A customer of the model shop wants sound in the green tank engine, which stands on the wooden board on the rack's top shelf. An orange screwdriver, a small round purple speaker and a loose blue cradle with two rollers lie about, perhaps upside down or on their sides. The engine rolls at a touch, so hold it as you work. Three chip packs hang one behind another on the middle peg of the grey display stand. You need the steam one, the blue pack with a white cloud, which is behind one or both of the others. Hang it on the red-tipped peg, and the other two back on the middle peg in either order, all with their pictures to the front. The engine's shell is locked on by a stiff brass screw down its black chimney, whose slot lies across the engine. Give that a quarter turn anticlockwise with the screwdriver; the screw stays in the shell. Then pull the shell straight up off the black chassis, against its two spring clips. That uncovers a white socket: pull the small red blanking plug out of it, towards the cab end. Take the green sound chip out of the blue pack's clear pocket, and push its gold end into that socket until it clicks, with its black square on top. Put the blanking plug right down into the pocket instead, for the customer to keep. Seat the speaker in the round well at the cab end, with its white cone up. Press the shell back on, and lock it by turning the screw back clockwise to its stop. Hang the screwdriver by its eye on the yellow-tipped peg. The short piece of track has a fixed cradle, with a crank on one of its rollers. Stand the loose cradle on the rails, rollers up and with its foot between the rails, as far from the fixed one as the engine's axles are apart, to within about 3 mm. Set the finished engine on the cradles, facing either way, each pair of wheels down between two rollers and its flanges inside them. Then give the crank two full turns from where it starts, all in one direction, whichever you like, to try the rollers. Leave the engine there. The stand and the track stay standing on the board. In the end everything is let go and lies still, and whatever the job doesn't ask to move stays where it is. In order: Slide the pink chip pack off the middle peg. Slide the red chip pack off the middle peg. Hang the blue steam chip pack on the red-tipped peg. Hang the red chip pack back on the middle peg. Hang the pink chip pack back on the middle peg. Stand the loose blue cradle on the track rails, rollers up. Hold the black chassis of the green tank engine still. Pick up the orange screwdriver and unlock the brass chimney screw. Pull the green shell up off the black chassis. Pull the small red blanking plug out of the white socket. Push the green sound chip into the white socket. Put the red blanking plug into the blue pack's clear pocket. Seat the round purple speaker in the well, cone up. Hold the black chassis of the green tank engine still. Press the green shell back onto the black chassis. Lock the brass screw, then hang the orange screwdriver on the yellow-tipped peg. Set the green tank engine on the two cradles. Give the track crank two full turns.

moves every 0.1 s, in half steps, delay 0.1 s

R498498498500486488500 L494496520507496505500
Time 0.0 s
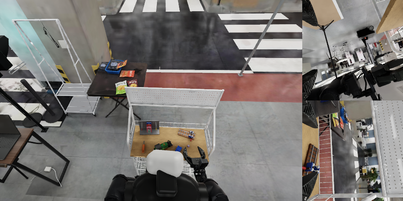C549 R566775377491511599599511507094e575754227 L532802309599514496511406467095e444767244

R495496497499472476500 L489492537516494507500
R499492494498458460500e644474514 L478484574529486515500
R496490493497448452500e664462527 L469478600537482523500e478506514
R496488491496444448500 L465470613538478527500e480510522
R498488490496446450500 L463468611536478528500
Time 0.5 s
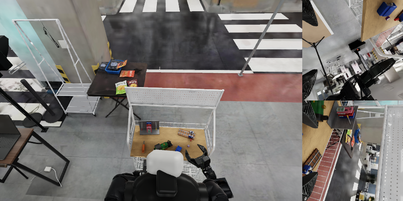C549 R564774375459523588587480546094e600748233 L526798328595529513532420449095e444768246

R498488490496446448500 L463466611532476526487
R500488492496448448500 L461466612530474529487
R500484492494448448500 L459464612526472529481e512520540
R500486492491448447500 L461462610524470528486e514522548
R500482492493448446500 L456464609520468529484
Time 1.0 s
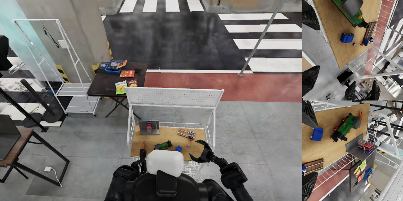C549 R562773372439550562544456578094e624737247 L517792354580544541560443444080e447772253

R500482490493448446500 L456466607518468527489
R505486493493458454500 L454466609517466525484
R505488497495468464500 L452472607515466526489e508516570
R506494499498486482500 L451480603511466524492
R503496505 L449484602509466523500
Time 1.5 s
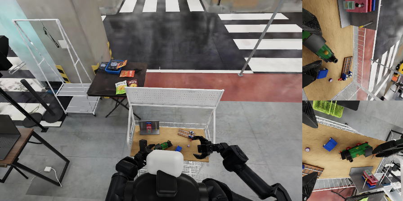C549 R562770368445576535494454589094e639721269 L503786381549554569587470462060e453776269

R500500502 L449484602509464523489
L447484604507464525490
L454486595505466524492
L457484590506468521500
L470490567503476516500
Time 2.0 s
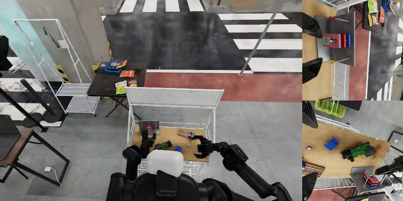C549 R563770369446576535493454589094e639721270 L487783407510556582600493493050e454777288

L481492547502484512500
L494496524501494506500
L500498508e492498512
hold
hold
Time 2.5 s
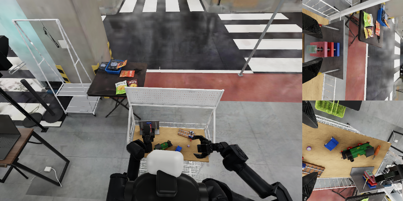C549 R563770369446576535493454589094e639721270 L484782415498555583600500503049e454776297

hold
hold
L502508512
L504514522
L503518526
L501516526e463492528
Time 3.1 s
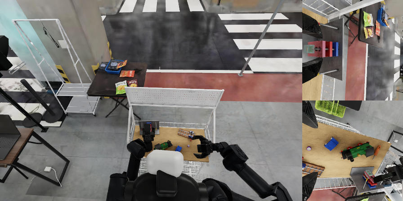C549 R563770369446576535493454589094e639721270 L484784419498555583600500503049e453776299

L499510515498502500494e466494523
L499504504498502500494
L500500502500500500488
L500500500500500500488
L500500500500500500488
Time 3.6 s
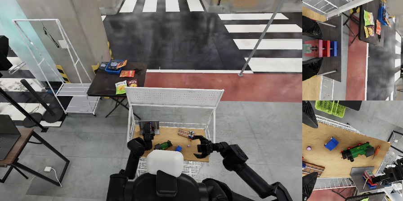C549 R563770369446576535493454589094e639721270 L484785421498556583600500502042e449775302

L500500500500500500488
L500500500500500500494
L500500500500500500494
L500500500500500500494
L500500500500500500504
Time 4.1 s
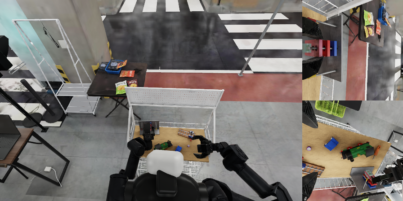C549 R563770369446576535493454589094e639721270 L484785421498556583600500502040e449775301

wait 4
L500496500
L500492500
L501492484
L500494467e462502483
L502500449e449502469
L502502440
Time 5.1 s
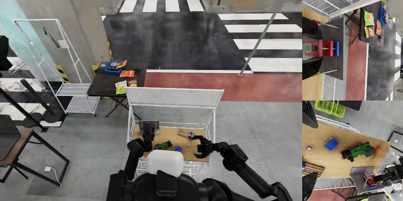C549 R563770369446576535493454589094e639721270 L484784416498556583600500503040e447775300

L533500459
L555500481
L574498493e513498522
L577500499e511494533
L553502510
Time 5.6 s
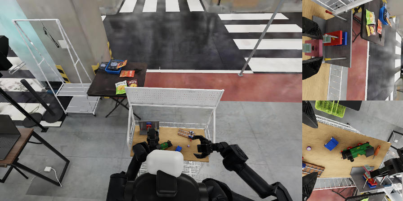C549 R563770369446576535493454589094e639721270 L495784409497556583600500503040e446776298

L528500519
L507498515
L505498505e486496511
Le485498507
hold
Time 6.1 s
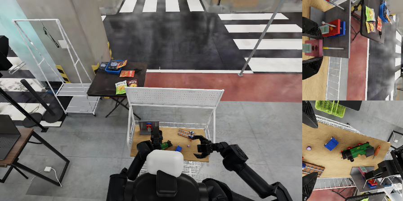C549 R563770369446576535493454589094e639721270 L500784412498556583600500502040e447775303

hold
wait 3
L502500508502502498500
L501500514501504496500
L494500524
L494498530e472486534
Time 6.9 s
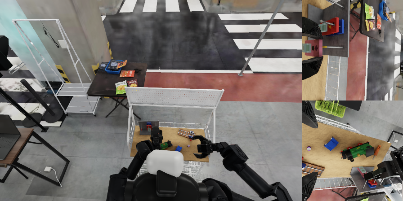C549 R563770369446576535493454589094e639721270 L500784414501556583600498500040e445774305

L497498537e472480544
L497498545
L499500535
L498502523
L500502510e484492513
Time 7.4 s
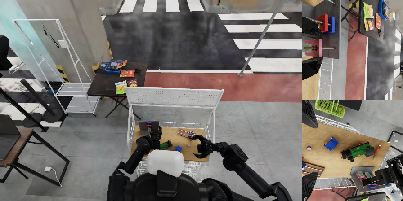C549 R563770369446576535493454589094e639721270 L500785422501556583600498500040e443771312

L499500504e484494509
hold
hold
hold
L498500500500500500514
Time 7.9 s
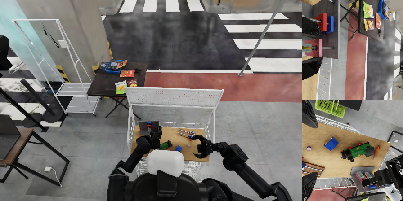C549 R563770369446576535493454589094e639721270 L500785423501556583600498500040e441770314

L498498500500500500509
L500498500500500500506
hold
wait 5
L500492490
L500486480
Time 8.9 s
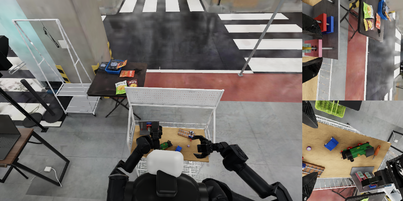C549 R563770369446576535493454589094e639721270 L500784422500556583600499501048e440770313

L482482473
L462480473502500498500e456498482
L435486490502500500500e442492485
L422496505499500504500
L440506514
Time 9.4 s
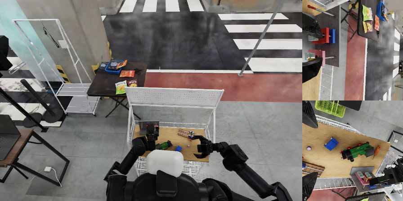C549 R563770369446576535493454589094e639721270 L488781418500556583600499500048e433769311

L467510517498498500500
L487512509
L493504505
L500502502
hold
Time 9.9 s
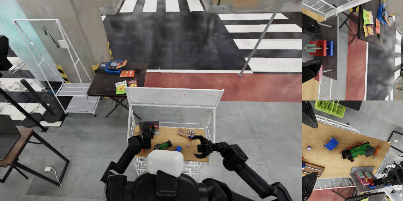C549 R563770369446576535493454589094e639721270 L484782421500556583600499501048e429768311

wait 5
L500508508
L500514518
L499516525
L501516524
L501510514500498502494
L503502504500500502494
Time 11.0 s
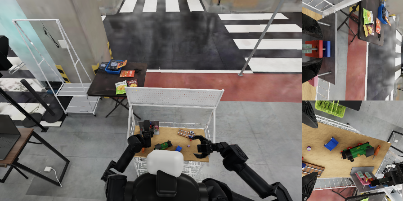C549 R563770369446576535493454589094e639721270 L484786425499556583600500502047e430767312

L504498499500500500488
L502498500500500500488
L502498500500500500488
L500498500500500500488
L500500500500500500494
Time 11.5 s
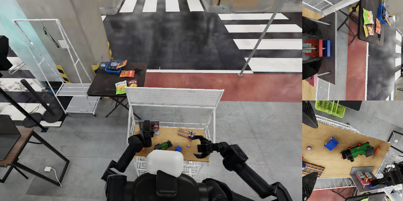C549 R563770369446576535493454589094e639721270 L484785425499556583600500501040e430767313

L500500500500500500494
L500500500500500500494
L500500500500500500504
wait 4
L500496500
L500492500
L499492484
L500494469
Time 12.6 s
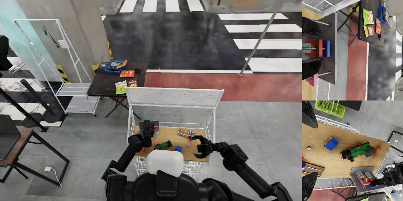C549 R563770369446576535493454589094e639721270 L484784424499556583600500502040e430768311

L502500451
L501502443
L504502440
L502502440
L531500461
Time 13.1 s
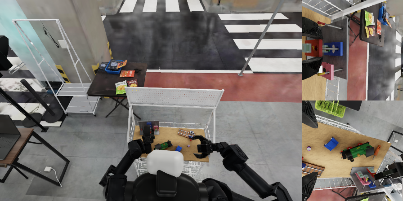C549 R563770369446576535493454589094e639721270 L484784411498556583600500502040e430770305

L558500482e547518493
L575500495e562518506
L573502500
L549500509
L526500517
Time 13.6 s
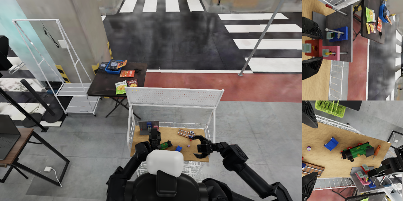C549 R563770369446576535493454589094e639721270 L499784409499556583600500501040e438773305

L505500515
L505500505
hold
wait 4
L502500508502500498500
L501498516503502495500
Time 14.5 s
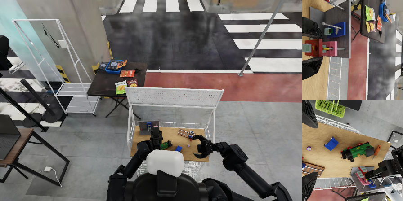C549 R563770369446576535493454589094e639721270 L500784412500556583600499501040e441772307

L498500523
L494500530
L494502530
L497502525e491488524
L496502513e489490518
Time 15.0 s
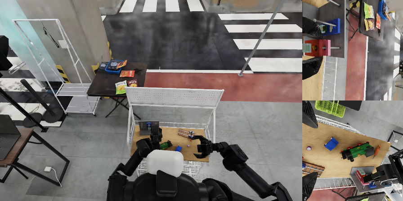C549 R563770369446576535493454589094e639721270 L500785418501555583600497500040e440771310

L496502503
hold
hold
hold
hold
hold
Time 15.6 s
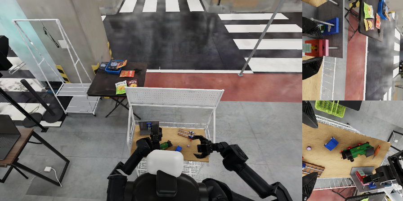C549 R563770369446576535493454589094e639721270 L500785418501555584600498500040e439770311

hold
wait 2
L500498500500500500514
L500500500500500500509
L500500500500500500506
hold
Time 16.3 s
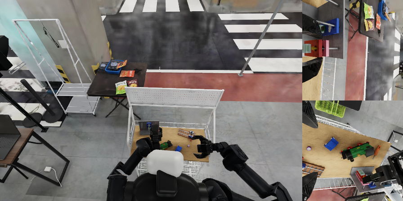C549 R563770369446576535493454589094e639721270 L500785418501555583600498501048e439771311

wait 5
L500490488
L501480473
L475466487502498498500
L450460506505498495500
L423478536502496502500
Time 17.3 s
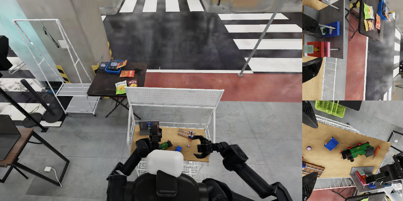C549 R563770369446576535493454589094e639721270 L495779416501554584600497501048e436770311

L418502549497498507500
L443514550497498505500
L473520540
L496516519
L497506505
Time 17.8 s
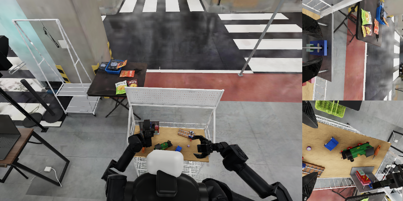C549 R563770369446576535493454589094e639721270 L484782425499555583600499502048e430767313

hold
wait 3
L500506512
L500512522
L499518525
L501518524
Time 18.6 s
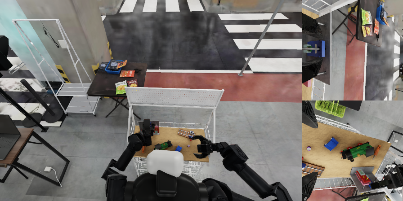C549 R563770369446576535493454589094e639721270 L484784429499555583600499502048e431767315

L501510514498500502494
L501502506498500502494
L502500502500500500488
L500502500500500500488
L500504498500500500488
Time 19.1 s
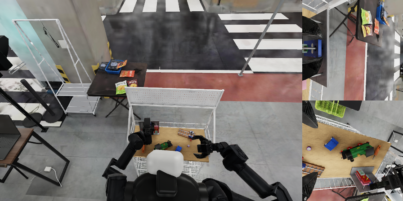C549 R563770369446576535493454589094e639721270 L484785431499555583600500502040e431766316

L500504498500500500488
L500504498500500500494
L500502498498500500494
L500502498498500500494
L500502500500500500504
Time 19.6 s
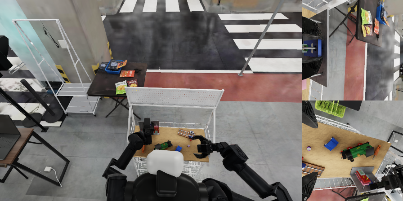C549 R563770369446576535493454589094e639721270 L484785431499555583600500502040e431766316

hold
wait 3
L500496500
L500490500
L501490485
L500492471
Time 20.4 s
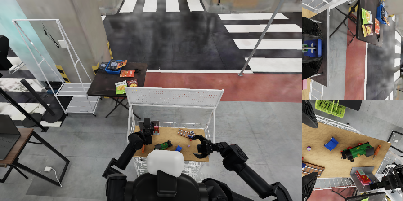C549 R563770369446576535493454589094e639721270 L484785429498556583600500502040e431766315

L501492455
L502492447
L501492443
L501494443
L499494445
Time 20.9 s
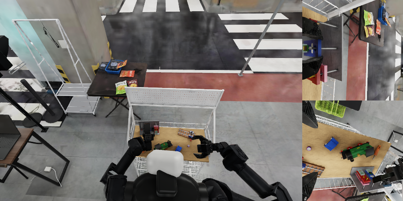C549 R563770369446576535493454589094e639721270 L484785416498556583600500502040e428769307

L497494445
L471494467
L445492489e464496462
L427488502e458490465
L427488500
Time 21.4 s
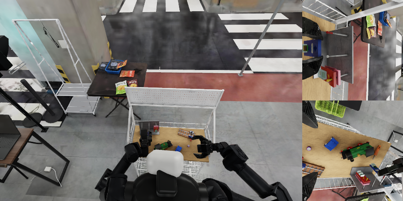C549 R563770369446576535493454589094e639721270 L478785408499556583600500501040e422769299

L451488512
L476488521
L493490518
L496490509
L499492504
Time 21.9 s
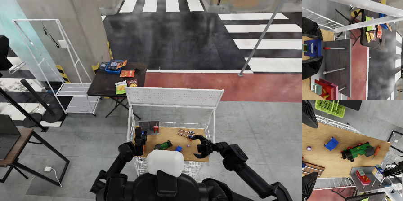C549 R563770369446576535493454589094e639721270 L469785410498556583600500502040e417767296

L499492504
L499490504
L499490504
L501492504
L500494502
L500496502
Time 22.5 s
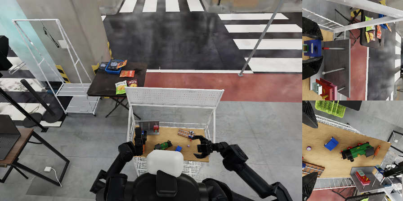C549 R563770369446576535493454589094e639721270 L469784411499556583600500502040e417767297

hold
hold
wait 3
L502498508502500500500
L501498516
L500502522
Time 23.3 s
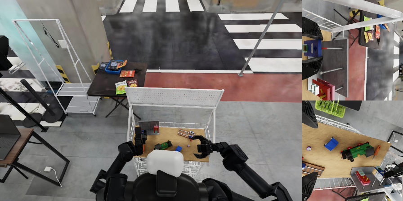C549 R563770369446576535493454589094e639721270 L469783412499555584600500502040e417767297

L500504529
L500504539
L501502545
L499504537
L501508524
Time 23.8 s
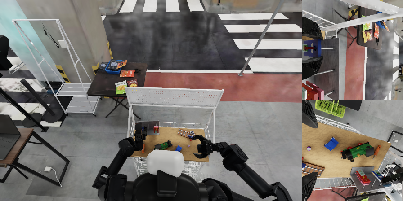C549 R563770369446576535493454589094e639721270 L469783422499554584600499502040e419766304

L502508510
L502506502
L502504500
L502504500
L502504500
L500506498
L500504498
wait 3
L500502500500500498514
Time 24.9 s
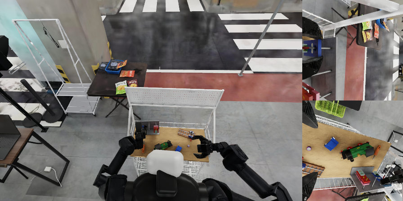C549 R563770369446576535493454589094e639721270 L469784423499555584600500502040e420766305

L500502500500500498509
L498500500500500500507
hold
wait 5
L501490485
L503482473
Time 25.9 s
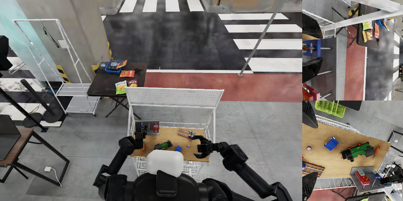C549 R563770369446576535493454589094e639721270 L469784422499555584600499502048e420766305

L530478468
L559480466502502500500
L593486467504506497500
L602490472
L606500481498502498500e582524514
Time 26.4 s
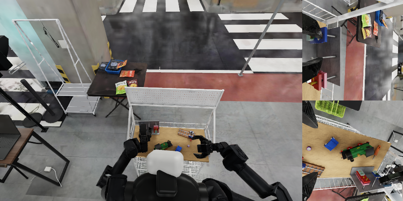C549 R563770369446576535493454589094e639721270 L483780414500554584600499501048e428769305

L602508490e585518520
L575512497496500501500
L553512500
L523504502
L508504498
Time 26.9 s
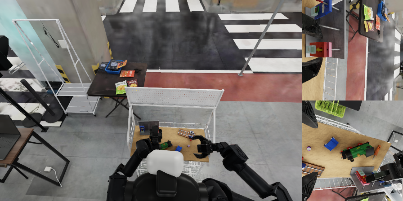C549 R563770369446576535493454589094e639721270 L500782413500556583600499500048e441772308

hold
hold
L500508510
L500514522
L499516527498498500500
L501516526
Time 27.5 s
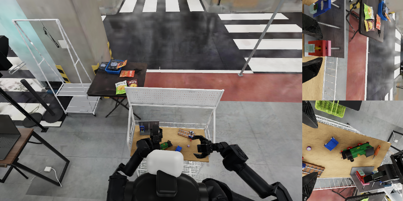C549 R563770369446576535493454589094e639721270 L500784417499556583600499501048e441772310

L503508518500500500494e491492518
L501502506500500502494e488494513
L500500500500500502488
L502500500500500500488
L500500500500500500488
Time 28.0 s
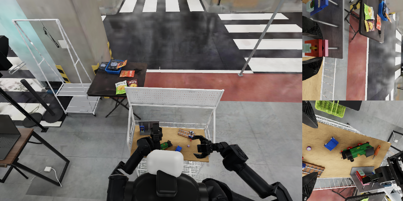C549 R563770369446576535493454589094e639721270 L500785419499556583600500501040e441770312

L500500500500500500488
L500500500500500500494
L500500500500500500494
L500500500500500500494
L500500500500500500504
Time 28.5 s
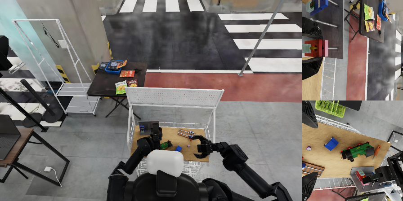C549 R563770369446576535493454589094e639721270 L500785419499556583600500501040e441771312

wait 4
L500496500
L500490500
L501490485
L500492471
L501498453e480508473
L497500445e477508466
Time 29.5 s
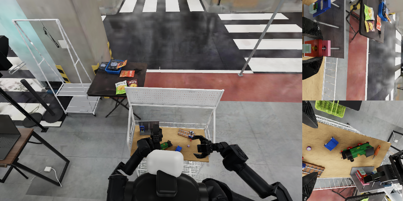C549 R563770369446576535493454589094e639721270 L500784414499556583600500502040e439771309

L472498463
L447500482
L426498498
L429496500
L451496510
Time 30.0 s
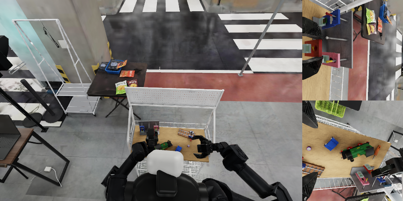C549 R563770369446576535493454589094e639721270 L488784409499556583600500501040e430771304

L477496517e501502494
L494498511e511506496
L495498505
hold
hold
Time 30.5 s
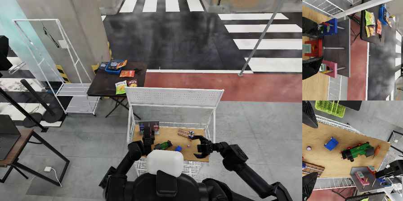C549 R563770369446576535493454589094e639721270 L485784411499556583600500501040e428770303

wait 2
L500500510502498502500
L500500518
L501498526
L500496533
L499496545
L498498553
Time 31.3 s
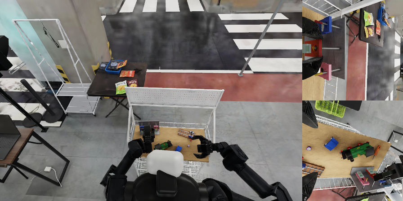C549 R563770369446576535493454589094e639721270 L485784418498556583600500502040e430770307

L496498544
L498502529
L501502514
L501500504
hold
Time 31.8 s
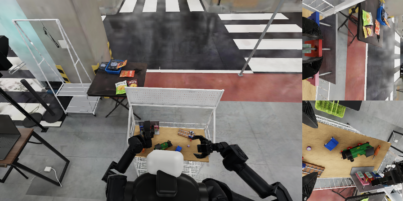C549 R563770369446576535493454589094e639721270 L484785424498555583600501502040e431768311

hold
hold
L502498500500500500514
L502498500500500500509
L500498500500500500507
hold
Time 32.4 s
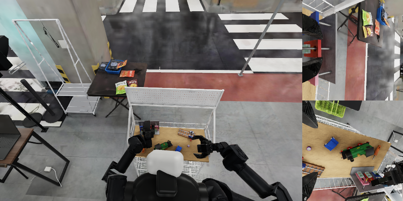C549 R563770369446576535493454589094e639721270 L484785424498555583600500502048e431768311

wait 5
L500492490
L502486479
L518480468
L533480461502502498500
L564490475
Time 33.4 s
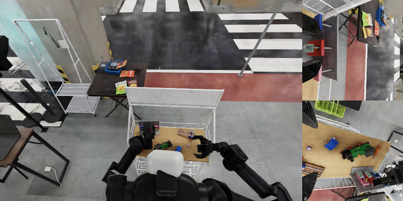C549 R563770369446576535493454589094e639721270 L487780419498555584600500502048e433769311

L578504491497502496500
L565510499
L539510502498500500500
L517510503
L506504501
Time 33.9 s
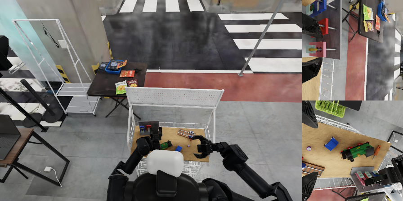C549 R563770369446576535493454589094e639721270 L500781418500556583600499501048e441770312

hold
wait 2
L498510511
L498516521
L499520525
L501518524
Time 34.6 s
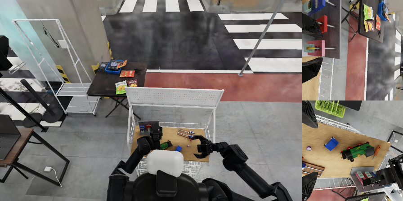C549 R563770369446576535493454589094e639721270 L500784421499556583600499501048e441770313

L501512514500500502494e491490516
L501504504500500500494e490492512
L500502500498500500488
L500502500498500500488
L500500500500500500488
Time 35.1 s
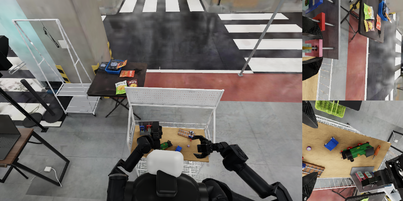C549 R563770369446576535493454589094e639721270 L500785423499556583600499502040e440769315

L500502500500500500488
L500502500500500500494
L500500500500500500494
L502500500500500500494
L502500500500500500504
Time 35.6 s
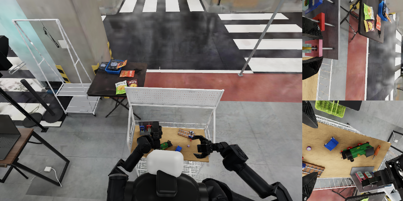C549 R563770369446576535493454589094e639721270 L500785423499556583600499502040e440769315

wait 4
L500496500
L500490500
L500490482
L499492465
L501500445e477510468
L501502434e476512462
L482500449
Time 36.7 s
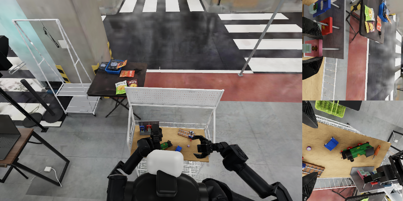C549 R563770369446576535493454589094e639721270 L500784413499556583600499502040e437770311

L458500465
L430498485
L422496495
L439496510e469496478
L467496519e494500491
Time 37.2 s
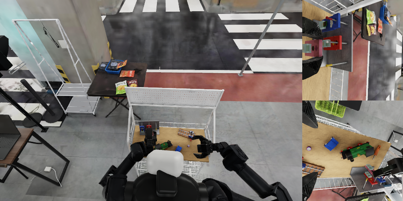C549 R563770369446576535493454589094e639721270 L486784409499556583600500502040e427770304

L490496512
L493498505
hold
hold
L498498511
L496498521
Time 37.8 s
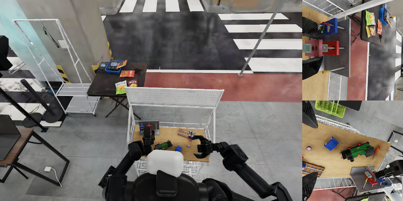C549 R563770369446576535493454589094e639721270 L485784411499556583600499502040e427770304

L496496531
L499496535
L499500535
L498502531
L500502518e511502506
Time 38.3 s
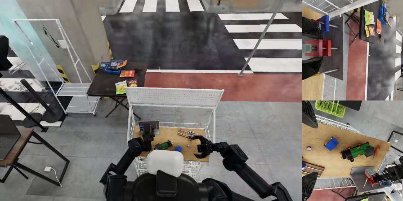C549 R563770369446576535493454589094e639721270 L484785419499556583600499502040e428769308

L501498506e510504500
hold
hold
hold
hold
L500498500502500502514
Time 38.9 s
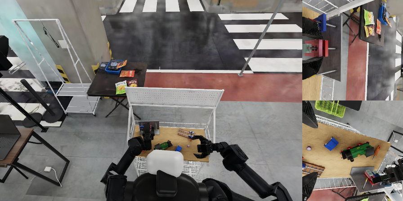C549 R563770369446576535493454589094e639721270 L484785420499556583600499502040e430769309

L500498500502500502509
L502502500500500500507
hold
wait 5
L501490485
L502480469
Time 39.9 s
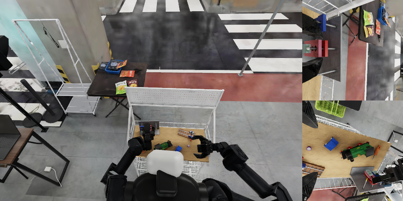C549 R563770369446576535493454589094e639721270 L484784419498556583600500502048e430769308

L527482450500508502500
L549492437500514502500
L572508429498520502500
L582516429496524503500
L588520430496524503500e526514478
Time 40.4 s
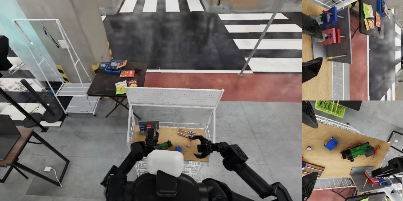C549 R563770369446576535493454589094e639721270 L497784404508557582599502489048e431771304

L589520434496524503500e531514480
L593524433494526501500
L589524435494526501500
L590530437494524501500
L590534439492524502500
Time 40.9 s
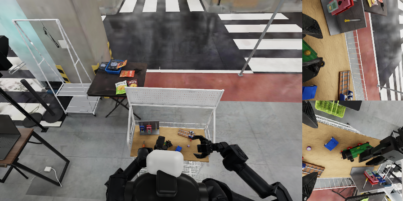C549 R563770369446576535493454589094e639721270 L517789389522560577595503470048e436773301

L588548450488526502500
L586554463488526502500
L577558475489522504500
L572558482489522504500
L553544490491516504500e516488540
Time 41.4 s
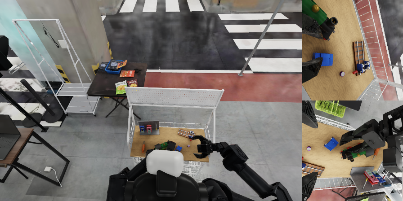C549 R563770369446576535493454589094e639721270 L541804378538569562586500448048e443774305

L536532495495510503500e507488535
L518514498498506502500
L504506499
hold
hold
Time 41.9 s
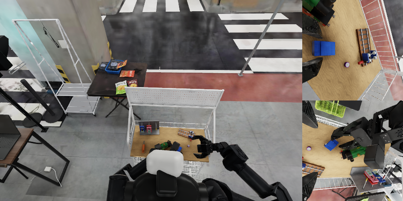C549 R563770369446576535493454589094e639721270 L545808378539571559583500445048e446772310

hold
L506508509
L512518518
L513522522
L512522520
L509514513500500500460e498490521
L503504504500500500460e493492516
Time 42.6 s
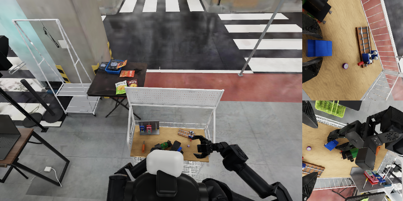C549 R563770369446576535493454589094e639721270 L548812382540571559583499444040e447771312

L498500502500500500461
L498500500500500500463
L498500500500500500463
L498500500500500500463
hold
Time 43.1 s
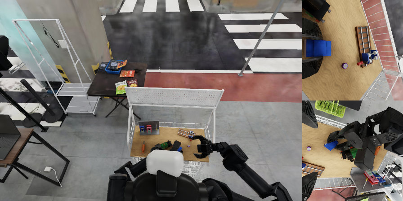C549 R563770369446576535493454589094e639721270 L548812382540571559583500444038e446770314

hold
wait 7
L498484500498498498490
L498468500
L492450510485480476490
L487444515473464458490
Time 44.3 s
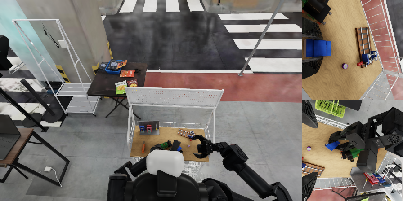C549 R563770369446576535493454589094e639721270 L547809381540572557584495447038e446771313

L473450518464454452490e486514458
L476452513461454449490e486512462
R483500507505500505492 L471452516462456450490
R464500515513500512492 L470454514460456451490
R428506527523502522475 L473450516458456451490
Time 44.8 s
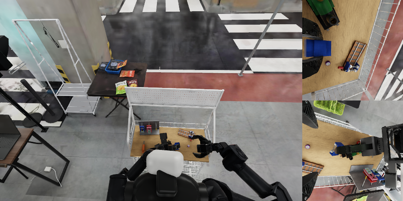C549 R560769370444574538495451587092e639720271 L542796385550570551584447490038e445774303

R403508537531504531478 L472452514458456451490e504508469
R400510528528502529484 L472452514457458449490e497504476
R414512527525502526493 L469456510456460452490
R438512518518502519479 L468454512454460452490
R467516511510502510480 L466452513455462450490e523504473
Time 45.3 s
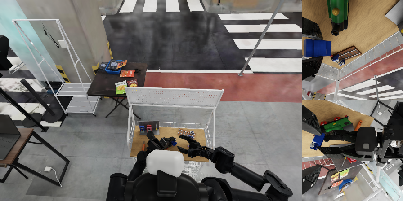C549 R537770380431544557513430570065e641717281 L534784388563564544542424549038e449777293

R483506507505500505483 L472462512466468460490e504502487
R495502503500500502493 L477472509474478472490
R501498504 L492482502487490484490
L496492503497496495490e496500501
Le493500504
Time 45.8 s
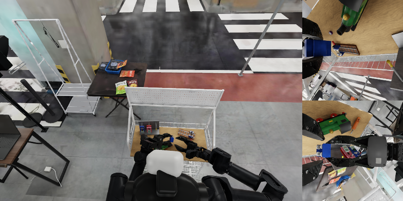C549 R535771381430542558514429569049e640720283 L529778389569558543515429569038e452777289

L500496500
L502494502
L502494502
L500496502
hold
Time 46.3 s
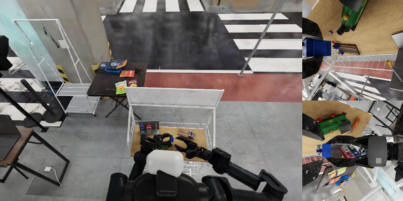C549 R535771381430542558514429569049e639722283 L529778390569557544515429569038e451777289

hold
R495504505
R488508511500502502500
R483510518
R482512520
R482510520
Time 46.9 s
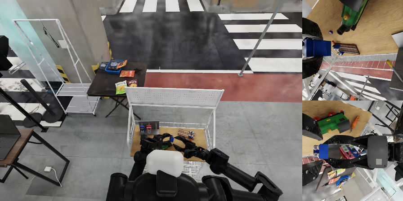C549 R531772383430541558515429569049e637729283 L529778390569557544515429569038e451777290

R485510515
R494506509500502502460
R501504504500502502460
R503502504500500500460
R502504502498500500464
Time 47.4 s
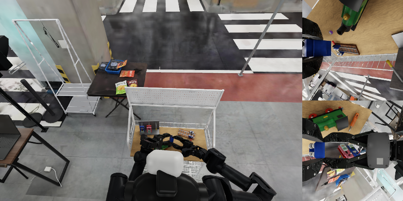C549 R529773385430540559516429568038e634735284 L529778390569558544515429569038e451777290

R502504502498500500463
R502504502500500500463
R502504502
R502504500
R502504500
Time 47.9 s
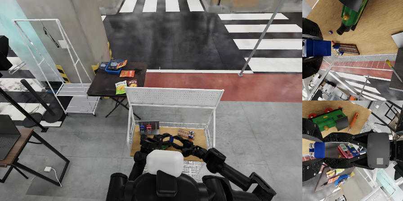C549 R529773385429540558516429568038e634736284 L529778390569558544515429569038e451777290

R502502500
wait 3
L502500500500500500514
L502500500500500500512
L500500500500500500510
R498494500 L498502500500500500505
R496494499
R498496500 L498504500
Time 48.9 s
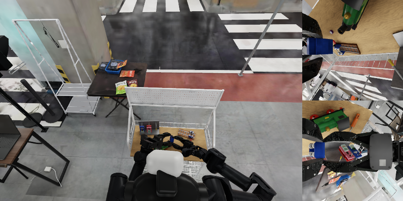C549 R530774385430540559516429568038e634735284 L530777390570557544515429568049e451777290

R498496500 L498504498
L498504498
hold
L486490493
L475480485
R506506509502496489490 L455476480512506510500e424492505
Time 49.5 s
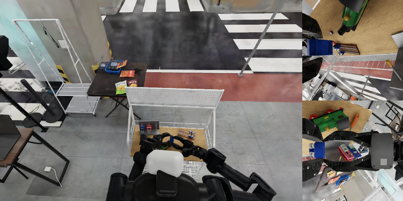C549 R529774385430540558516429568038e634735285 L528776388569557544516429569049e448777289

R513516516504492479490 L442478477524514518500e385484508
R533534534510486459490 L431484479539526531500
R546550546513480444490 L423492483549532539500
R553552553514478436490 L416498486550534545500
R551552553513478434490 L417500484548536546500
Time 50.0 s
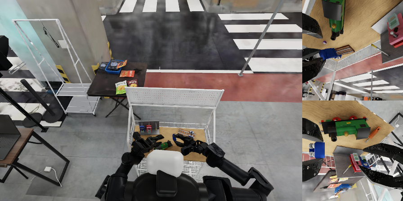C549 R538783393442562553475425561038e632736294 L509773383563560549550420534049e419768290

R549550551512480435490 L418496486546538546500
R549552551510484435490 L418496486544538546500
R547548550509484433490 L416492486542540549500
R546548548509486433490 L413494485538542550500
R546546548509488433490 L414492486535542552500
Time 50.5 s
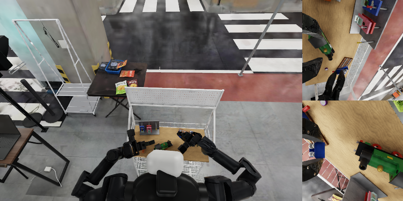C549 R551796406480582554426451546038e625740309 L489772379556565551582446480049e394748290

R545548544509488431490 L412492487533542553500
R543544542507490431490 L414486486531542553500
R542544539505492432490 L411488485527542554500
R527540525504494456490 L436488488518532541500
R512540510500498482490 L456490494512518528500
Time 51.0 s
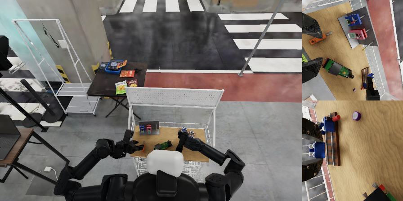C549 R561806416520578560407497536038e614744321 L468770375542576550581494442049e383728292

R509524502501500494490 L481494496507510513500
R500510498 L496498499
R502504498
hold
hold
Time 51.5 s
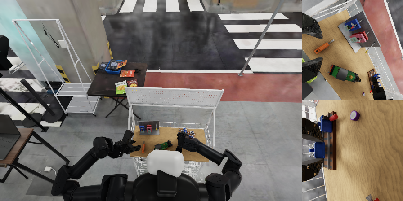C549 R562809416523577560407499536038e612745322 L465769374540577551579500438049e382725292

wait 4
R502506500
R504510499
R504514499
R506514499
R504512499504502497490
R502508502507502496490
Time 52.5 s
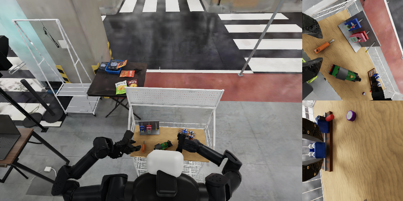C549 R564811416523576561407500536038e612746321 L465769374540577551579500438049e382725292

R498510500509500496490
R498508500509500496490
R498506498
R498506498
R498504498
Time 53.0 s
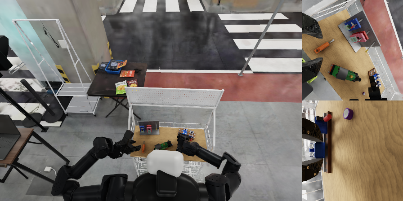C549 R564812417526571566407500537038e612748320 L465769374540577551579500438049e382725292

R498504498
R498504498
R498504498
R498504498
R498504498
R498504498
R498504498
R498504498
R498504498
R498504498
R498496498
R498490498
R498490498
R498492500
R498492502
R498492502
R498492502
R500494502
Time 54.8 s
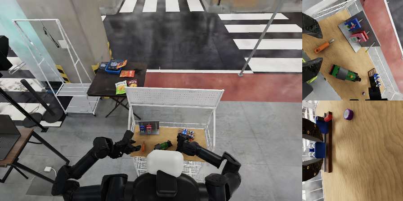C549 R563812416526572565407500537038e612748320 L465769374540577551579500438049e382725292

hold
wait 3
R500502500496500501490
R498502500491500504490
R498502502489500504490
R498504500489500504490
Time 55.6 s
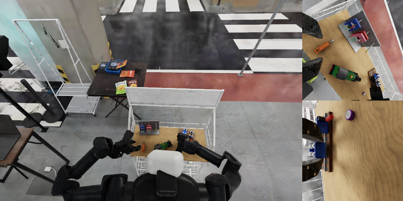C549 R563811416524575561407500536038e612747321 L465769374540577551579500438049e382725292

R498506500498500500490
R498506502507500496490
R496510499509500496490
R495512497510500498490
R495510497
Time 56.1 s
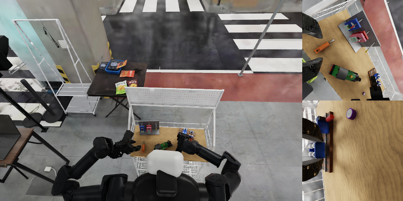C549 R564811417526571565407500537038e611748321 L465769374540577551579500438049e382725292

R497510495
R497508495
R495508495
R497508495
R497508496
R497506496
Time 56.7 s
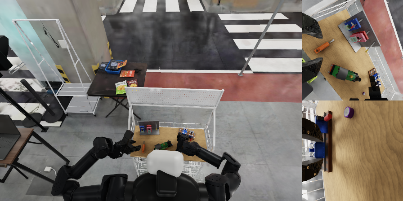C549 R563812417526571566407499537038e611749320 L465769374540577551579500438049e382726291

R498504498
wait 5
R500502498500500500514 L505516503504494499500
R500502498500500500511 L510534508508490500500
R500502498500500500510 L518568507514480497500
R502498502 L524590508519472494500
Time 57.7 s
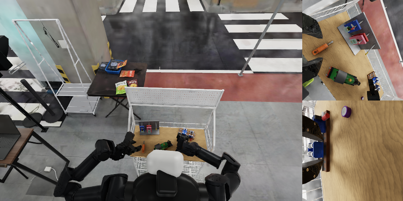C549 R563813417525571565407500536047e611749320 L466776377535572560584505446049e386734285

R498484490 L527594493518470490492
R494472479 L520584488520470486492
R480472471484508513500 L517582480521470484493
R470478471470516524500 L513590473521468484500
R460476485462520536500 L511600465526466485489
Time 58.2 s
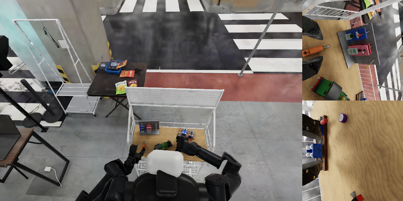C549 R559810410522581554409497542048e610748321 L469795378521551583596504474042e403753260

R460490485453524542500 L511604463530462486490
R469492490449528543500 L516592478518474490492e598542450
R467492488450528545500 L514570507509484496500e576544491
R471492485450528545500 L503532538508492498500
R470494483450528545500 L502524540
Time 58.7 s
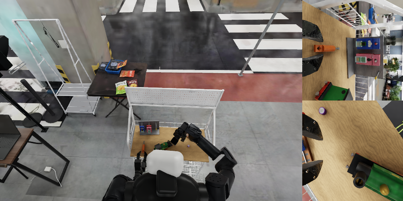C549 R547809403491599508425488565048e604747329 L472812378506535594600499494032e420761247

R470494483450528545500e481484526 L499508527
R470496482450528547500e482484524 L500502510
R474496483452530544514
R469498478450528545514
R476498482460522536511
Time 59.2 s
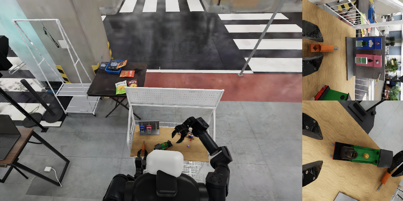C549 R536806397448581473447494585057e598746334 L472813381506534594600499494032e423764250

R483502487469518527505
R493500493484510513500e497494505
R500502498495504505500e507492503
R509500502
R505500503
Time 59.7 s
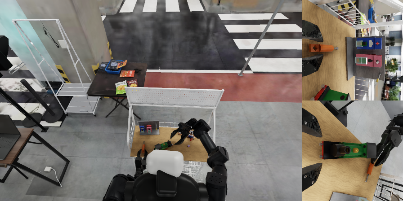C549 R534807395436569467454500589061e594746335 L472813381506534594600499494032e423764250

R504500501
hold
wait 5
R491508496
R484516491
R479524488
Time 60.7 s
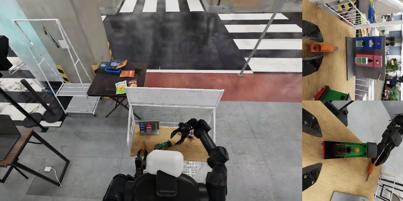C549 R534807395436570468455500589061e594746335 L472813381506534594600499494032e423764250

R475526487
R482516491500500500460e502500500
R493506493500500500460e506496501
R502500500500500498460
R500500500500500500460
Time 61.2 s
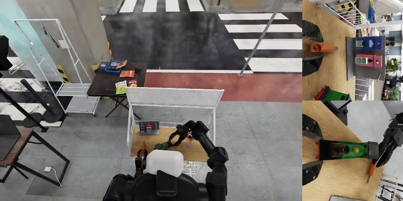C549 R530811393436570468455500589048e594747334 L472813381506534594600499494032e423764250

R498500500500500500460
R498500500500500500460
R498498500
hold
hold
hold
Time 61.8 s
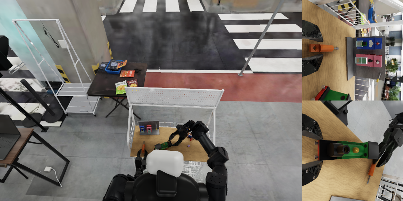C549 R530811393436570467455500589048e594747334 L472813381506534594600499494032e423764251

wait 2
L500506512
L501510526
L502510532500502500500
L505508534
L502506520500502502469
L502500508500502500469
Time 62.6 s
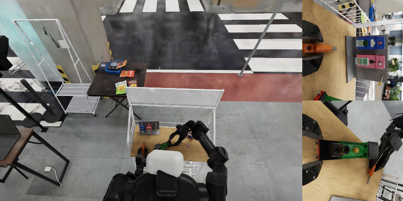C549 R530811393436570467455500589048e594747334 L472815387506535594600500494028e424766255

L502500500500502500477
L502500500500502500483
L500500500500502500483
L500500500500502500483
hold
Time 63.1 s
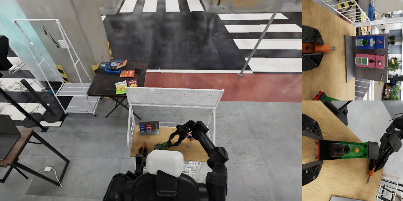C549 R530811393436570467455500589048e594747334 L472815388507535594600500493019e423766256

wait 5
L502484500502502502490
L504466499503504504490
L518454509518524519490
L531452514531542535490
L537464513535552542490
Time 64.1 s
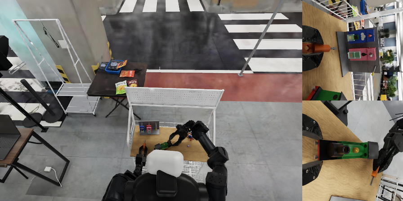C549 R530811393436570467455500589048e594747334 L476808389519525595596514477019e417764259

L541464512535556544490
L539466513537556544490
L539464513537554544490e455478562
L537468511538554546490
L537462511537554544490
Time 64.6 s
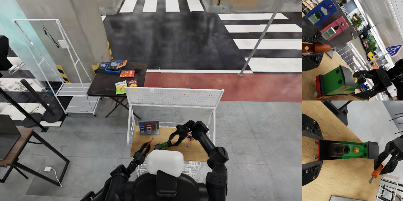C549 R530811393436570467455500589048e594747334 L486800390555512583566555449019e404758272

L535464511537554544490
L534462509540554545490
L534464509540554545490
L536462509540552545490
L538462509540552545490
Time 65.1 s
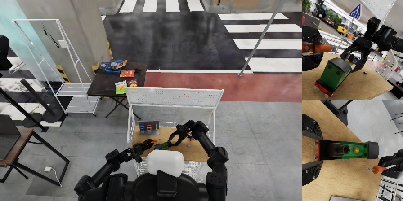C549 R530811393436570467455500589048e594747334 L497790391586519548504590457019e398752294

L538462507540552545490
L538464509541552545490
L542464506541552545490
L544464506541550545490
L544462506543550542490
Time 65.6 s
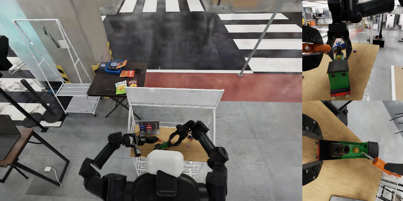C549 R530811393436570467455500589048e594747334 L507783390587546517454589501019e403745317

L544466504543552544490
L540468506544550546490
L542468506544550546490
L542472504542550547490
L542476504542548547490
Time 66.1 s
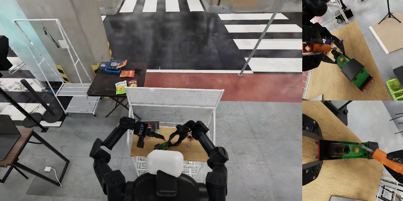C549 R530811393436570467455500589048e594747334 L517777390566575503436553555019e419732341

L540478504544548548490
L537484503542548549490
L538488505542546549490e594402551
L525504505531530535490e559426529
L511516502518518521490
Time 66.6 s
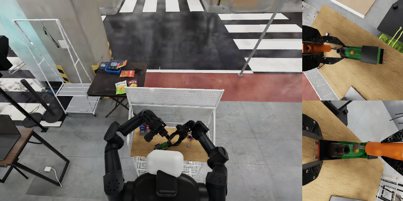C549 R530811393436570467455500589048e594747334 L526774391535593514452505588019e438716355

L500518500506508511490
L504504497
hold
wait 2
L500508502502500498490
L500516502
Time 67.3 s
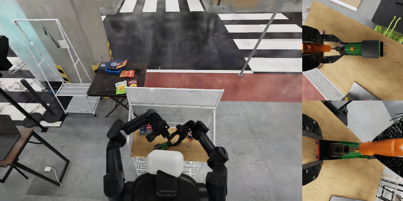C549 R530811393436570467455500589048e594747334 L526777391531594516455500589019e441712356

L500518498e485490499
L502514498e486476501
L496512501
L496514501
L500508500
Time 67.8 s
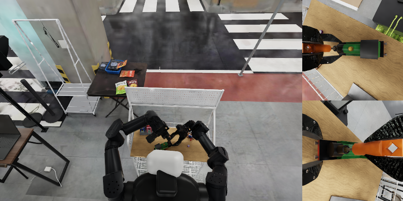C549 R530811393436570467455500589048e594747334 L526781391532593516455500589019e439711356

Le496488501
Le496488501
hold
hold
hold
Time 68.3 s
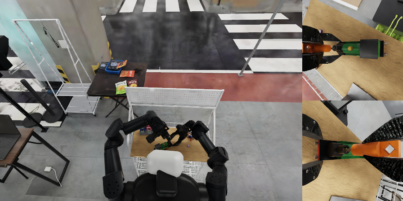C549 R530811393436570467455500589048e594747334 L526781391532593516455500589019e438710356

L500500498500488500490
L500500498500476500490
L500500500498468500490
L500500500498464500490
L500500500498456500490
L500500500498452500490
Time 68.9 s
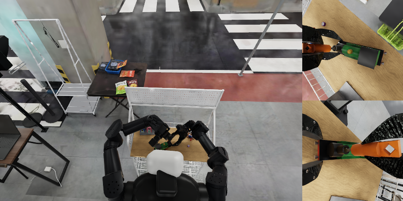C549 R530811393436570467455500589048e594747334 L526781391526594524433500574019e437712355

L500500498500452500490
L500500498500452498490
L500500498500452498490
L502500498498452500490
L502500498498452500490
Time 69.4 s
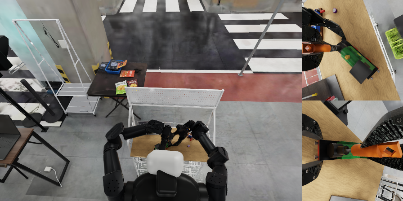C549 R530811393436570468455500589048e594747334 L525781391512594533406500533019e437718354

L502500498500452500490
L502500498500454500490
L502500498500454500490e524494506
L502500498500454500490e526482509
L500500498500458502490
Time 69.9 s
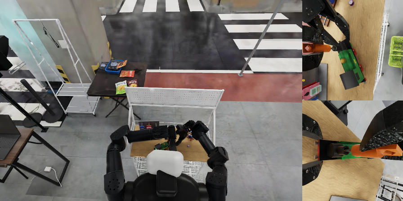C549 R530811393436570468455500589048e594747334 L525781391498594534400501493019e442722354

L500500498500460500490
L500500500500458500490
L500500500500458500490e538474509
L500500500500458500490e541462510
L500500500500462502490
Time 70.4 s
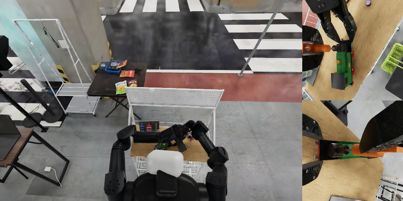C549 R530811393436570467455500589048e594747334 L525781391486594530411501455019e451720355

L500500500500464502490
L500500502500480502490e525478503
hold
L500500502500508500490
L500500500500516500490
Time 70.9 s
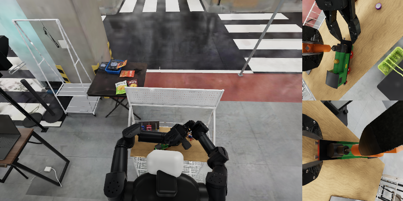C549 R530811393436570467455500589048e594747334 L525781391479594528420500441019e456715357

L500500500500520500490e479468506
L500500500500522500490e479458506
L496488501500514500490
L496476499
L498468502e501456504
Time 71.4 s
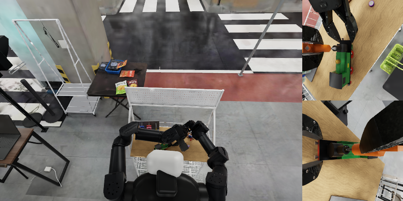C549 R530811393436570468455500589048e594747334 L525779391484594529413500452019e453709357

L500468502e505448503
L499478504
L500492502
hold
hold
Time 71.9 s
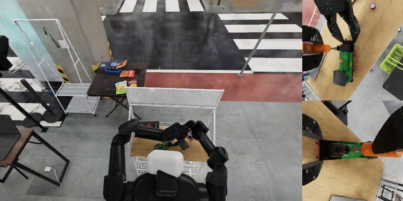C549 R530811393436570468455500589048e594747334 L525775391484594530413500452019e449705357

hold
L491498504494494489490
L478498504487486478490
L459502508477474458490
L450508506471468445490e364546470
L439518510470462441490e358562451
L445524509474462440490
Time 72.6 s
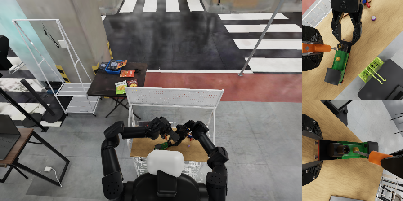C549 R530811393436570468455500589048e594747334 L516777393517598511430520432019e428714351

L446538505476460440490
L444544503478456441490
L443552499479454443490
L442556497481452445490
L443562489481450447490
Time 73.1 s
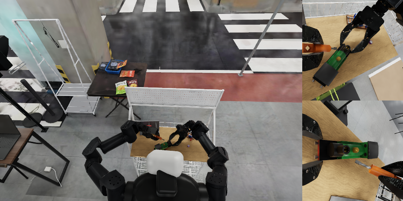C549 R530811393436570467455500589048e594747334 L503788395563577511477532408019e401730328

L444566483482448449490
L444572476482444451490
L444574472482442453490
L448574463481442457490
L450576463482442459490e493532414
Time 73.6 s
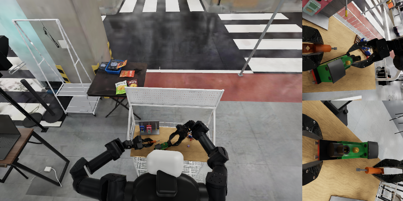C549 R530811393436570467455500589048e594747334 L492800391579548537531519407019e390737305

L460568463485448464490e506540425
L463566467486454472490
L480546482493476485490
L492536491495494497490
L498514500
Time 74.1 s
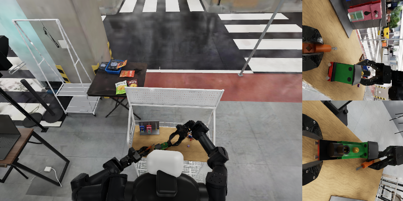C549 R530811393436570467455500589048e594747334 L484815385572534560565499424019e391744291

L498504500
hold
hold
L498502500500500500514
L498502500502500500513
L500502500500500500512
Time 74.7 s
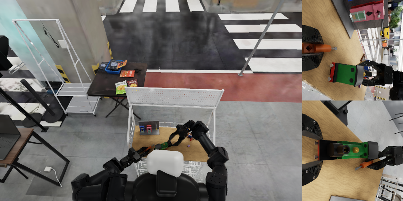C549 R530811393436570467455500589048e594747334 L484815385572534561565500424026e391745291

L500502498500500500506
L502498500
hold
hold
hold
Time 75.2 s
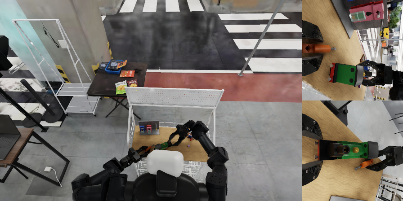C549 R530811393436570467455500589048e594747334 L484815385572534561564500424031e390743290

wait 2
L488492490
L476484480
L457474466498500500500
L448464455496500503500
L487456478482506512500
L537446501469510516500
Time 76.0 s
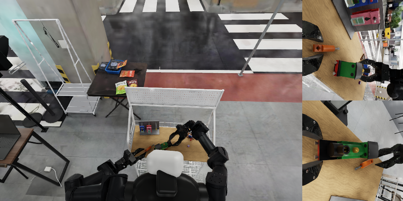C549 R530811393436570467455500589048e594747334 L476812376571543556564496423031e385734290

L561418521471512516500
L559422519473512520500
L555426520478512523513
L557426519482512522513
L562436522485514525511
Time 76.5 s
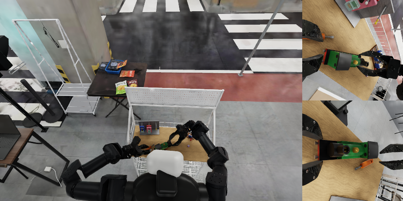C549 R530811393436570467455500589048e594747334 L488799378565567536558486420037e387730303

L566446524486516531505
L576462526486520544515
L584478524486522552514
L584494520489520549511
L567512517493516546505
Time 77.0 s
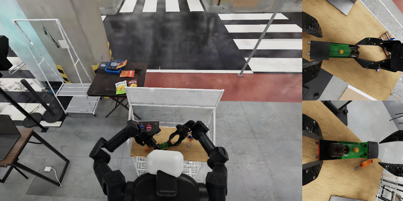C549 R530811393436570467455500589048e594747334 L508792382535592515549495413056e417735339

L535528513497510527500e576440556
L513536512500502510500e522474518
L494524509
L498508500
hold
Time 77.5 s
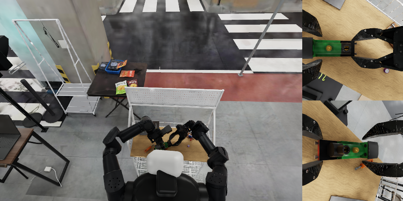C549 R530811393436570467455500589048e594747334 L512798384524596512546500411057e432727351

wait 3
L504508501
L507520503
L509532502
L509534504e499488504
L509532502e495478507
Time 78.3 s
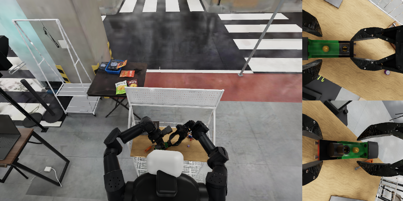C549 R530811393436570467455500589048e594747334 L515803384525596511546499411057e433728350

L497528507
L498518500500502500460
L500506498500502500460
L500502498500500500460
L500500498500500500460
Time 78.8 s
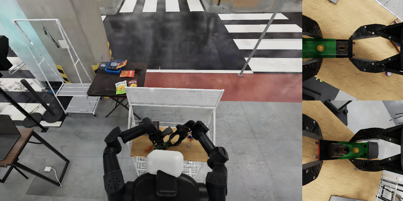C549 R530811393436570467455500589048e594747334 L515806385524596512545500411044e433726351

L500500498500500500460
L500500498500500500460
hold
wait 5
L500494500
L500488500
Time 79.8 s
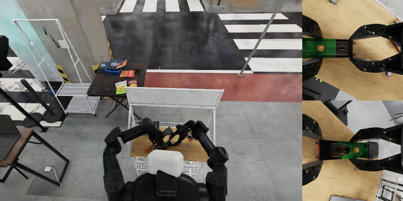C549 R530811393436570467455500589048e594747334 L515806385524596512545500411044e433725351

L500478500
L500468502e494454511
R504502501 L503464504e493446514
L497466505
L497482505
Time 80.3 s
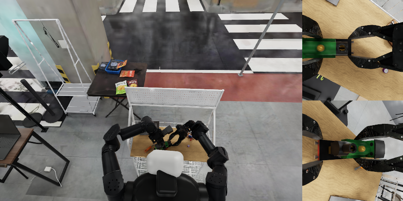C549 R530811393436570467455500589048e594747334 L515800385525596511545499411044e432720353

L499492504
L499498504
L499498504
L499498504
L501498504
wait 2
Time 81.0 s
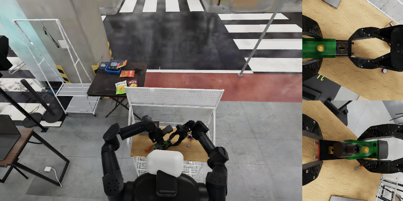C549 R530811393436570468455500589048e594747334 L515799385524596512545500411044e430718352

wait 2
L487494509500496498490
L474490515499494496490
L445496533499488496490
L427504541499484496490e446484482
L415524545500480500490e447488480
L414538541501482504490
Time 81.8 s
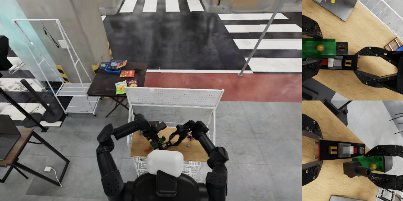C549 R530811393436570468455500589048e594747334 L501800393525596515555498417044e423717350

L416548537499484506490
L413552536499482506490
L437552523499486504490
L458554512496492503490
L484540501
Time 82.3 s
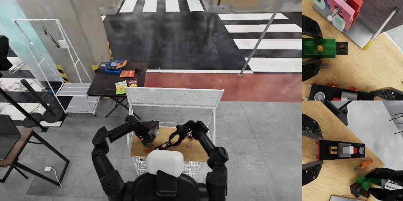C549 R530811393436570468455500589048e594747334 L484812401519597516564500423044e416719346

L492528502
L502514498
L500506498
hold
hold
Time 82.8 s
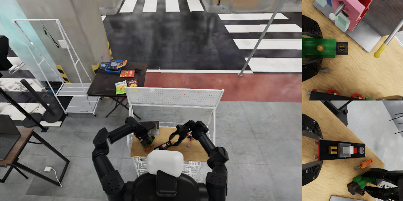C549 R530811393436570468455500589048e594747334 L483815401519597516565500424044e417720346

L502500500500498498514
L502500500500498498514
L498500500500500500513
L498502498500500500506
hold
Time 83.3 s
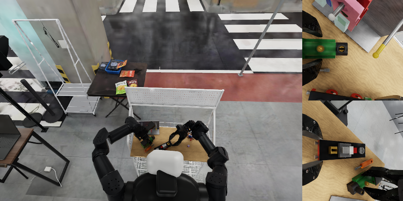C549 R530811393436570468455500589048e594747334 L483815401519597516565500424056e416720346

hold
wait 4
L495480497
L493460495
L507436493504504499500
L521428484505510497500
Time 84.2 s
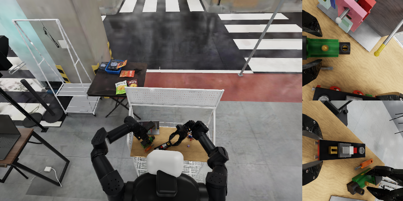C549 R530811393436570468455500589048e594747334 L482809399519597516565500424056e415719345

L560442464507518493486
L586460452507522493486
L604478437504526491489
L602486437504524491495
L576494450503518493483
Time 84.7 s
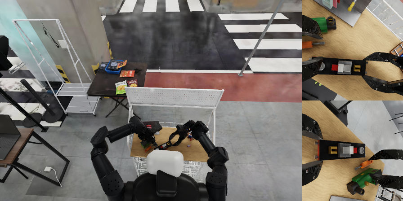C549 R530811393436570468455500589048e594747334 L502800387529594517550500413044e416717347

L554494465501512494484
L524496485502504498487
L509498494500502500495
hold
hold
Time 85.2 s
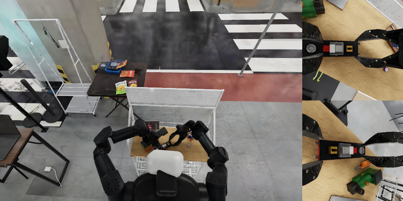C549 R530811393436570468455500589048e594747334 L509799382532594515545499411029e419718348

hold
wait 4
L505512503
L509524504502500498500
L511534502
L508534498
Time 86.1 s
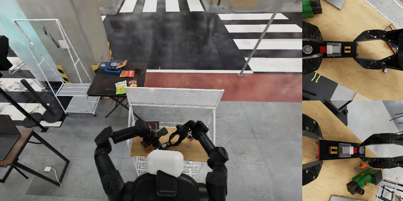C549 R530811393436570468455500589048e594747334 L510802384533593516545500411029e420720348

L506520499500498498472
L502508498500498498472
L498502498500500500480
L498502498500500500486
L498502500500500500486
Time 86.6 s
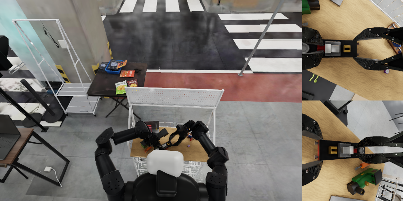C549 R530811393436570467455500589048e594747334 L511805384534593516545499411015e420722347

L498502500500500500486
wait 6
L493500495
L486500493
L482500489
L482500489
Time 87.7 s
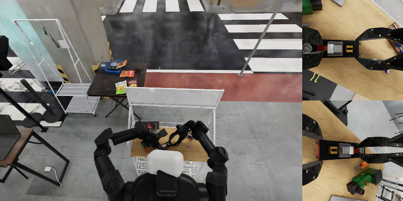C549 R530811393436570468455500589048e594747334 L509805382533593516546499411015e418721346

L488488492
L495474493
L500476498
L504488501
L506494501
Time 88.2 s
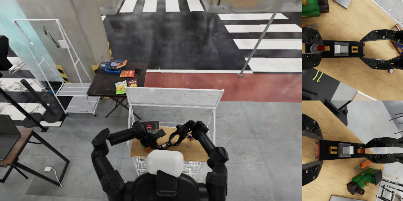C549 R530811393436570468455500589048e594747334 L506803381533593516546499411015e415720345

L506494501
L506494499
L506494499
L504496501
L504498501
hold
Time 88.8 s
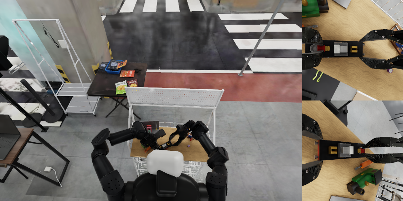C549 R530811393436570467455500589048e594747334 L506802381533593516546499411015e416720345

hold
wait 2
L499488504500496500490
L496476509500492500490
L490498545498466500490
L487526576496440501490
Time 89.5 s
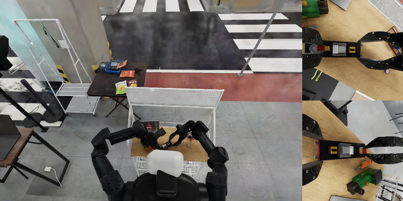C549 R530811393436570467455500589048e594747334 L506799385532593520555499416015e417721346

L488554576493428504490
L493564567491428506490
L496566544491444508490
L497564527491462508490
L500548508495482503490
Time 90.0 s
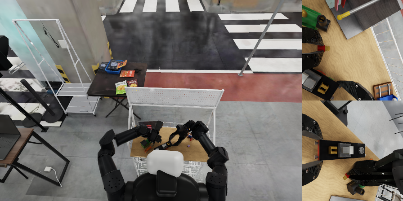C549 R530811393436570467455500589048e594747334 L505811401516595529589499454015e424728347

L496534501498494502490e511526494
L496518499e505518493
L500508498
L498502498
L498502498
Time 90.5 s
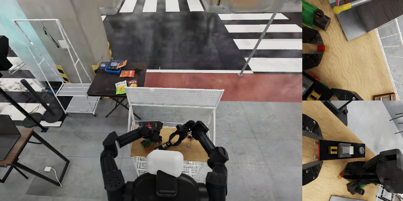C549 R530811393436570467455500589048e594747334 L505817402513595528591500459015e428732347

L498502498
L498502498
hold
hold
L498502498500500500514
L498502498500500500513
L498500500500500500511
L500500500500500500505
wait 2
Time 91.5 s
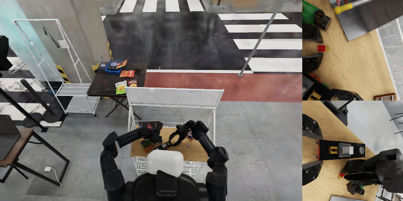C549 R530811393436570467455500589048e594747334 L505817401513595528591500459026e426732346

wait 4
L497482496
L494464491
L478448494522494496500
L462442495541488492500
L441448491555482489500
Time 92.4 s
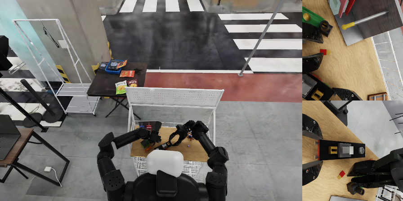C549 R530811393436570467455500589048e594747334 L499808402513590543593504465026e418733340

L431448501565478487500
L415468515565474487500
L409484526561472488500e452548401
L412494530555474487500e475550415
L419494532552476486500
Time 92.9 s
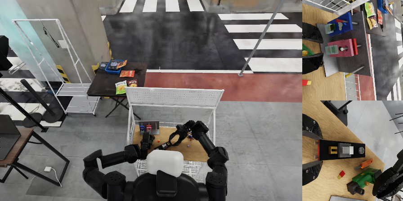C549 R530811393436570467455500589048e594747334 L479797410505548588600505492026e400742319

L436500525539482492500
L456506513526490497500
L483502507512496498500
L494506501
hold
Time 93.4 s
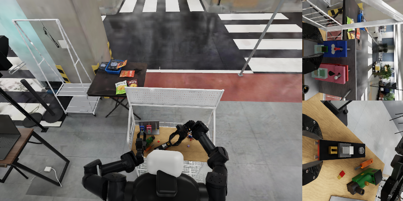C549 R530811393436570467455500589048e594747334 L469796414498528596600502502026e400748311

hold
hold
L501504514
L499508527
L498506533
L498506533
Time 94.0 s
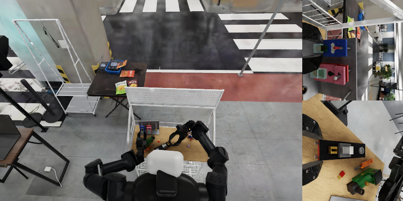C549 R530811393436570467455500589048e594747334 L469797417498528596600502502026e401748312

L500504520502500500474
L500500508502500500474
L500498502500500500482
L500500500500500500486
L500500500500500500486
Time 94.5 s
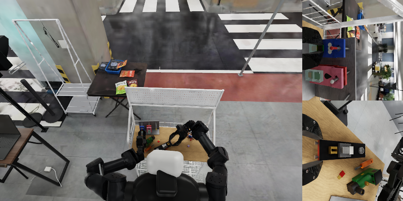C549 R530811393436570467455500589048e594747334 L469798420498528596600501502015e402749314

L500500500500500500486
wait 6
L500490500
L500482500
L500472502
L498470502
L498474492
L499480484
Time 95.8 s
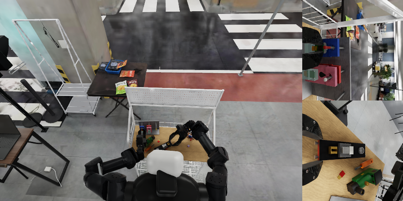C549 R530811393436570467455500589048e594747334 L469793420498528596600502502015e401747314

L501488475
L502496469
L502500477
L500502492
hold
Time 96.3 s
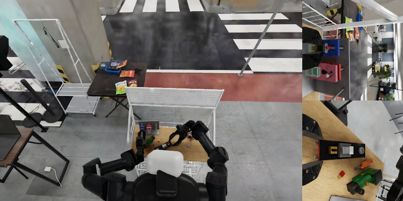C549 R530811393436570467455500589048e594747334 L469791415498528596600501502015e399746312

hold
L507502493506512511490
L513504485514526522490
L518510476520540537490
L522512469525550546490
L522508469526554550490
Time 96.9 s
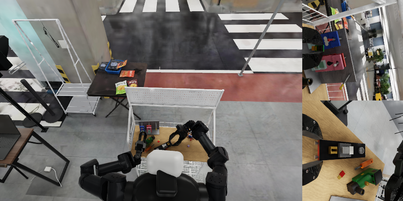C549 R530811393436570467455500589048e594747334 L475791410521515597594526476015e395741310

L520508469527554552490
L521500473529552551490
L521502473528552549490
L521500473528552549490e482472491
L517500474529550551490e484474493
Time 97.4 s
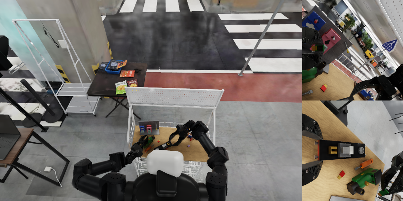C549 R530811393436570467455500589048e594747334 L482792401561512579550571450015e389733308

L518498476529548551490
L520496478530550551490
L522496479532550551490
L520502480532550551490
L521502482532550551490
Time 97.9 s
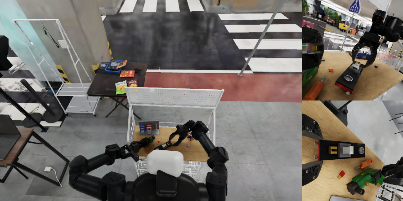C549 R530811393436570467455500589048e594747334 L489793393582529549489593464015e387727310

L522502486532550551490
L526500485532552549490
L526498489534552548490
L525500491536552548490
L524500489536552546490e528494549
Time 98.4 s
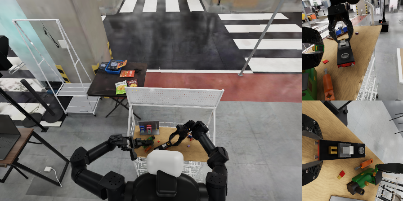C549 R530811393436570467455500589048e594747334 L495796387579557521440580508015e391722320

L524502489536552546490e533494553
L525502491536552546490
L528498488536552546490
L528500486535554544490
L527502482535556544490
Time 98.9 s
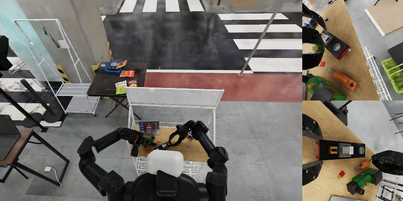C549 R530811393436570467455500589048e594747334 L500798383556582510431540560015e401719334

L524504485537556544490
L524510485534550538490
L520516486529544535490
L510530490516526521490
L507536496505510507490
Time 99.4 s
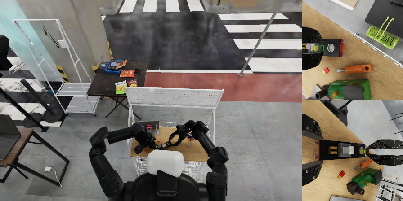C549 R530811393436570467455500589048e594747334 L505802380533593517454500589015e414715346

L499528496
L501510496
hold
hold
L507500505
L514500507502500498490
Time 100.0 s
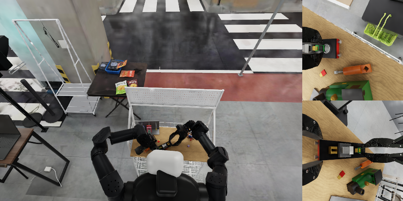C549 R530811393436570467455500589048e594747334 L505805380532593516455500589015e416716347

L516498507
L513500506
L513500506
L512498508
L512498508
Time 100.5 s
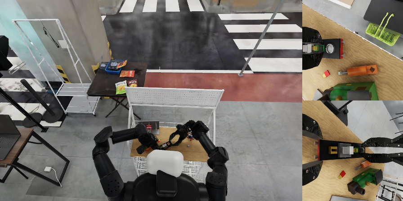C549 R531811393436570468455500589048e595747334 L508805381533593517455500589015e418716348

R496498499 L514498507
R493498497 L511498506
R489496496 L507498505
R489496496 L507498505
R489496496 L507498505
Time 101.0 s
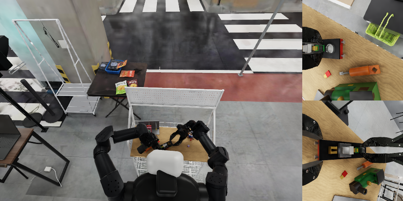C549 R532811393437571468456501590048e595747334 L509805382533593516455500589015e419716348

R489496496 L507498505
R489496496 L507498505
R487496496 L507498505
R487496496 L505498505
R487496496 L505498503
R487496496 L505498503
R487496496 L507498505
R487496496 L505498505
R487496496 L505498503
R487496496 L498498500
R487496496 L489498496
R491498496 L482500489
L479502488
L486502493
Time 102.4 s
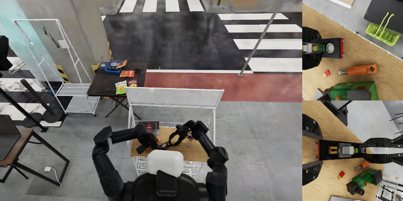C549 R530811393436570467455500589048e594747334 L507805381533593517455500589015e417716347

L493502497
L499500496
hold
hold
hold
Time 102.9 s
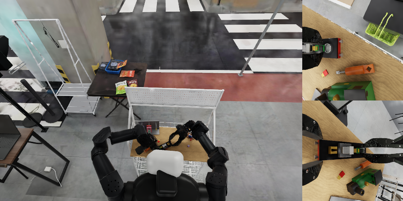C549 R530811393436570467455500589048e594747334 L506805381533593517455500589015e417716347

hold
L502498502499500504490
L507496503497502507490
L514494507
L512498510
L512500508
L512500508
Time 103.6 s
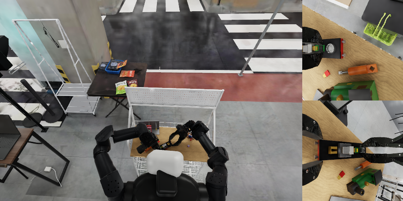C549 R530811393436570467455500589048e594747334 L508805381531594516456500590015e420715349

L511500506
L509498504
L507498505
L503498504
hold
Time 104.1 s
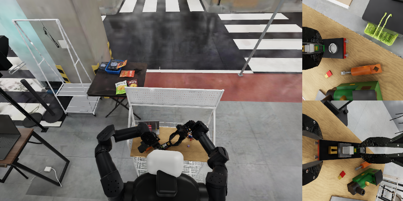C549 R530811393436570468455500589048e595747334 L509805382531594515456500590015e422715350

hold
L493500497
L484500493
L480500490
L480502490
L488502492
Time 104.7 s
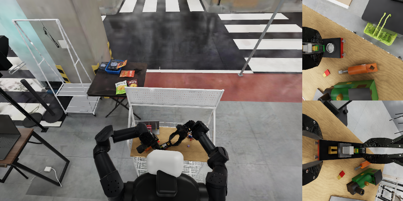C549 R530811393436570468455500589048e594747334 L507805381531594516455500590015e419715349

L497502495
hold
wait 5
L504498501
L509498504
L512498508
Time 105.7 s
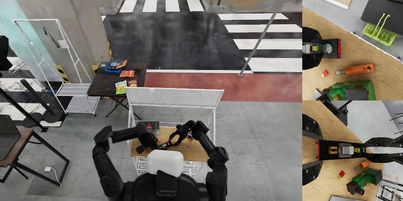C549 R530811393436570468455500589048e594747334 L507805380531594515456500590015e419715348

L510498510
L510498508
L510498508
L511498506
L511498506
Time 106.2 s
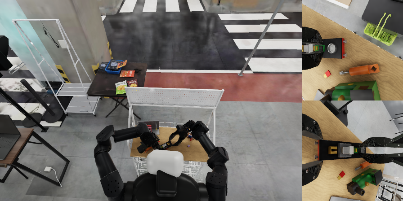C549 R530811393436570467455500589048e594747334 L509805382530594515456500590015e421715349

L507498505
L503498504
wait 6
L502498502500498500514
L502498502500498500513
L500498502500500500511
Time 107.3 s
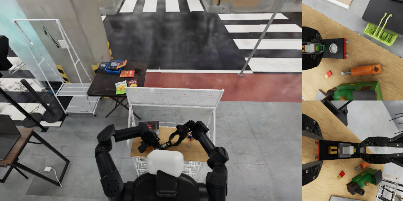C549 R530811393436570467455500589048e594747334 L510805382531594515455500589019e422715350

L498500500500500502505
hold
hold
hold
hold
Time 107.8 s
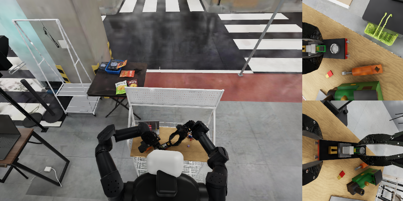C549 R530811393436570467455500589048e594747334 L510804382530594516455500589027e422715350

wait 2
L494482499
L487462496
L482470532499470496500
L480490565499442494500
L476532574498426498500
L483560569495422503500
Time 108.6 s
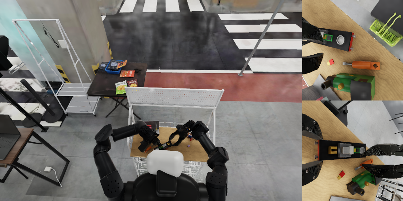C549 R530811393436570467455500589048e594747334 L505801394524593526427500568027e421716349

L491564536493440504500
L495550517493460504500
L499524506496482503500
L502508502
hold
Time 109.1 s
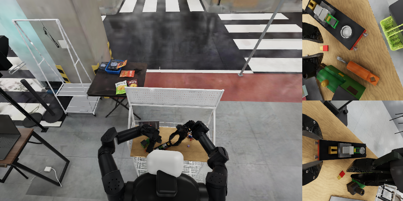C549 R530811393436570467455500589048e594747334 L504811399513595528409500542027e426723349

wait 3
L500514502
L503526505
L504532507
L505532507
L503520504500498500474
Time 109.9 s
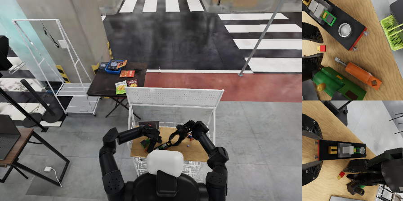C549 R530811393436570467455500589048e594747334 L505815401513595528409500542027e427725350

L500508500498498500474
L498502500498500500481
L496502499500500500486
L496502499500500500486
L498504498500500500486
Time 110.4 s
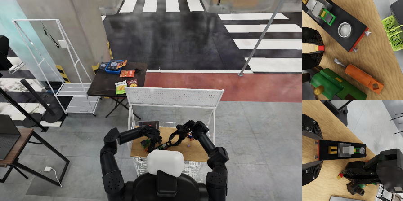C549 R530811393436570467455500589048e594747334 L505817401513595528409500541015e428725350

hold
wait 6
L498486498498498498490
L497468496497496495490
L493458495488478472490
L493456493480462449490
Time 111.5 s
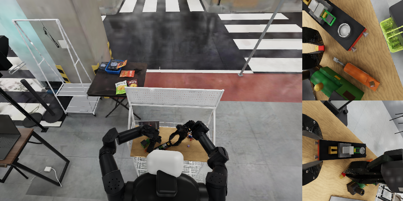C549 R530811393436570467455500589048e594747334 L505812400520595525407510535015e422726346

L480464492476452442490
L484464489476452440490
L482466489476452440490
L478466494476450442490
L479466496476448442490
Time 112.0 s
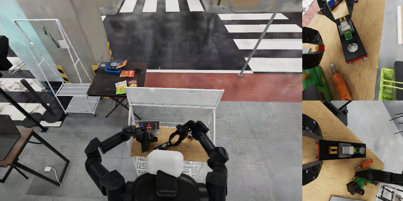C549 R530811393436570467455500589048e594747334 L500804398558578522422561487015e402729330

L477466496476448442490
L473472499477448443490
L474474501477446445490e463514426
L473478505479446445490e472514432
L471480508479446445490
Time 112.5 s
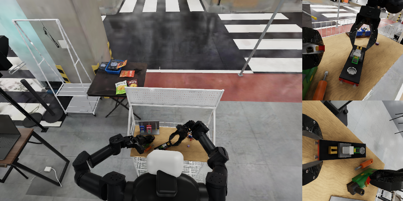C549 R530811393436570467455500589048e594747334 L494796399576548544480582446015e391732312

L466486515479444447490
L469488516479442447490
L469494516478442449490
L467494517478442449490
L467494519480440451490
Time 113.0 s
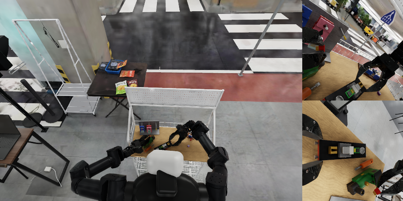C549 R530811393436570467455500589048e594747334 L483794405561525576549564440015e389737302

L469496518480440451490
L471496520480440451490e528554476
L469494520480440451490e534560477
L467492521478438451490
L466492523477438454490
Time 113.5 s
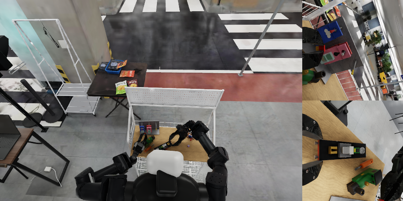C549 R530811393436570467455500589048e594747334 L473795410520523595594523475015e396749298

L475488527482450463490
L482488532486460470490
L489490539493478483490
L496490544501494494490
L495492527e513510506
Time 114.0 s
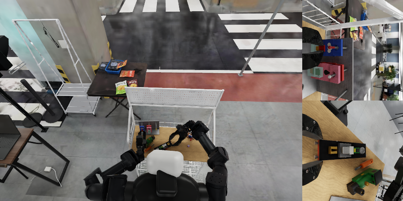C549 R530811393436570467455500589048e594747334 L469794418498532595600500502015e405757300

L498494511e508506498
L500494502
L503494504
L501494504
L501494504
L500494502
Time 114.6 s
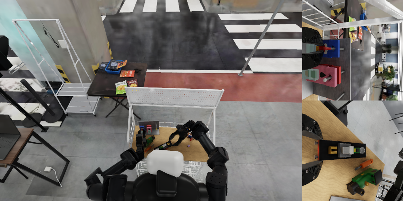C549 R530811393436570467455500589048e594747334 L469793419498531595600500502015e406758300

L500496502
hold
hold
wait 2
L502508498496500501490
L501514496494500501490
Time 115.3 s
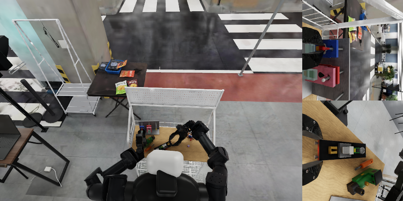C549 R530811393436570467455500589048e594747334 L469794419498532595600500502015e406758300

L500514498
L500514498
L498518498
L500520498
L500520498
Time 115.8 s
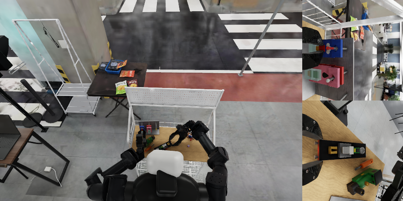C549 R530811393436570467455500589048e594747334 L469797419498533594600500502015e406759300

L500518498
L500514498
L500508498
L500504498
L500504498
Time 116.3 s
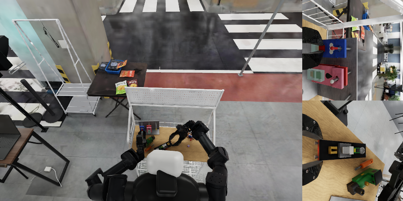C549 R530811393436570467455500589048e594747334 L469799419498534594600500502015e407759300

L500504498
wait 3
R500500500500500500515 L500502500500500500514
R500500500500500500515 L500502500500500500510
R500500500500500500514 L500502500500500500508
R500500502500500500507
hold
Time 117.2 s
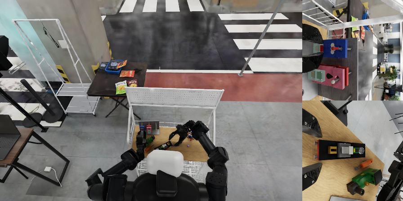C549 R530811393436570468455500589062e594747334 L469799419497534594600501502023e407760300

hold
hold
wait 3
R511488504 L502492481
R520476510 L503486463498502500500
R545476511501512496500 L527490440495528505500
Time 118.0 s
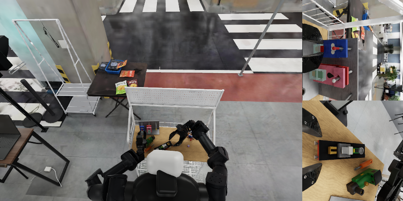C549 R532809393436570467454501589062e598746332 L469798415498534594600500502023e403756299

R563482508500526492500 L546498426494552511500
R584496492501544485488 L555504416491568516516
R588504483502558481488e621482399 L562506410487576517516
R597508473500560480481e610470395 L558506411483576516513
R594506469500560478487 L557512409480574514506e468442504
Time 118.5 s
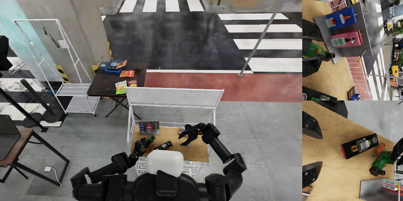C549 R551808395437577492492503600052e616744319 L483799396543544579586508449036e390742296

R588508472500558480492 L549522417480566512525e485470509
R586506473500556482500 L540532425478558511524
R563504479501540485488 L526528448484542509518
R540502484500524490488 L516518468489528506508
R513500491499510496491 L509508484495514503500
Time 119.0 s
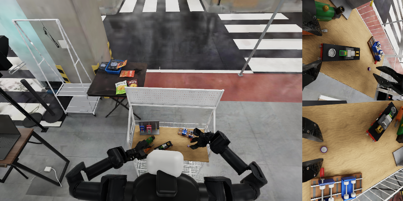C549 R573810390454586520540500592034e631737301 L495806375571561536546500411061e387735299

R507502495
hold
hold
hold
hold
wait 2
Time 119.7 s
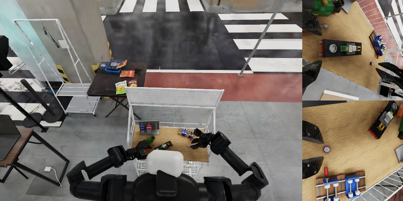C549 R574810390455587520541500591031e631736300 L495807375571561535545500410062e387735300

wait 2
R492512502
R484524503
R481532506
R484530509
R491518508500502500469
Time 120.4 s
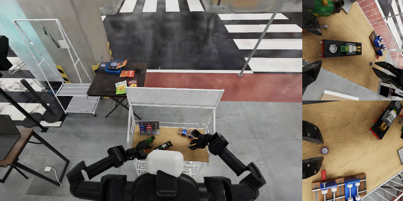C549 R571815390455587520541500591031e629739301 L495807375571561535545500411062e387735300

R495504503500500500469
R501498504500500500478
R498500502500500502484
R501500504500502500484
R500500502500502500484
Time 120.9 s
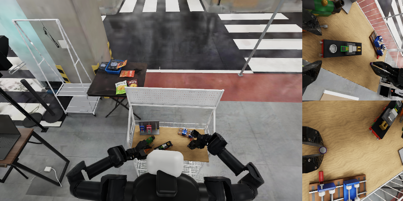C549 R571816390455587520541501591017e628740301 L495807375571561535545500411062e387735300

hold
hold
hold
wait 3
R498484500
R494468499500498500490
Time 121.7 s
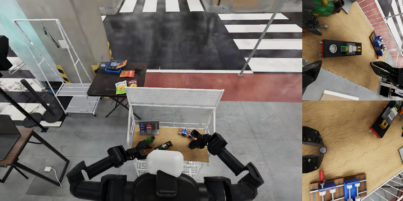C549 R570815390455587520542501591017e628740303 L495807375571562535545500411062e387735300

R458460496500482502490
R425460490501470504490
R399466485501462506490
R393468483501460506490
R391468483501458504490
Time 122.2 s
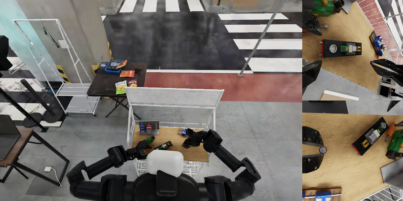C549 R554807388449585509521502598017e625740308 L495807375571562535545500411062e387735300

R393468483501458504490
R395470484502460502490
R397474486502460500490
R393480484502458500490
R395486486504460497490
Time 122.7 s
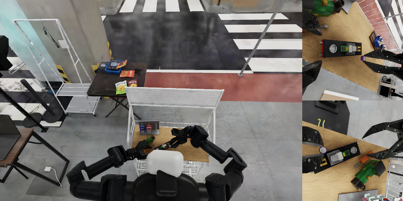C549 R526799382446584490483501598017e613743323 L495807375571562535545500411062e387735300

R399502485503462493490
R399516485504462489490
R437530492502476491490
R473534497501490496490e465514509
R503526505e489512496
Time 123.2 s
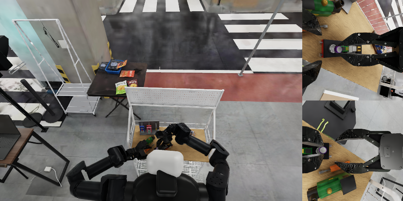C549 R503801379455587478455499589017e596743337 L495807375571561535545500411062e387735300

R500510498
R503502504
hold
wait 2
L509508504
L518516509
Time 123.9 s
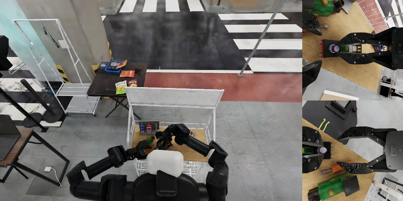C549 R503803379456587477455500589017e595745336 L496807375571561535544500410062e388736301

L521522512
L521522514
L512514508498498500460
L501506504498498500460
L496502503500498500460
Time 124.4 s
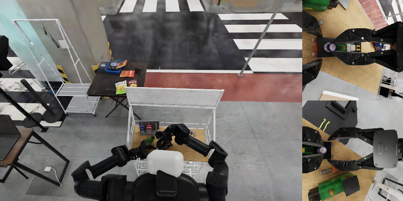C549 R503803379456587478455500589017e595745336 L500810377571562535545500411052e391741303

L496502503500500500460
L496502503500500500460
L496502503500500500460
hold
L498500500
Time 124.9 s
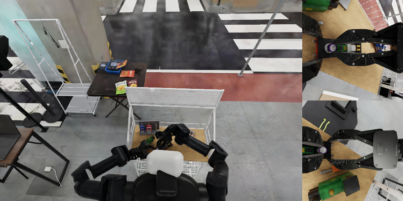C549 R503803379456587478455500589017e595745336 L500810377571561535545500411048e391741303

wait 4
R502506500500498498490
R504514499
R502516498
R502514498500498500490
R499508496
R500506498
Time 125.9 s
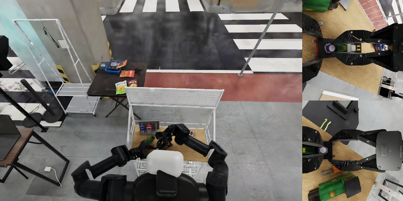C549 R503805379457587477453500588017e594745336 L500810377571561535545500411048e391741303

R500504498
R502504498
R500504498
R500504498
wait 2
R500504498
R499504496
R499504496
R500504498
R500504498
R500504498
R500504498
R500504498
R500504498
R500504498
R500504498
R500504498
R500504498
R500504498
R500504498
R500500498
R500496498
R500498498
R500502498
R500504498
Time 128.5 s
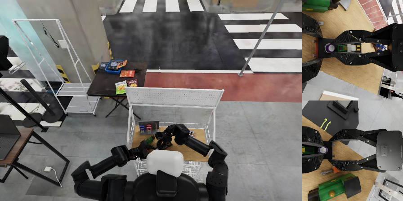C549 R503806379457587477453500588017e594745336 L500810377571561535545500411048e391741303

R500506498
R500506498
R500506498
R500504498
R500504498
R500506498
R500506498
R500504498
R500504498
R500504498
R500506498
R500506498
R500504498
R500504498
R500506498
R500506498
R500504498
R500504498
R500504498
R500506498498500498514 L500500500500500500515
R500506498498500498511 L500500500500500500515
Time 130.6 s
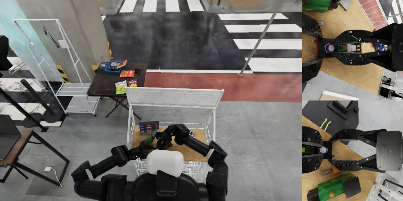C549 R503806379457587477453500588018e594745336 L500810377571562535545500411049e391741303

R502504498500500500509 L500500500500500500513
R504502499 L500498500500500500507
R504502497
hold
R498496502
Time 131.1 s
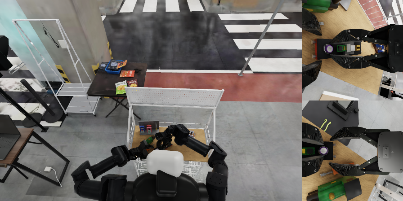C549 R503807378457587476453501588026e594745336 L500810377570562535545500411062e391740303

R498496502
R498496502
R500496502
R505480505 L489490494
R512464508 L477482488
R540460527493498507500 L464472503495496507500
R563466539486496513500 L456466517491490514500
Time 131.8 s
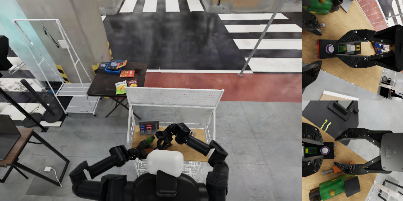C549 R505801379455585473450501587026e595744337 L495808376569564534546498411062e390737304

R591496559485500517523 L451450552488484523500
R598516560486500521523 L447450570485482529500
R603536555487506519518 L446456586486480531495
R595542548489510518507 L440480587480476533495
R570534533493510516515 L465506568484482522500
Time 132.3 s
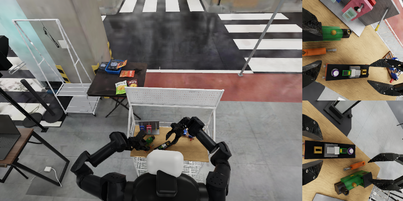C549 R528803393441573465450501586048e597741337 L480801391542585532561499421059e395736316

R549528523496510511514 L489524549492490512500
R522514510497504505511 L502540522495496507500
R506506501498502500505e500490508 L511538514
Re505490505 L509522506
R504502499 L502510500e499492504
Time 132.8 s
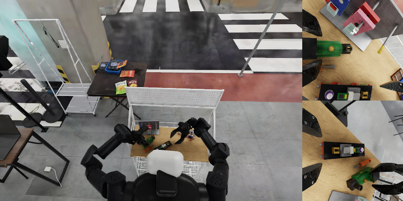C549 R534806396436569466453500588062e596741338 L479807398536588531565500424058e403738326

Le496490503
L496504501
hold
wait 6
R491510498500498500500
R480518494500496500500
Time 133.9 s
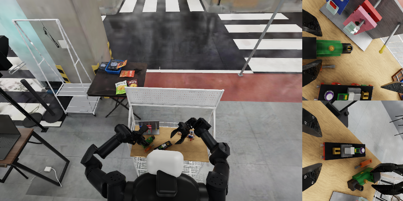C549 R534807395437570466453500588062e595741338 L480808398536588530565500424058e403738326

R475524489
R479524488
R490518490500498500460
R495508495500498500460
R500502498500500500460
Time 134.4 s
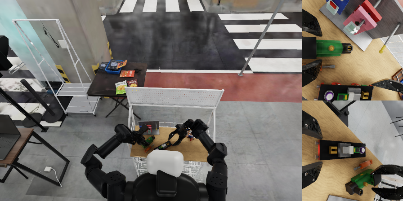C549 R529811394437570465451500587052e593742339 L480808398536588530565500424058e403738326

R502502500500500500460
R500502500500500500460
R502502500500500500460
R500500498
hold
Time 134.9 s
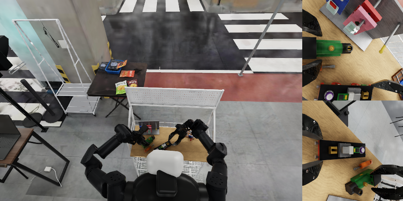C549 R529811394437570465451500587048e593743339 L480808398536588530565500424058e403738326

hold
hold
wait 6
L503510504
L507520507
L511530506
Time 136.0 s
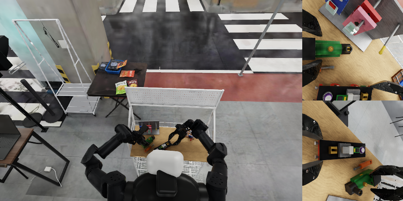C549 R529811394437570465451500587048e593743338 L480809399536588531565500424058e404738326

L514534507
L511532506
L511528504
L506518501498500498460
L502508498498500498460
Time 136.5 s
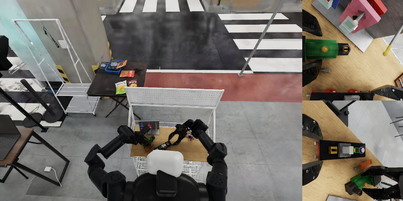C549 R529811394437570465451500587048e593743338 L483816401536588530565500424050e406740328

L498502498500500500460
L498502498500500500460
L498502498500500500460
L498502498500500500460
hold
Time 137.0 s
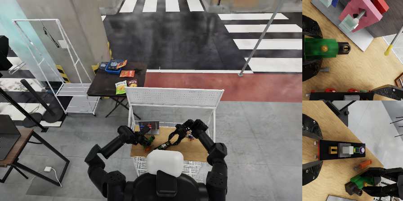C549 R529811394437570465451500587048e593743338 L483816401537588530565499424044e407740328

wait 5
L502482498
L504464497
L543442490502506498490
L580426484505512493490
L608426468502518491490
L605432463503518493490e536490538
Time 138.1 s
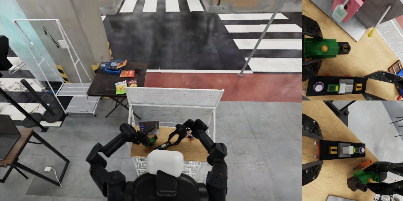C549 R529811394437570465451500587048e593743338 L493806395538588527560498420044e411740331

L610446456503518495490e543490540
L606464450504520501490
L576494461502514502490
L543512481500508500490
L516512497e498486509
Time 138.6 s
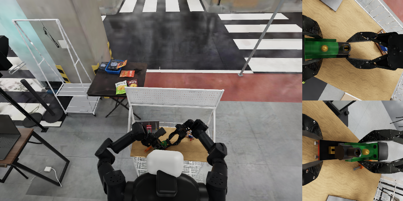C549 R529811394437570465451500587048e593743338 L513800385541588523549500413044e420741338

L512498500e493482507
L501492506
L505494503
L505492503
L507492503
L505494503
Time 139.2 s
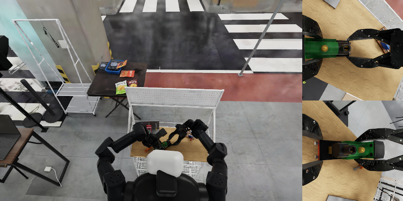C549 R529811394437570465451500587048e593743338 L514802385541588522549500413044e420739339

L504496501
L502496502
hold
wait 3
L500506498
L500512498498502498490
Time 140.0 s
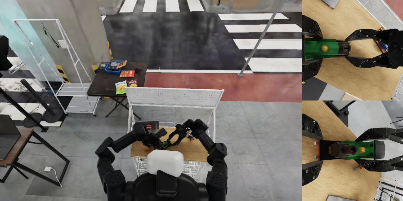C549 R529811394437570465451500587048e593743338 L514801386542588523549500413044e420739339

L499516496
L496518499e487482505
L498520498e487480505
L493520497
L496518499
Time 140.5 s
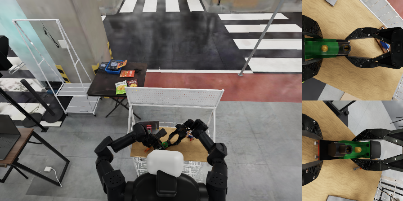C549 R529811394437570465452500587048e593743338 L515804385543588522548499412044e419737340

L496518499
L497512496
L497510496
L498506498
L498504498
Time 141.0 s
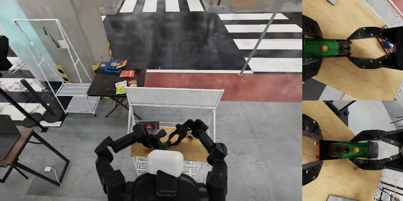C549 R529811394437570465451500587048e593743338 L515806385543588522548498412044e419737339

L498504498
L498504498
L498504498
L498504498
L498504498
L498504498
L498502498
L498502498
L498504498
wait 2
L498502498500500502514
L498502498500500502514
L500502498500500500512
R505500503 L502498500500500500506
R505500503
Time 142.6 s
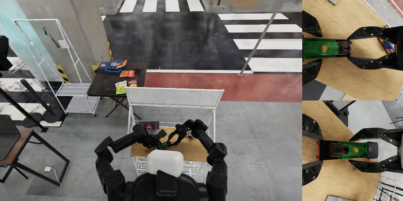C549 R529811393437569465451500587048e593743339 L514807385542588522548498412056e418738339

R504500501
R504498501
R502498502
hold
hold
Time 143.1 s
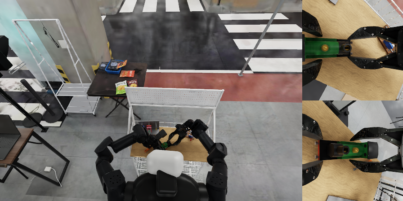C549 R529811393437570465451500587048e593743338 L514807385542588522548499412056e418737339

L493486497
L484470493
L475448489
L469434486
L450434485503492483500e416466455
L433442483506486468500e375470406
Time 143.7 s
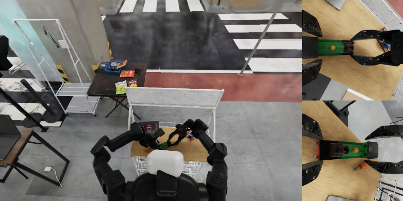C549 R529811393437570465451500587048e593743338 L508794382547585523550496413057e409732332

L410486479511482463493
L416514476515480460493
L419548471516484468485
L433562472517490474488
L439572469518492478492
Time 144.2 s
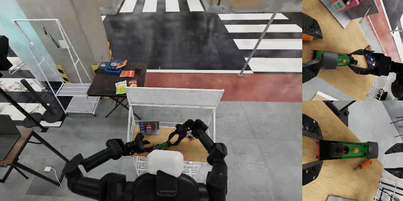C549 R529811393437570465451500587048e593743338 L489794381566561544560492420044e385726303

L435576472520492480500
L435574468524492479489
L432574467529490480490
L467564480518492488492
L502554500507496495500
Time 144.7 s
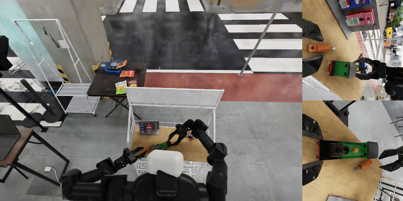C549 R529811393437570465451500587048e593743338 L476808377571537560565499424034e383728292

L525520522
L527518521
L517506515
L507500505
hold
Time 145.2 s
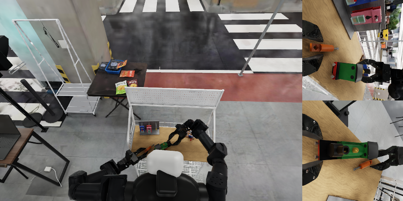C549 R529811393437570465451500587048e593743338 L480813381571533562566499425032e387738294

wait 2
L510504508
L520510517500502502500
L527510521
L525510524500504500500
L515506513500502500469
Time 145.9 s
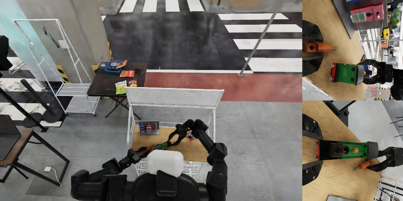C549 R529811393437570465451500587048e593743338 L484816384572534560564500423032e389740295

L504500507500500500469
L500500500500500500477
L500500500500500500483
L500500500500500500483
L500500500500500500483
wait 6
L502482500
L502466502500504502490
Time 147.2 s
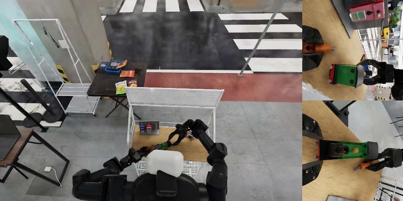C549 R529811393437570465451500587048e593743338 L485815385572535560564500423019e390740298

L517446513509526515490
L529438523516548527490
L536422538521558535490
L536422540522560538490
L542420539522558540490
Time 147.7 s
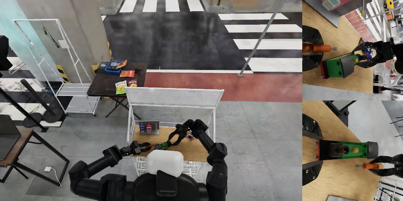C549 R529811393437570465451500587048e593743338 L491802388581550532525520405019e390734307

L547422533523556542490
L554424524521556547490
L556432517520554551490e560490598
L561436510521550553490e574482604
L563438508521548553490
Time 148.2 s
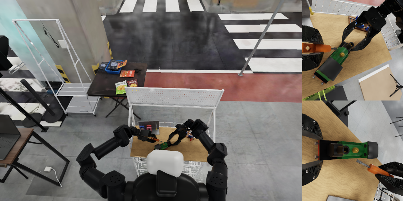C549 R529811393437570465451500587048e593743338 L503787393560580507466533412019e402728329

L560442502523546557490
L556450503524540560490
L555460499527536562490
L553470500529534564490
L550482496531530565490
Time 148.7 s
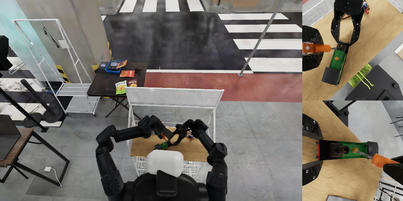C549 R529811393437570465451500587048e593743338 L516776392517598510426520435019e426716351

L550486496535526562490
L532506498525518542490
L515520501513510522490e560466502
L497518505504500509490e525478501
hold
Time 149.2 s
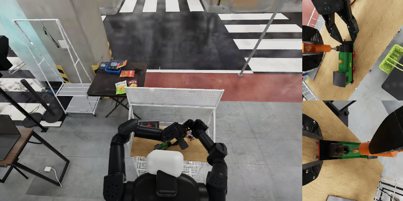C549 R529811393437570465451500587048e593743338 L525777391484594529413500451019e452702358

hold
hold
hold
L500508500
L500516500
L500520498
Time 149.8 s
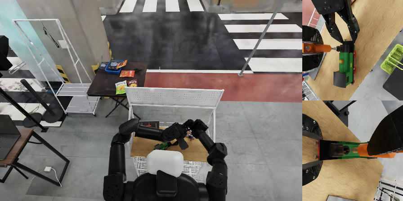C549 R529811393437570465451500587048e593743338 L524778392483594530413500451019e453701358

L500518498
L500514498e504490499
L500512500e504488499
L498506500
hold
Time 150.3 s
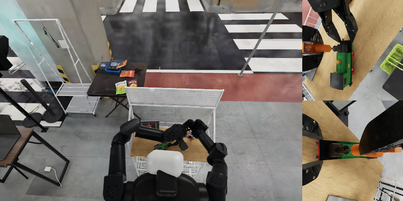C549 R529811393437570465451500587048e593743338 L524781392483594530413500451019e454701358

hold
hold
L500500500500516500490
L502500500500530500490
L498500500498540500490
L498500500498546500490
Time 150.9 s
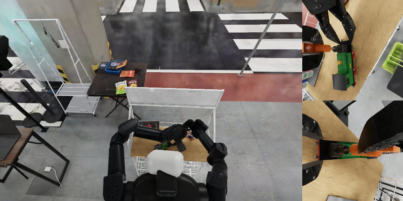C549 R529811393437570465451500587048e593743338 L525781392489594532405500468019e450700358

L498500500500546500490
L498500500500546500490
L496500501500546500490
L496500501500546500490e466500494
L496500501500546500490e473500495
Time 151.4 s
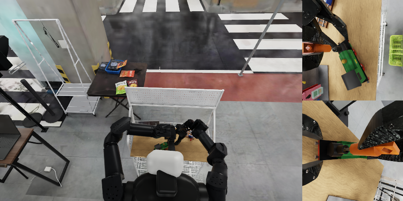C549 R529811393437570465451500587048e593743338 L525781392503594533400500507019e442696357

L496500503500544500490
L496500503500544500490
L496500503500546500490
L496500503500546500490
L496500503500546500490
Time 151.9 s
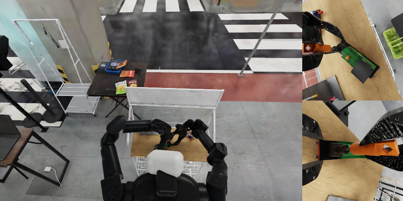C549 R529811393437570465451500587048e593743338 L525781391518594528415501552019e438694356

L498500502500546502490
L498500502502546502490e504502501
L496500503502544502490e504508501
L497500505500542500490
L497500505500540500490
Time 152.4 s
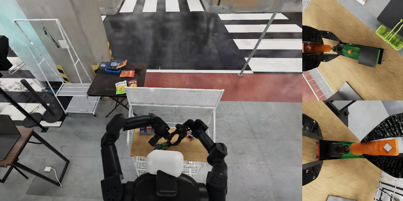C549 R529811393437570465451500587048e593743338 L525781391528594519441501580019e438692356

L499500504502538500490
L499500504502532502490
L499500504502528502490
L499500504502516502490
L497500505
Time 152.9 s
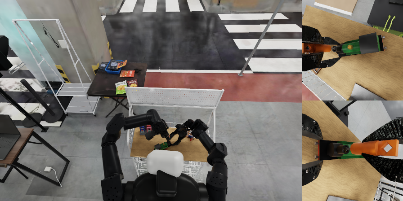C549 R529811393437570465451500587048e593743338 L525781391533594510468501595019e440692356

L499500504502492500490
L497500505502482500490
L496500503500478500490
L498500500500478500490
L500488500500488500490
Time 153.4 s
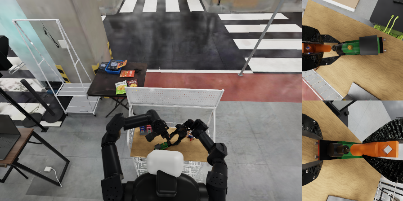C549 R529811393437570465451500587048e593743338 L525781391531594515455500589019e439692356

L500478500
L500470502e500494500
L500468502e500494500
L503480504
L499492506
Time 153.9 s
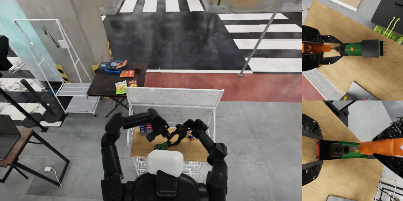C549 R529811393437570465451500587048e593743338 L525776391530594515454501589019e438691356

L498498502
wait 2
L486500511502490500490
L474500522506480499490
L451520532505456497490
L438540535503436493490
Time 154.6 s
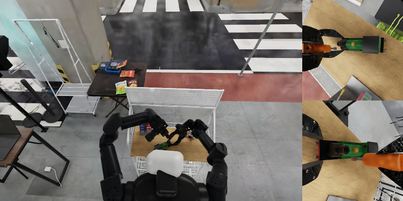C549 R529811393437570465451500587048e593743338 L521775397529593525439498579019e434694354

L432558528499428494490
L443562519495428497490
L448560514494426499490
L448558514494426501490
L456552513492436502490e497560495
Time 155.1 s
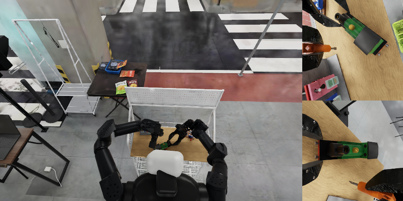C549 R529811393437570465451500587048e593743338 L505789405509592538402500522019e424705352

L462544514492446502490e505554497
L482522524496470499490
L498508529500490500490
L500500522
L502500508
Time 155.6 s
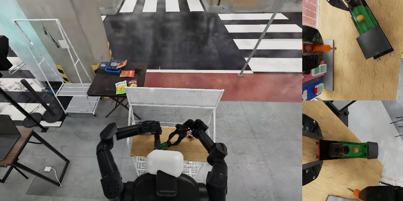C549 R529811393437570465451500587048e593743338 L500795410499593536400500497019e426712352

hold
hold
L502500508496500499490
L501500514494500499490
L500496518
L501498514
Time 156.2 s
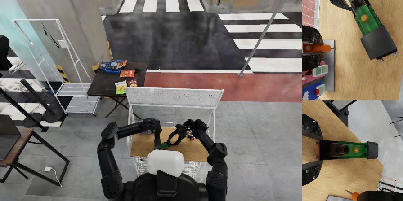C549 R529811393437570465451500587048e593743338 L500795412499594533400500497019e427712353

L500498512
L500498512
L500498512
L500500510
L501500506
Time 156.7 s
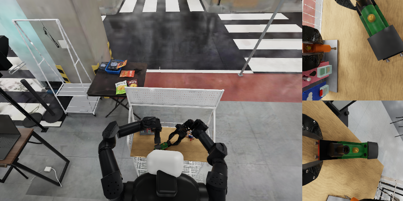C549 R529811393437570465451500587048e593743338 L500794415499594533400500497019e429711353

hold
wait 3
L500502500
L500504500
R500500500500500500515 L500504498500500500514
R500500500500500500515 L500504498500500500513
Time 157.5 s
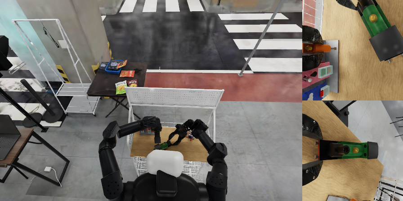C549 R529811393437570465451500587048e593743338 L500795415499594533400500497019e429711353

R500500500500500500514 L500502498500502500512
R502502500500500498507 L500502498500502500506
hold
hold
hold
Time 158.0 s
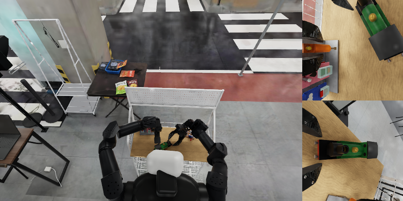C549 R529811394437570465451500587062e594742338 L500795415499594533400500498031e429711353

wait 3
R511486506 L501482494
R523474514 L500464488
R504464507505500493500 L501438484
R480464494509502484500 L502424479
R440458467517496474500 L480434461492484479500
R417458451522494467500e531470500 L457452445482466461500
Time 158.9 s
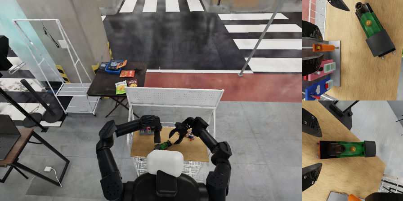C549 R529804393447579470454502589062e599739338 L499782409503595531400506494031e420708349

R422462454517492474495e508474511 L434470436475454454500
R446472464513494481495 L439474428474454450500
R476490484506498491500 L435476429476450450500
R484494491 L433476430478446451500e393516372
R498500500 L435478427479444453500e408504363
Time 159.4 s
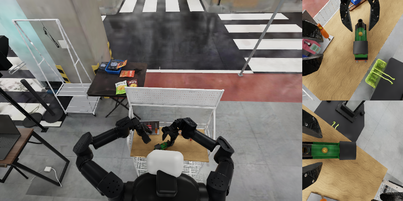C549 R517798386460589477451501587058e602735339 L482775392535592519425540447031e393709325

L435478427479442453500
L437478431479442457500
L437480431480442461500
L453486448484456473500
L468492463488470482500
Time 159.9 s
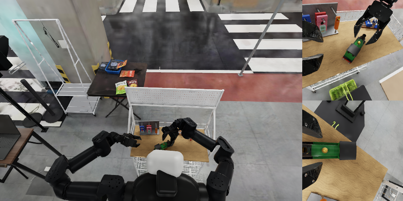C549 R517798387460589477451501587058e602735339 L468770377555579527473547416031e378705295

L488496482494486491500
L495502493
hold
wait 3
R495510497
R491520494
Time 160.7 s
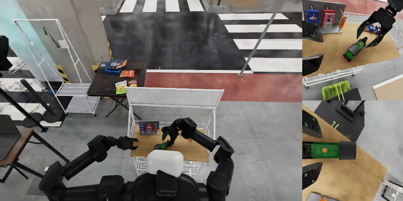C549 R517798387460589477451500587058e601735339 L465769374557577529484545412031e377702286

R487532488
R487536488
R489532488
R490530490
R495518493498500500460
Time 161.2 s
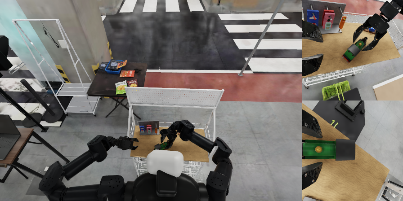C549 R513806385460589477451500587058e599738338 L465769374557577529484545412031e377702286

R499508494498500500460
R502502498498500500460
R502502500500500500460
R502502500500500500460
R502502498500500500460
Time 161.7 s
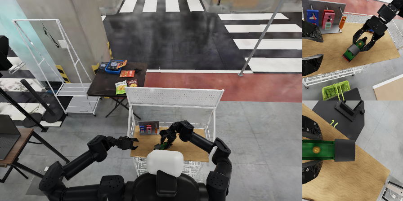C549 R513806385460588477451500587044e599739338 L465769374557577529484545412031e377702286

hold
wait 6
R502486500
R504472501498502500490
R533466524500516500490
R558462548502528502490
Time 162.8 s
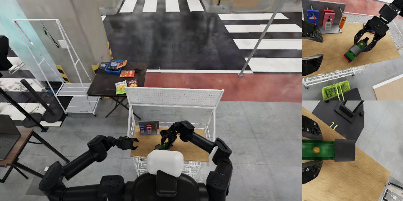C549 R516804384459588477454502589044e602738337 L466769374557577529484545412031e377702286

R581468561504536501490
R583474559502538502490
R587476558502538502490
R587474560502540502490
R587474560502540502490
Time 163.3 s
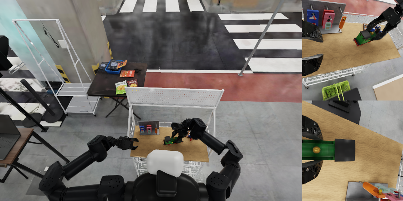C549 R540800399455589493488502599044e612734331 L466769374557577529484545412031e377702286

R588474562502540502490
R592476563502540502490
R594476563502540502490e514498487
R592476563502540502490e510500490
R590476562502540502490
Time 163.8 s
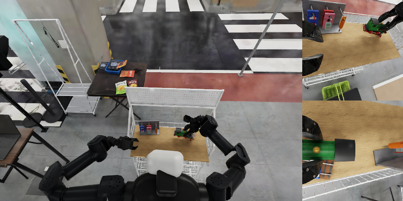C549 R563797413455589509523501597044e617733327 L466769374557577529484545412031e377702286

R562484545502528502490
R536494529502516502490
R509494516502506502490
R500492510
R495490507
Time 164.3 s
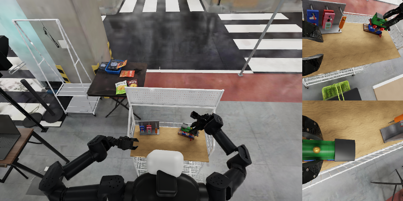C549 R573797418457589516537501593044e618732327 L466769374557577529484545412031e377702286

R495490507
R495490507
R495490507
R497492505
R499494504
hold
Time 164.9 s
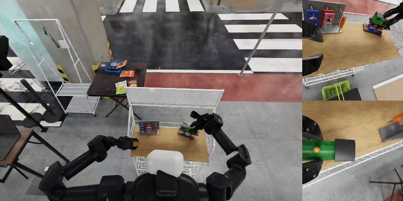C549 R573796419457589516537501593044e618732327 L466769374557577529484545412031e377702286

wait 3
R498504498
R497510495
R497512496502498500490
R499512496
R502508500
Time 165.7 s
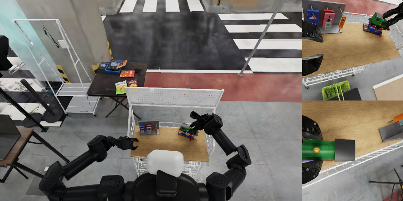C549 R572797419457588517536500593044e618733327 L466769374557577529484545412031e377702286

R504508499
R504506499
R502506498
R502504498
R502504498
R502504498
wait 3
R500502500500500500514
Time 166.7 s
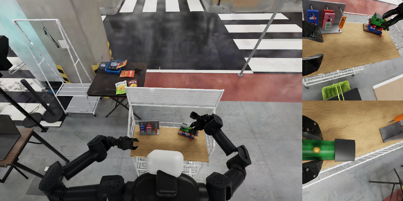C549 R572797419457588517536499593044e618733326 L466769374557577529484545412031e377702286

R500502500500500500514
R500502500500500500512
R500502498500500500506
hold
hold
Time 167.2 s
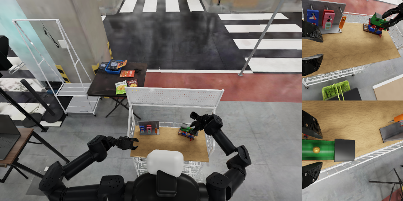C549 R572798419456588517536499593056e618733326 L466769374557577529484545412031e377702286

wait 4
R510482498
R517466495
R524448489505490493500
R523442481508478488500
R513454471516456478500
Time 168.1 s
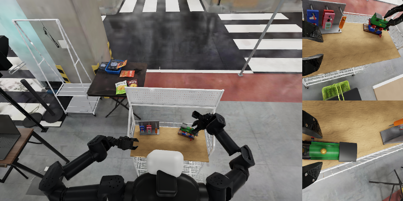C549 R577789416459590516529496596056e622729324 L466769374557577529484545412031e377702286

R505470462520438469500
R497496454518432466490
R495512454515432464490
R494534458513432463482
R491544467513432463486
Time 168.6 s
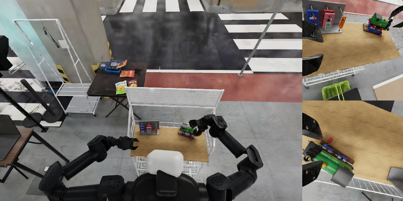C549 R577788407479597513467480592046e627724320 L466769374557577529484545412031e377702286

R493554475513434463490
R494558481513434463500
R493560487511432461485
R494560491511432461486e479520518
R497548496508448470489e482520514
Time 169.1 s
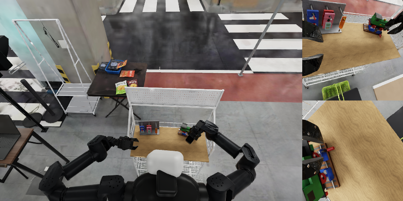C549 R577801403503598520419491557030e625725322 L466769374557577529484545412031e377702286

R499540494504464479495
R500520498502482489500
R498506498
hold
hold
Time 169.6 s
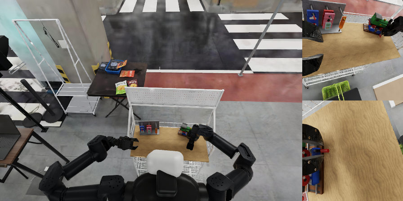C549 R576807402510597524407500538023e623727324 L466769374557577529484545412031e377702286

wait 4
R503514504
R504526507
R503534505
R503534504
R502522502498500500478
R502508500498500500478
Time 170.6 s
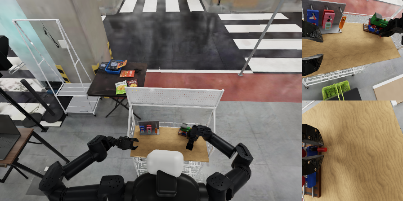C549 R577813404510596524407500538020e621729325 L466769374557577529484545412031e377702286

R502502498500500500485
R500502498500500500492
R500500498500500500492
R500500498500500500492
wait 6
R504502497
R507502496
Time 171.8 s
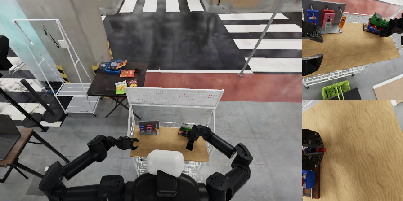C549 R577814404510597524407500538010e622729325 L466769374557577529484545412031e377702286

R511498496
R515494493
R513490493
R511486496
R507482496
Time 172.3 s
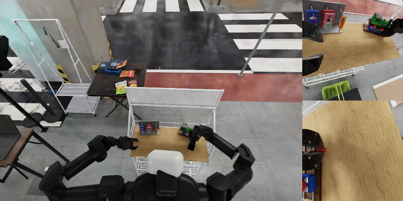C549 R580812403510596524407500538010e623728323 L466769374557577529484545412031e377702286

R504480497
R498480500
R495480503
R489484504
R485488507
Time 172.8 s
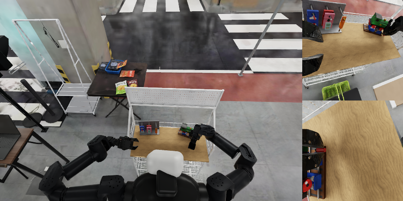C549 R580808403510597524407500538010e624726323 L466769374557577529484545412031e377702286

R481492508
R478496511
R480502510
R481508508
R485514507
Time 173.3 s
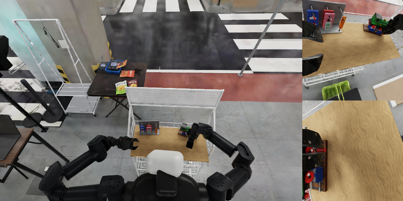C549 R576807404510597524407500538010e622727326 L466769374557577529484545412031e377702286

R489518506
R493520504
R498522502
R504522499
R507520496
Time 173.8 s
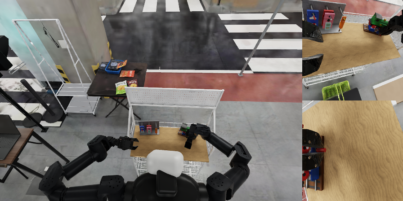C549 R574811405510597524407500537010e620729327 L466769374557577529484545412031e377702286

R513516495
R515514495
R519510492
R523506491
R521498492
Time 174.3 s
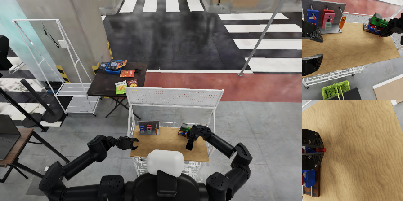C549 R578814404510597524407500538010e621729325 L466769374557577529484545412031e377702286

R517492495
R515486495
R511484496
R506480499
R502480500
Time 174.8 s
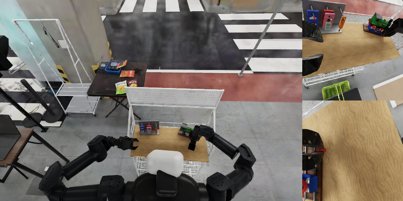C549 R581811402510597524407501538010e624727323 L466769374557577529484545412031e377702286

R496480503
R491480504
R487484507
R483488507
R480494510
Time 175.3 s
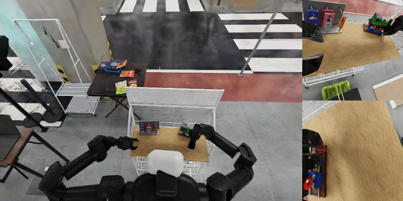C549 R579807403511597524407501538010e623726324 L466769374557577529484545412031e377702286

R478498511
R480506510
R483510507
R487514507
R491518506
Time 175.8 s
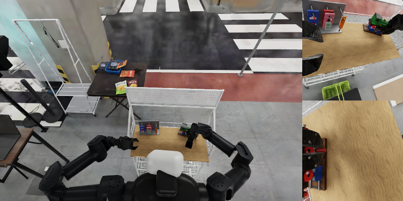C549 R574808405510597524407501538010e621728326 L466769374557577529484545412031e377702286

R495522503e492518500
R500522502e493518497
R506520499
R510518498
R513514495
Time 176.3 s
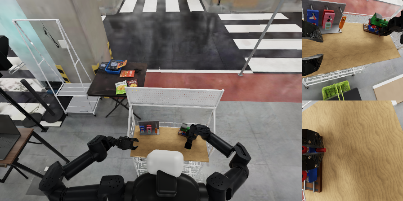C549 R575812405510597524407501537010e620730326 L466769374557577529484545412031e377702286

R515512495
R519506494
R519502494
R517498495
R511496496
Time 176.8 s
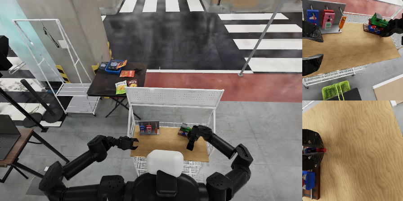C549 R578813403510597524407500538010e622730324 L466769374557577529484545412031e377702286

R506496499
hold
hold
hold
R502500502500500500514
R502500502500500500514
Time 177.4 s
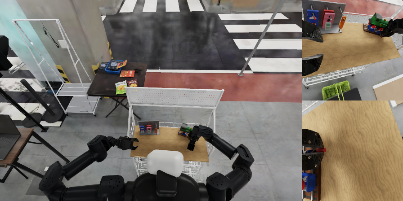C549 R579813403510597524407501537010e622729323 L466769374557577529484545412031e377702286

R502500502500500500511
R502500502500502500505
hold
hold
hold
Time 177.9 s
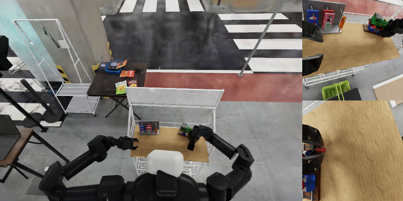C549 R579813403510597524407501538022e623729323 L466769374557577529484545412031e377702286

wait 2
R499484496
R496468493
R493440487
R490420482
R489406478
R488402472
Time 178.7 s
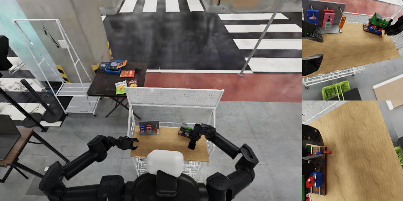C549 R579801399511597523408501539022e625726321 L466769374557577529484545412031e377702286

R492424479
R491448487
R494476491
R498490498
hold
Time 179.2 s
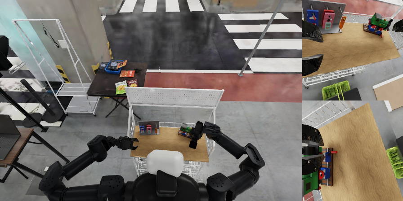C549 R577787395510597524408501538022e629721319 L466769374557577529484545412031e377702286

hold
hold
hold
hold
hold
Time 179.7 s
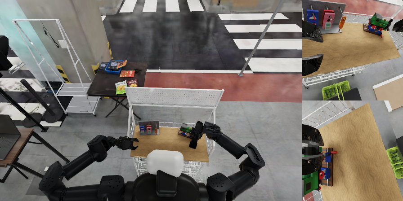C549 R577787395510597524408501538022e629721319 L466769374557577529484545412031e377702286

hold
hold
hold
hold
hold
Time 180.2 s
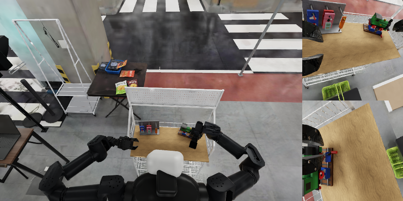C549 R577787395510597524408501538022e629721319 L466769374557577529484545412031e377702286

hold
hold
hold
hold
hold
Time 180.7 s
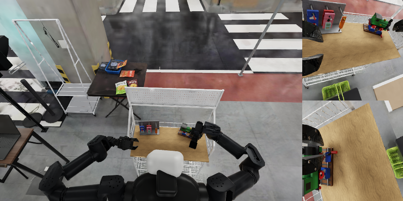C549 R577787395510597524408501538022e629721319 L466769374557577529484545412031e377702286

done
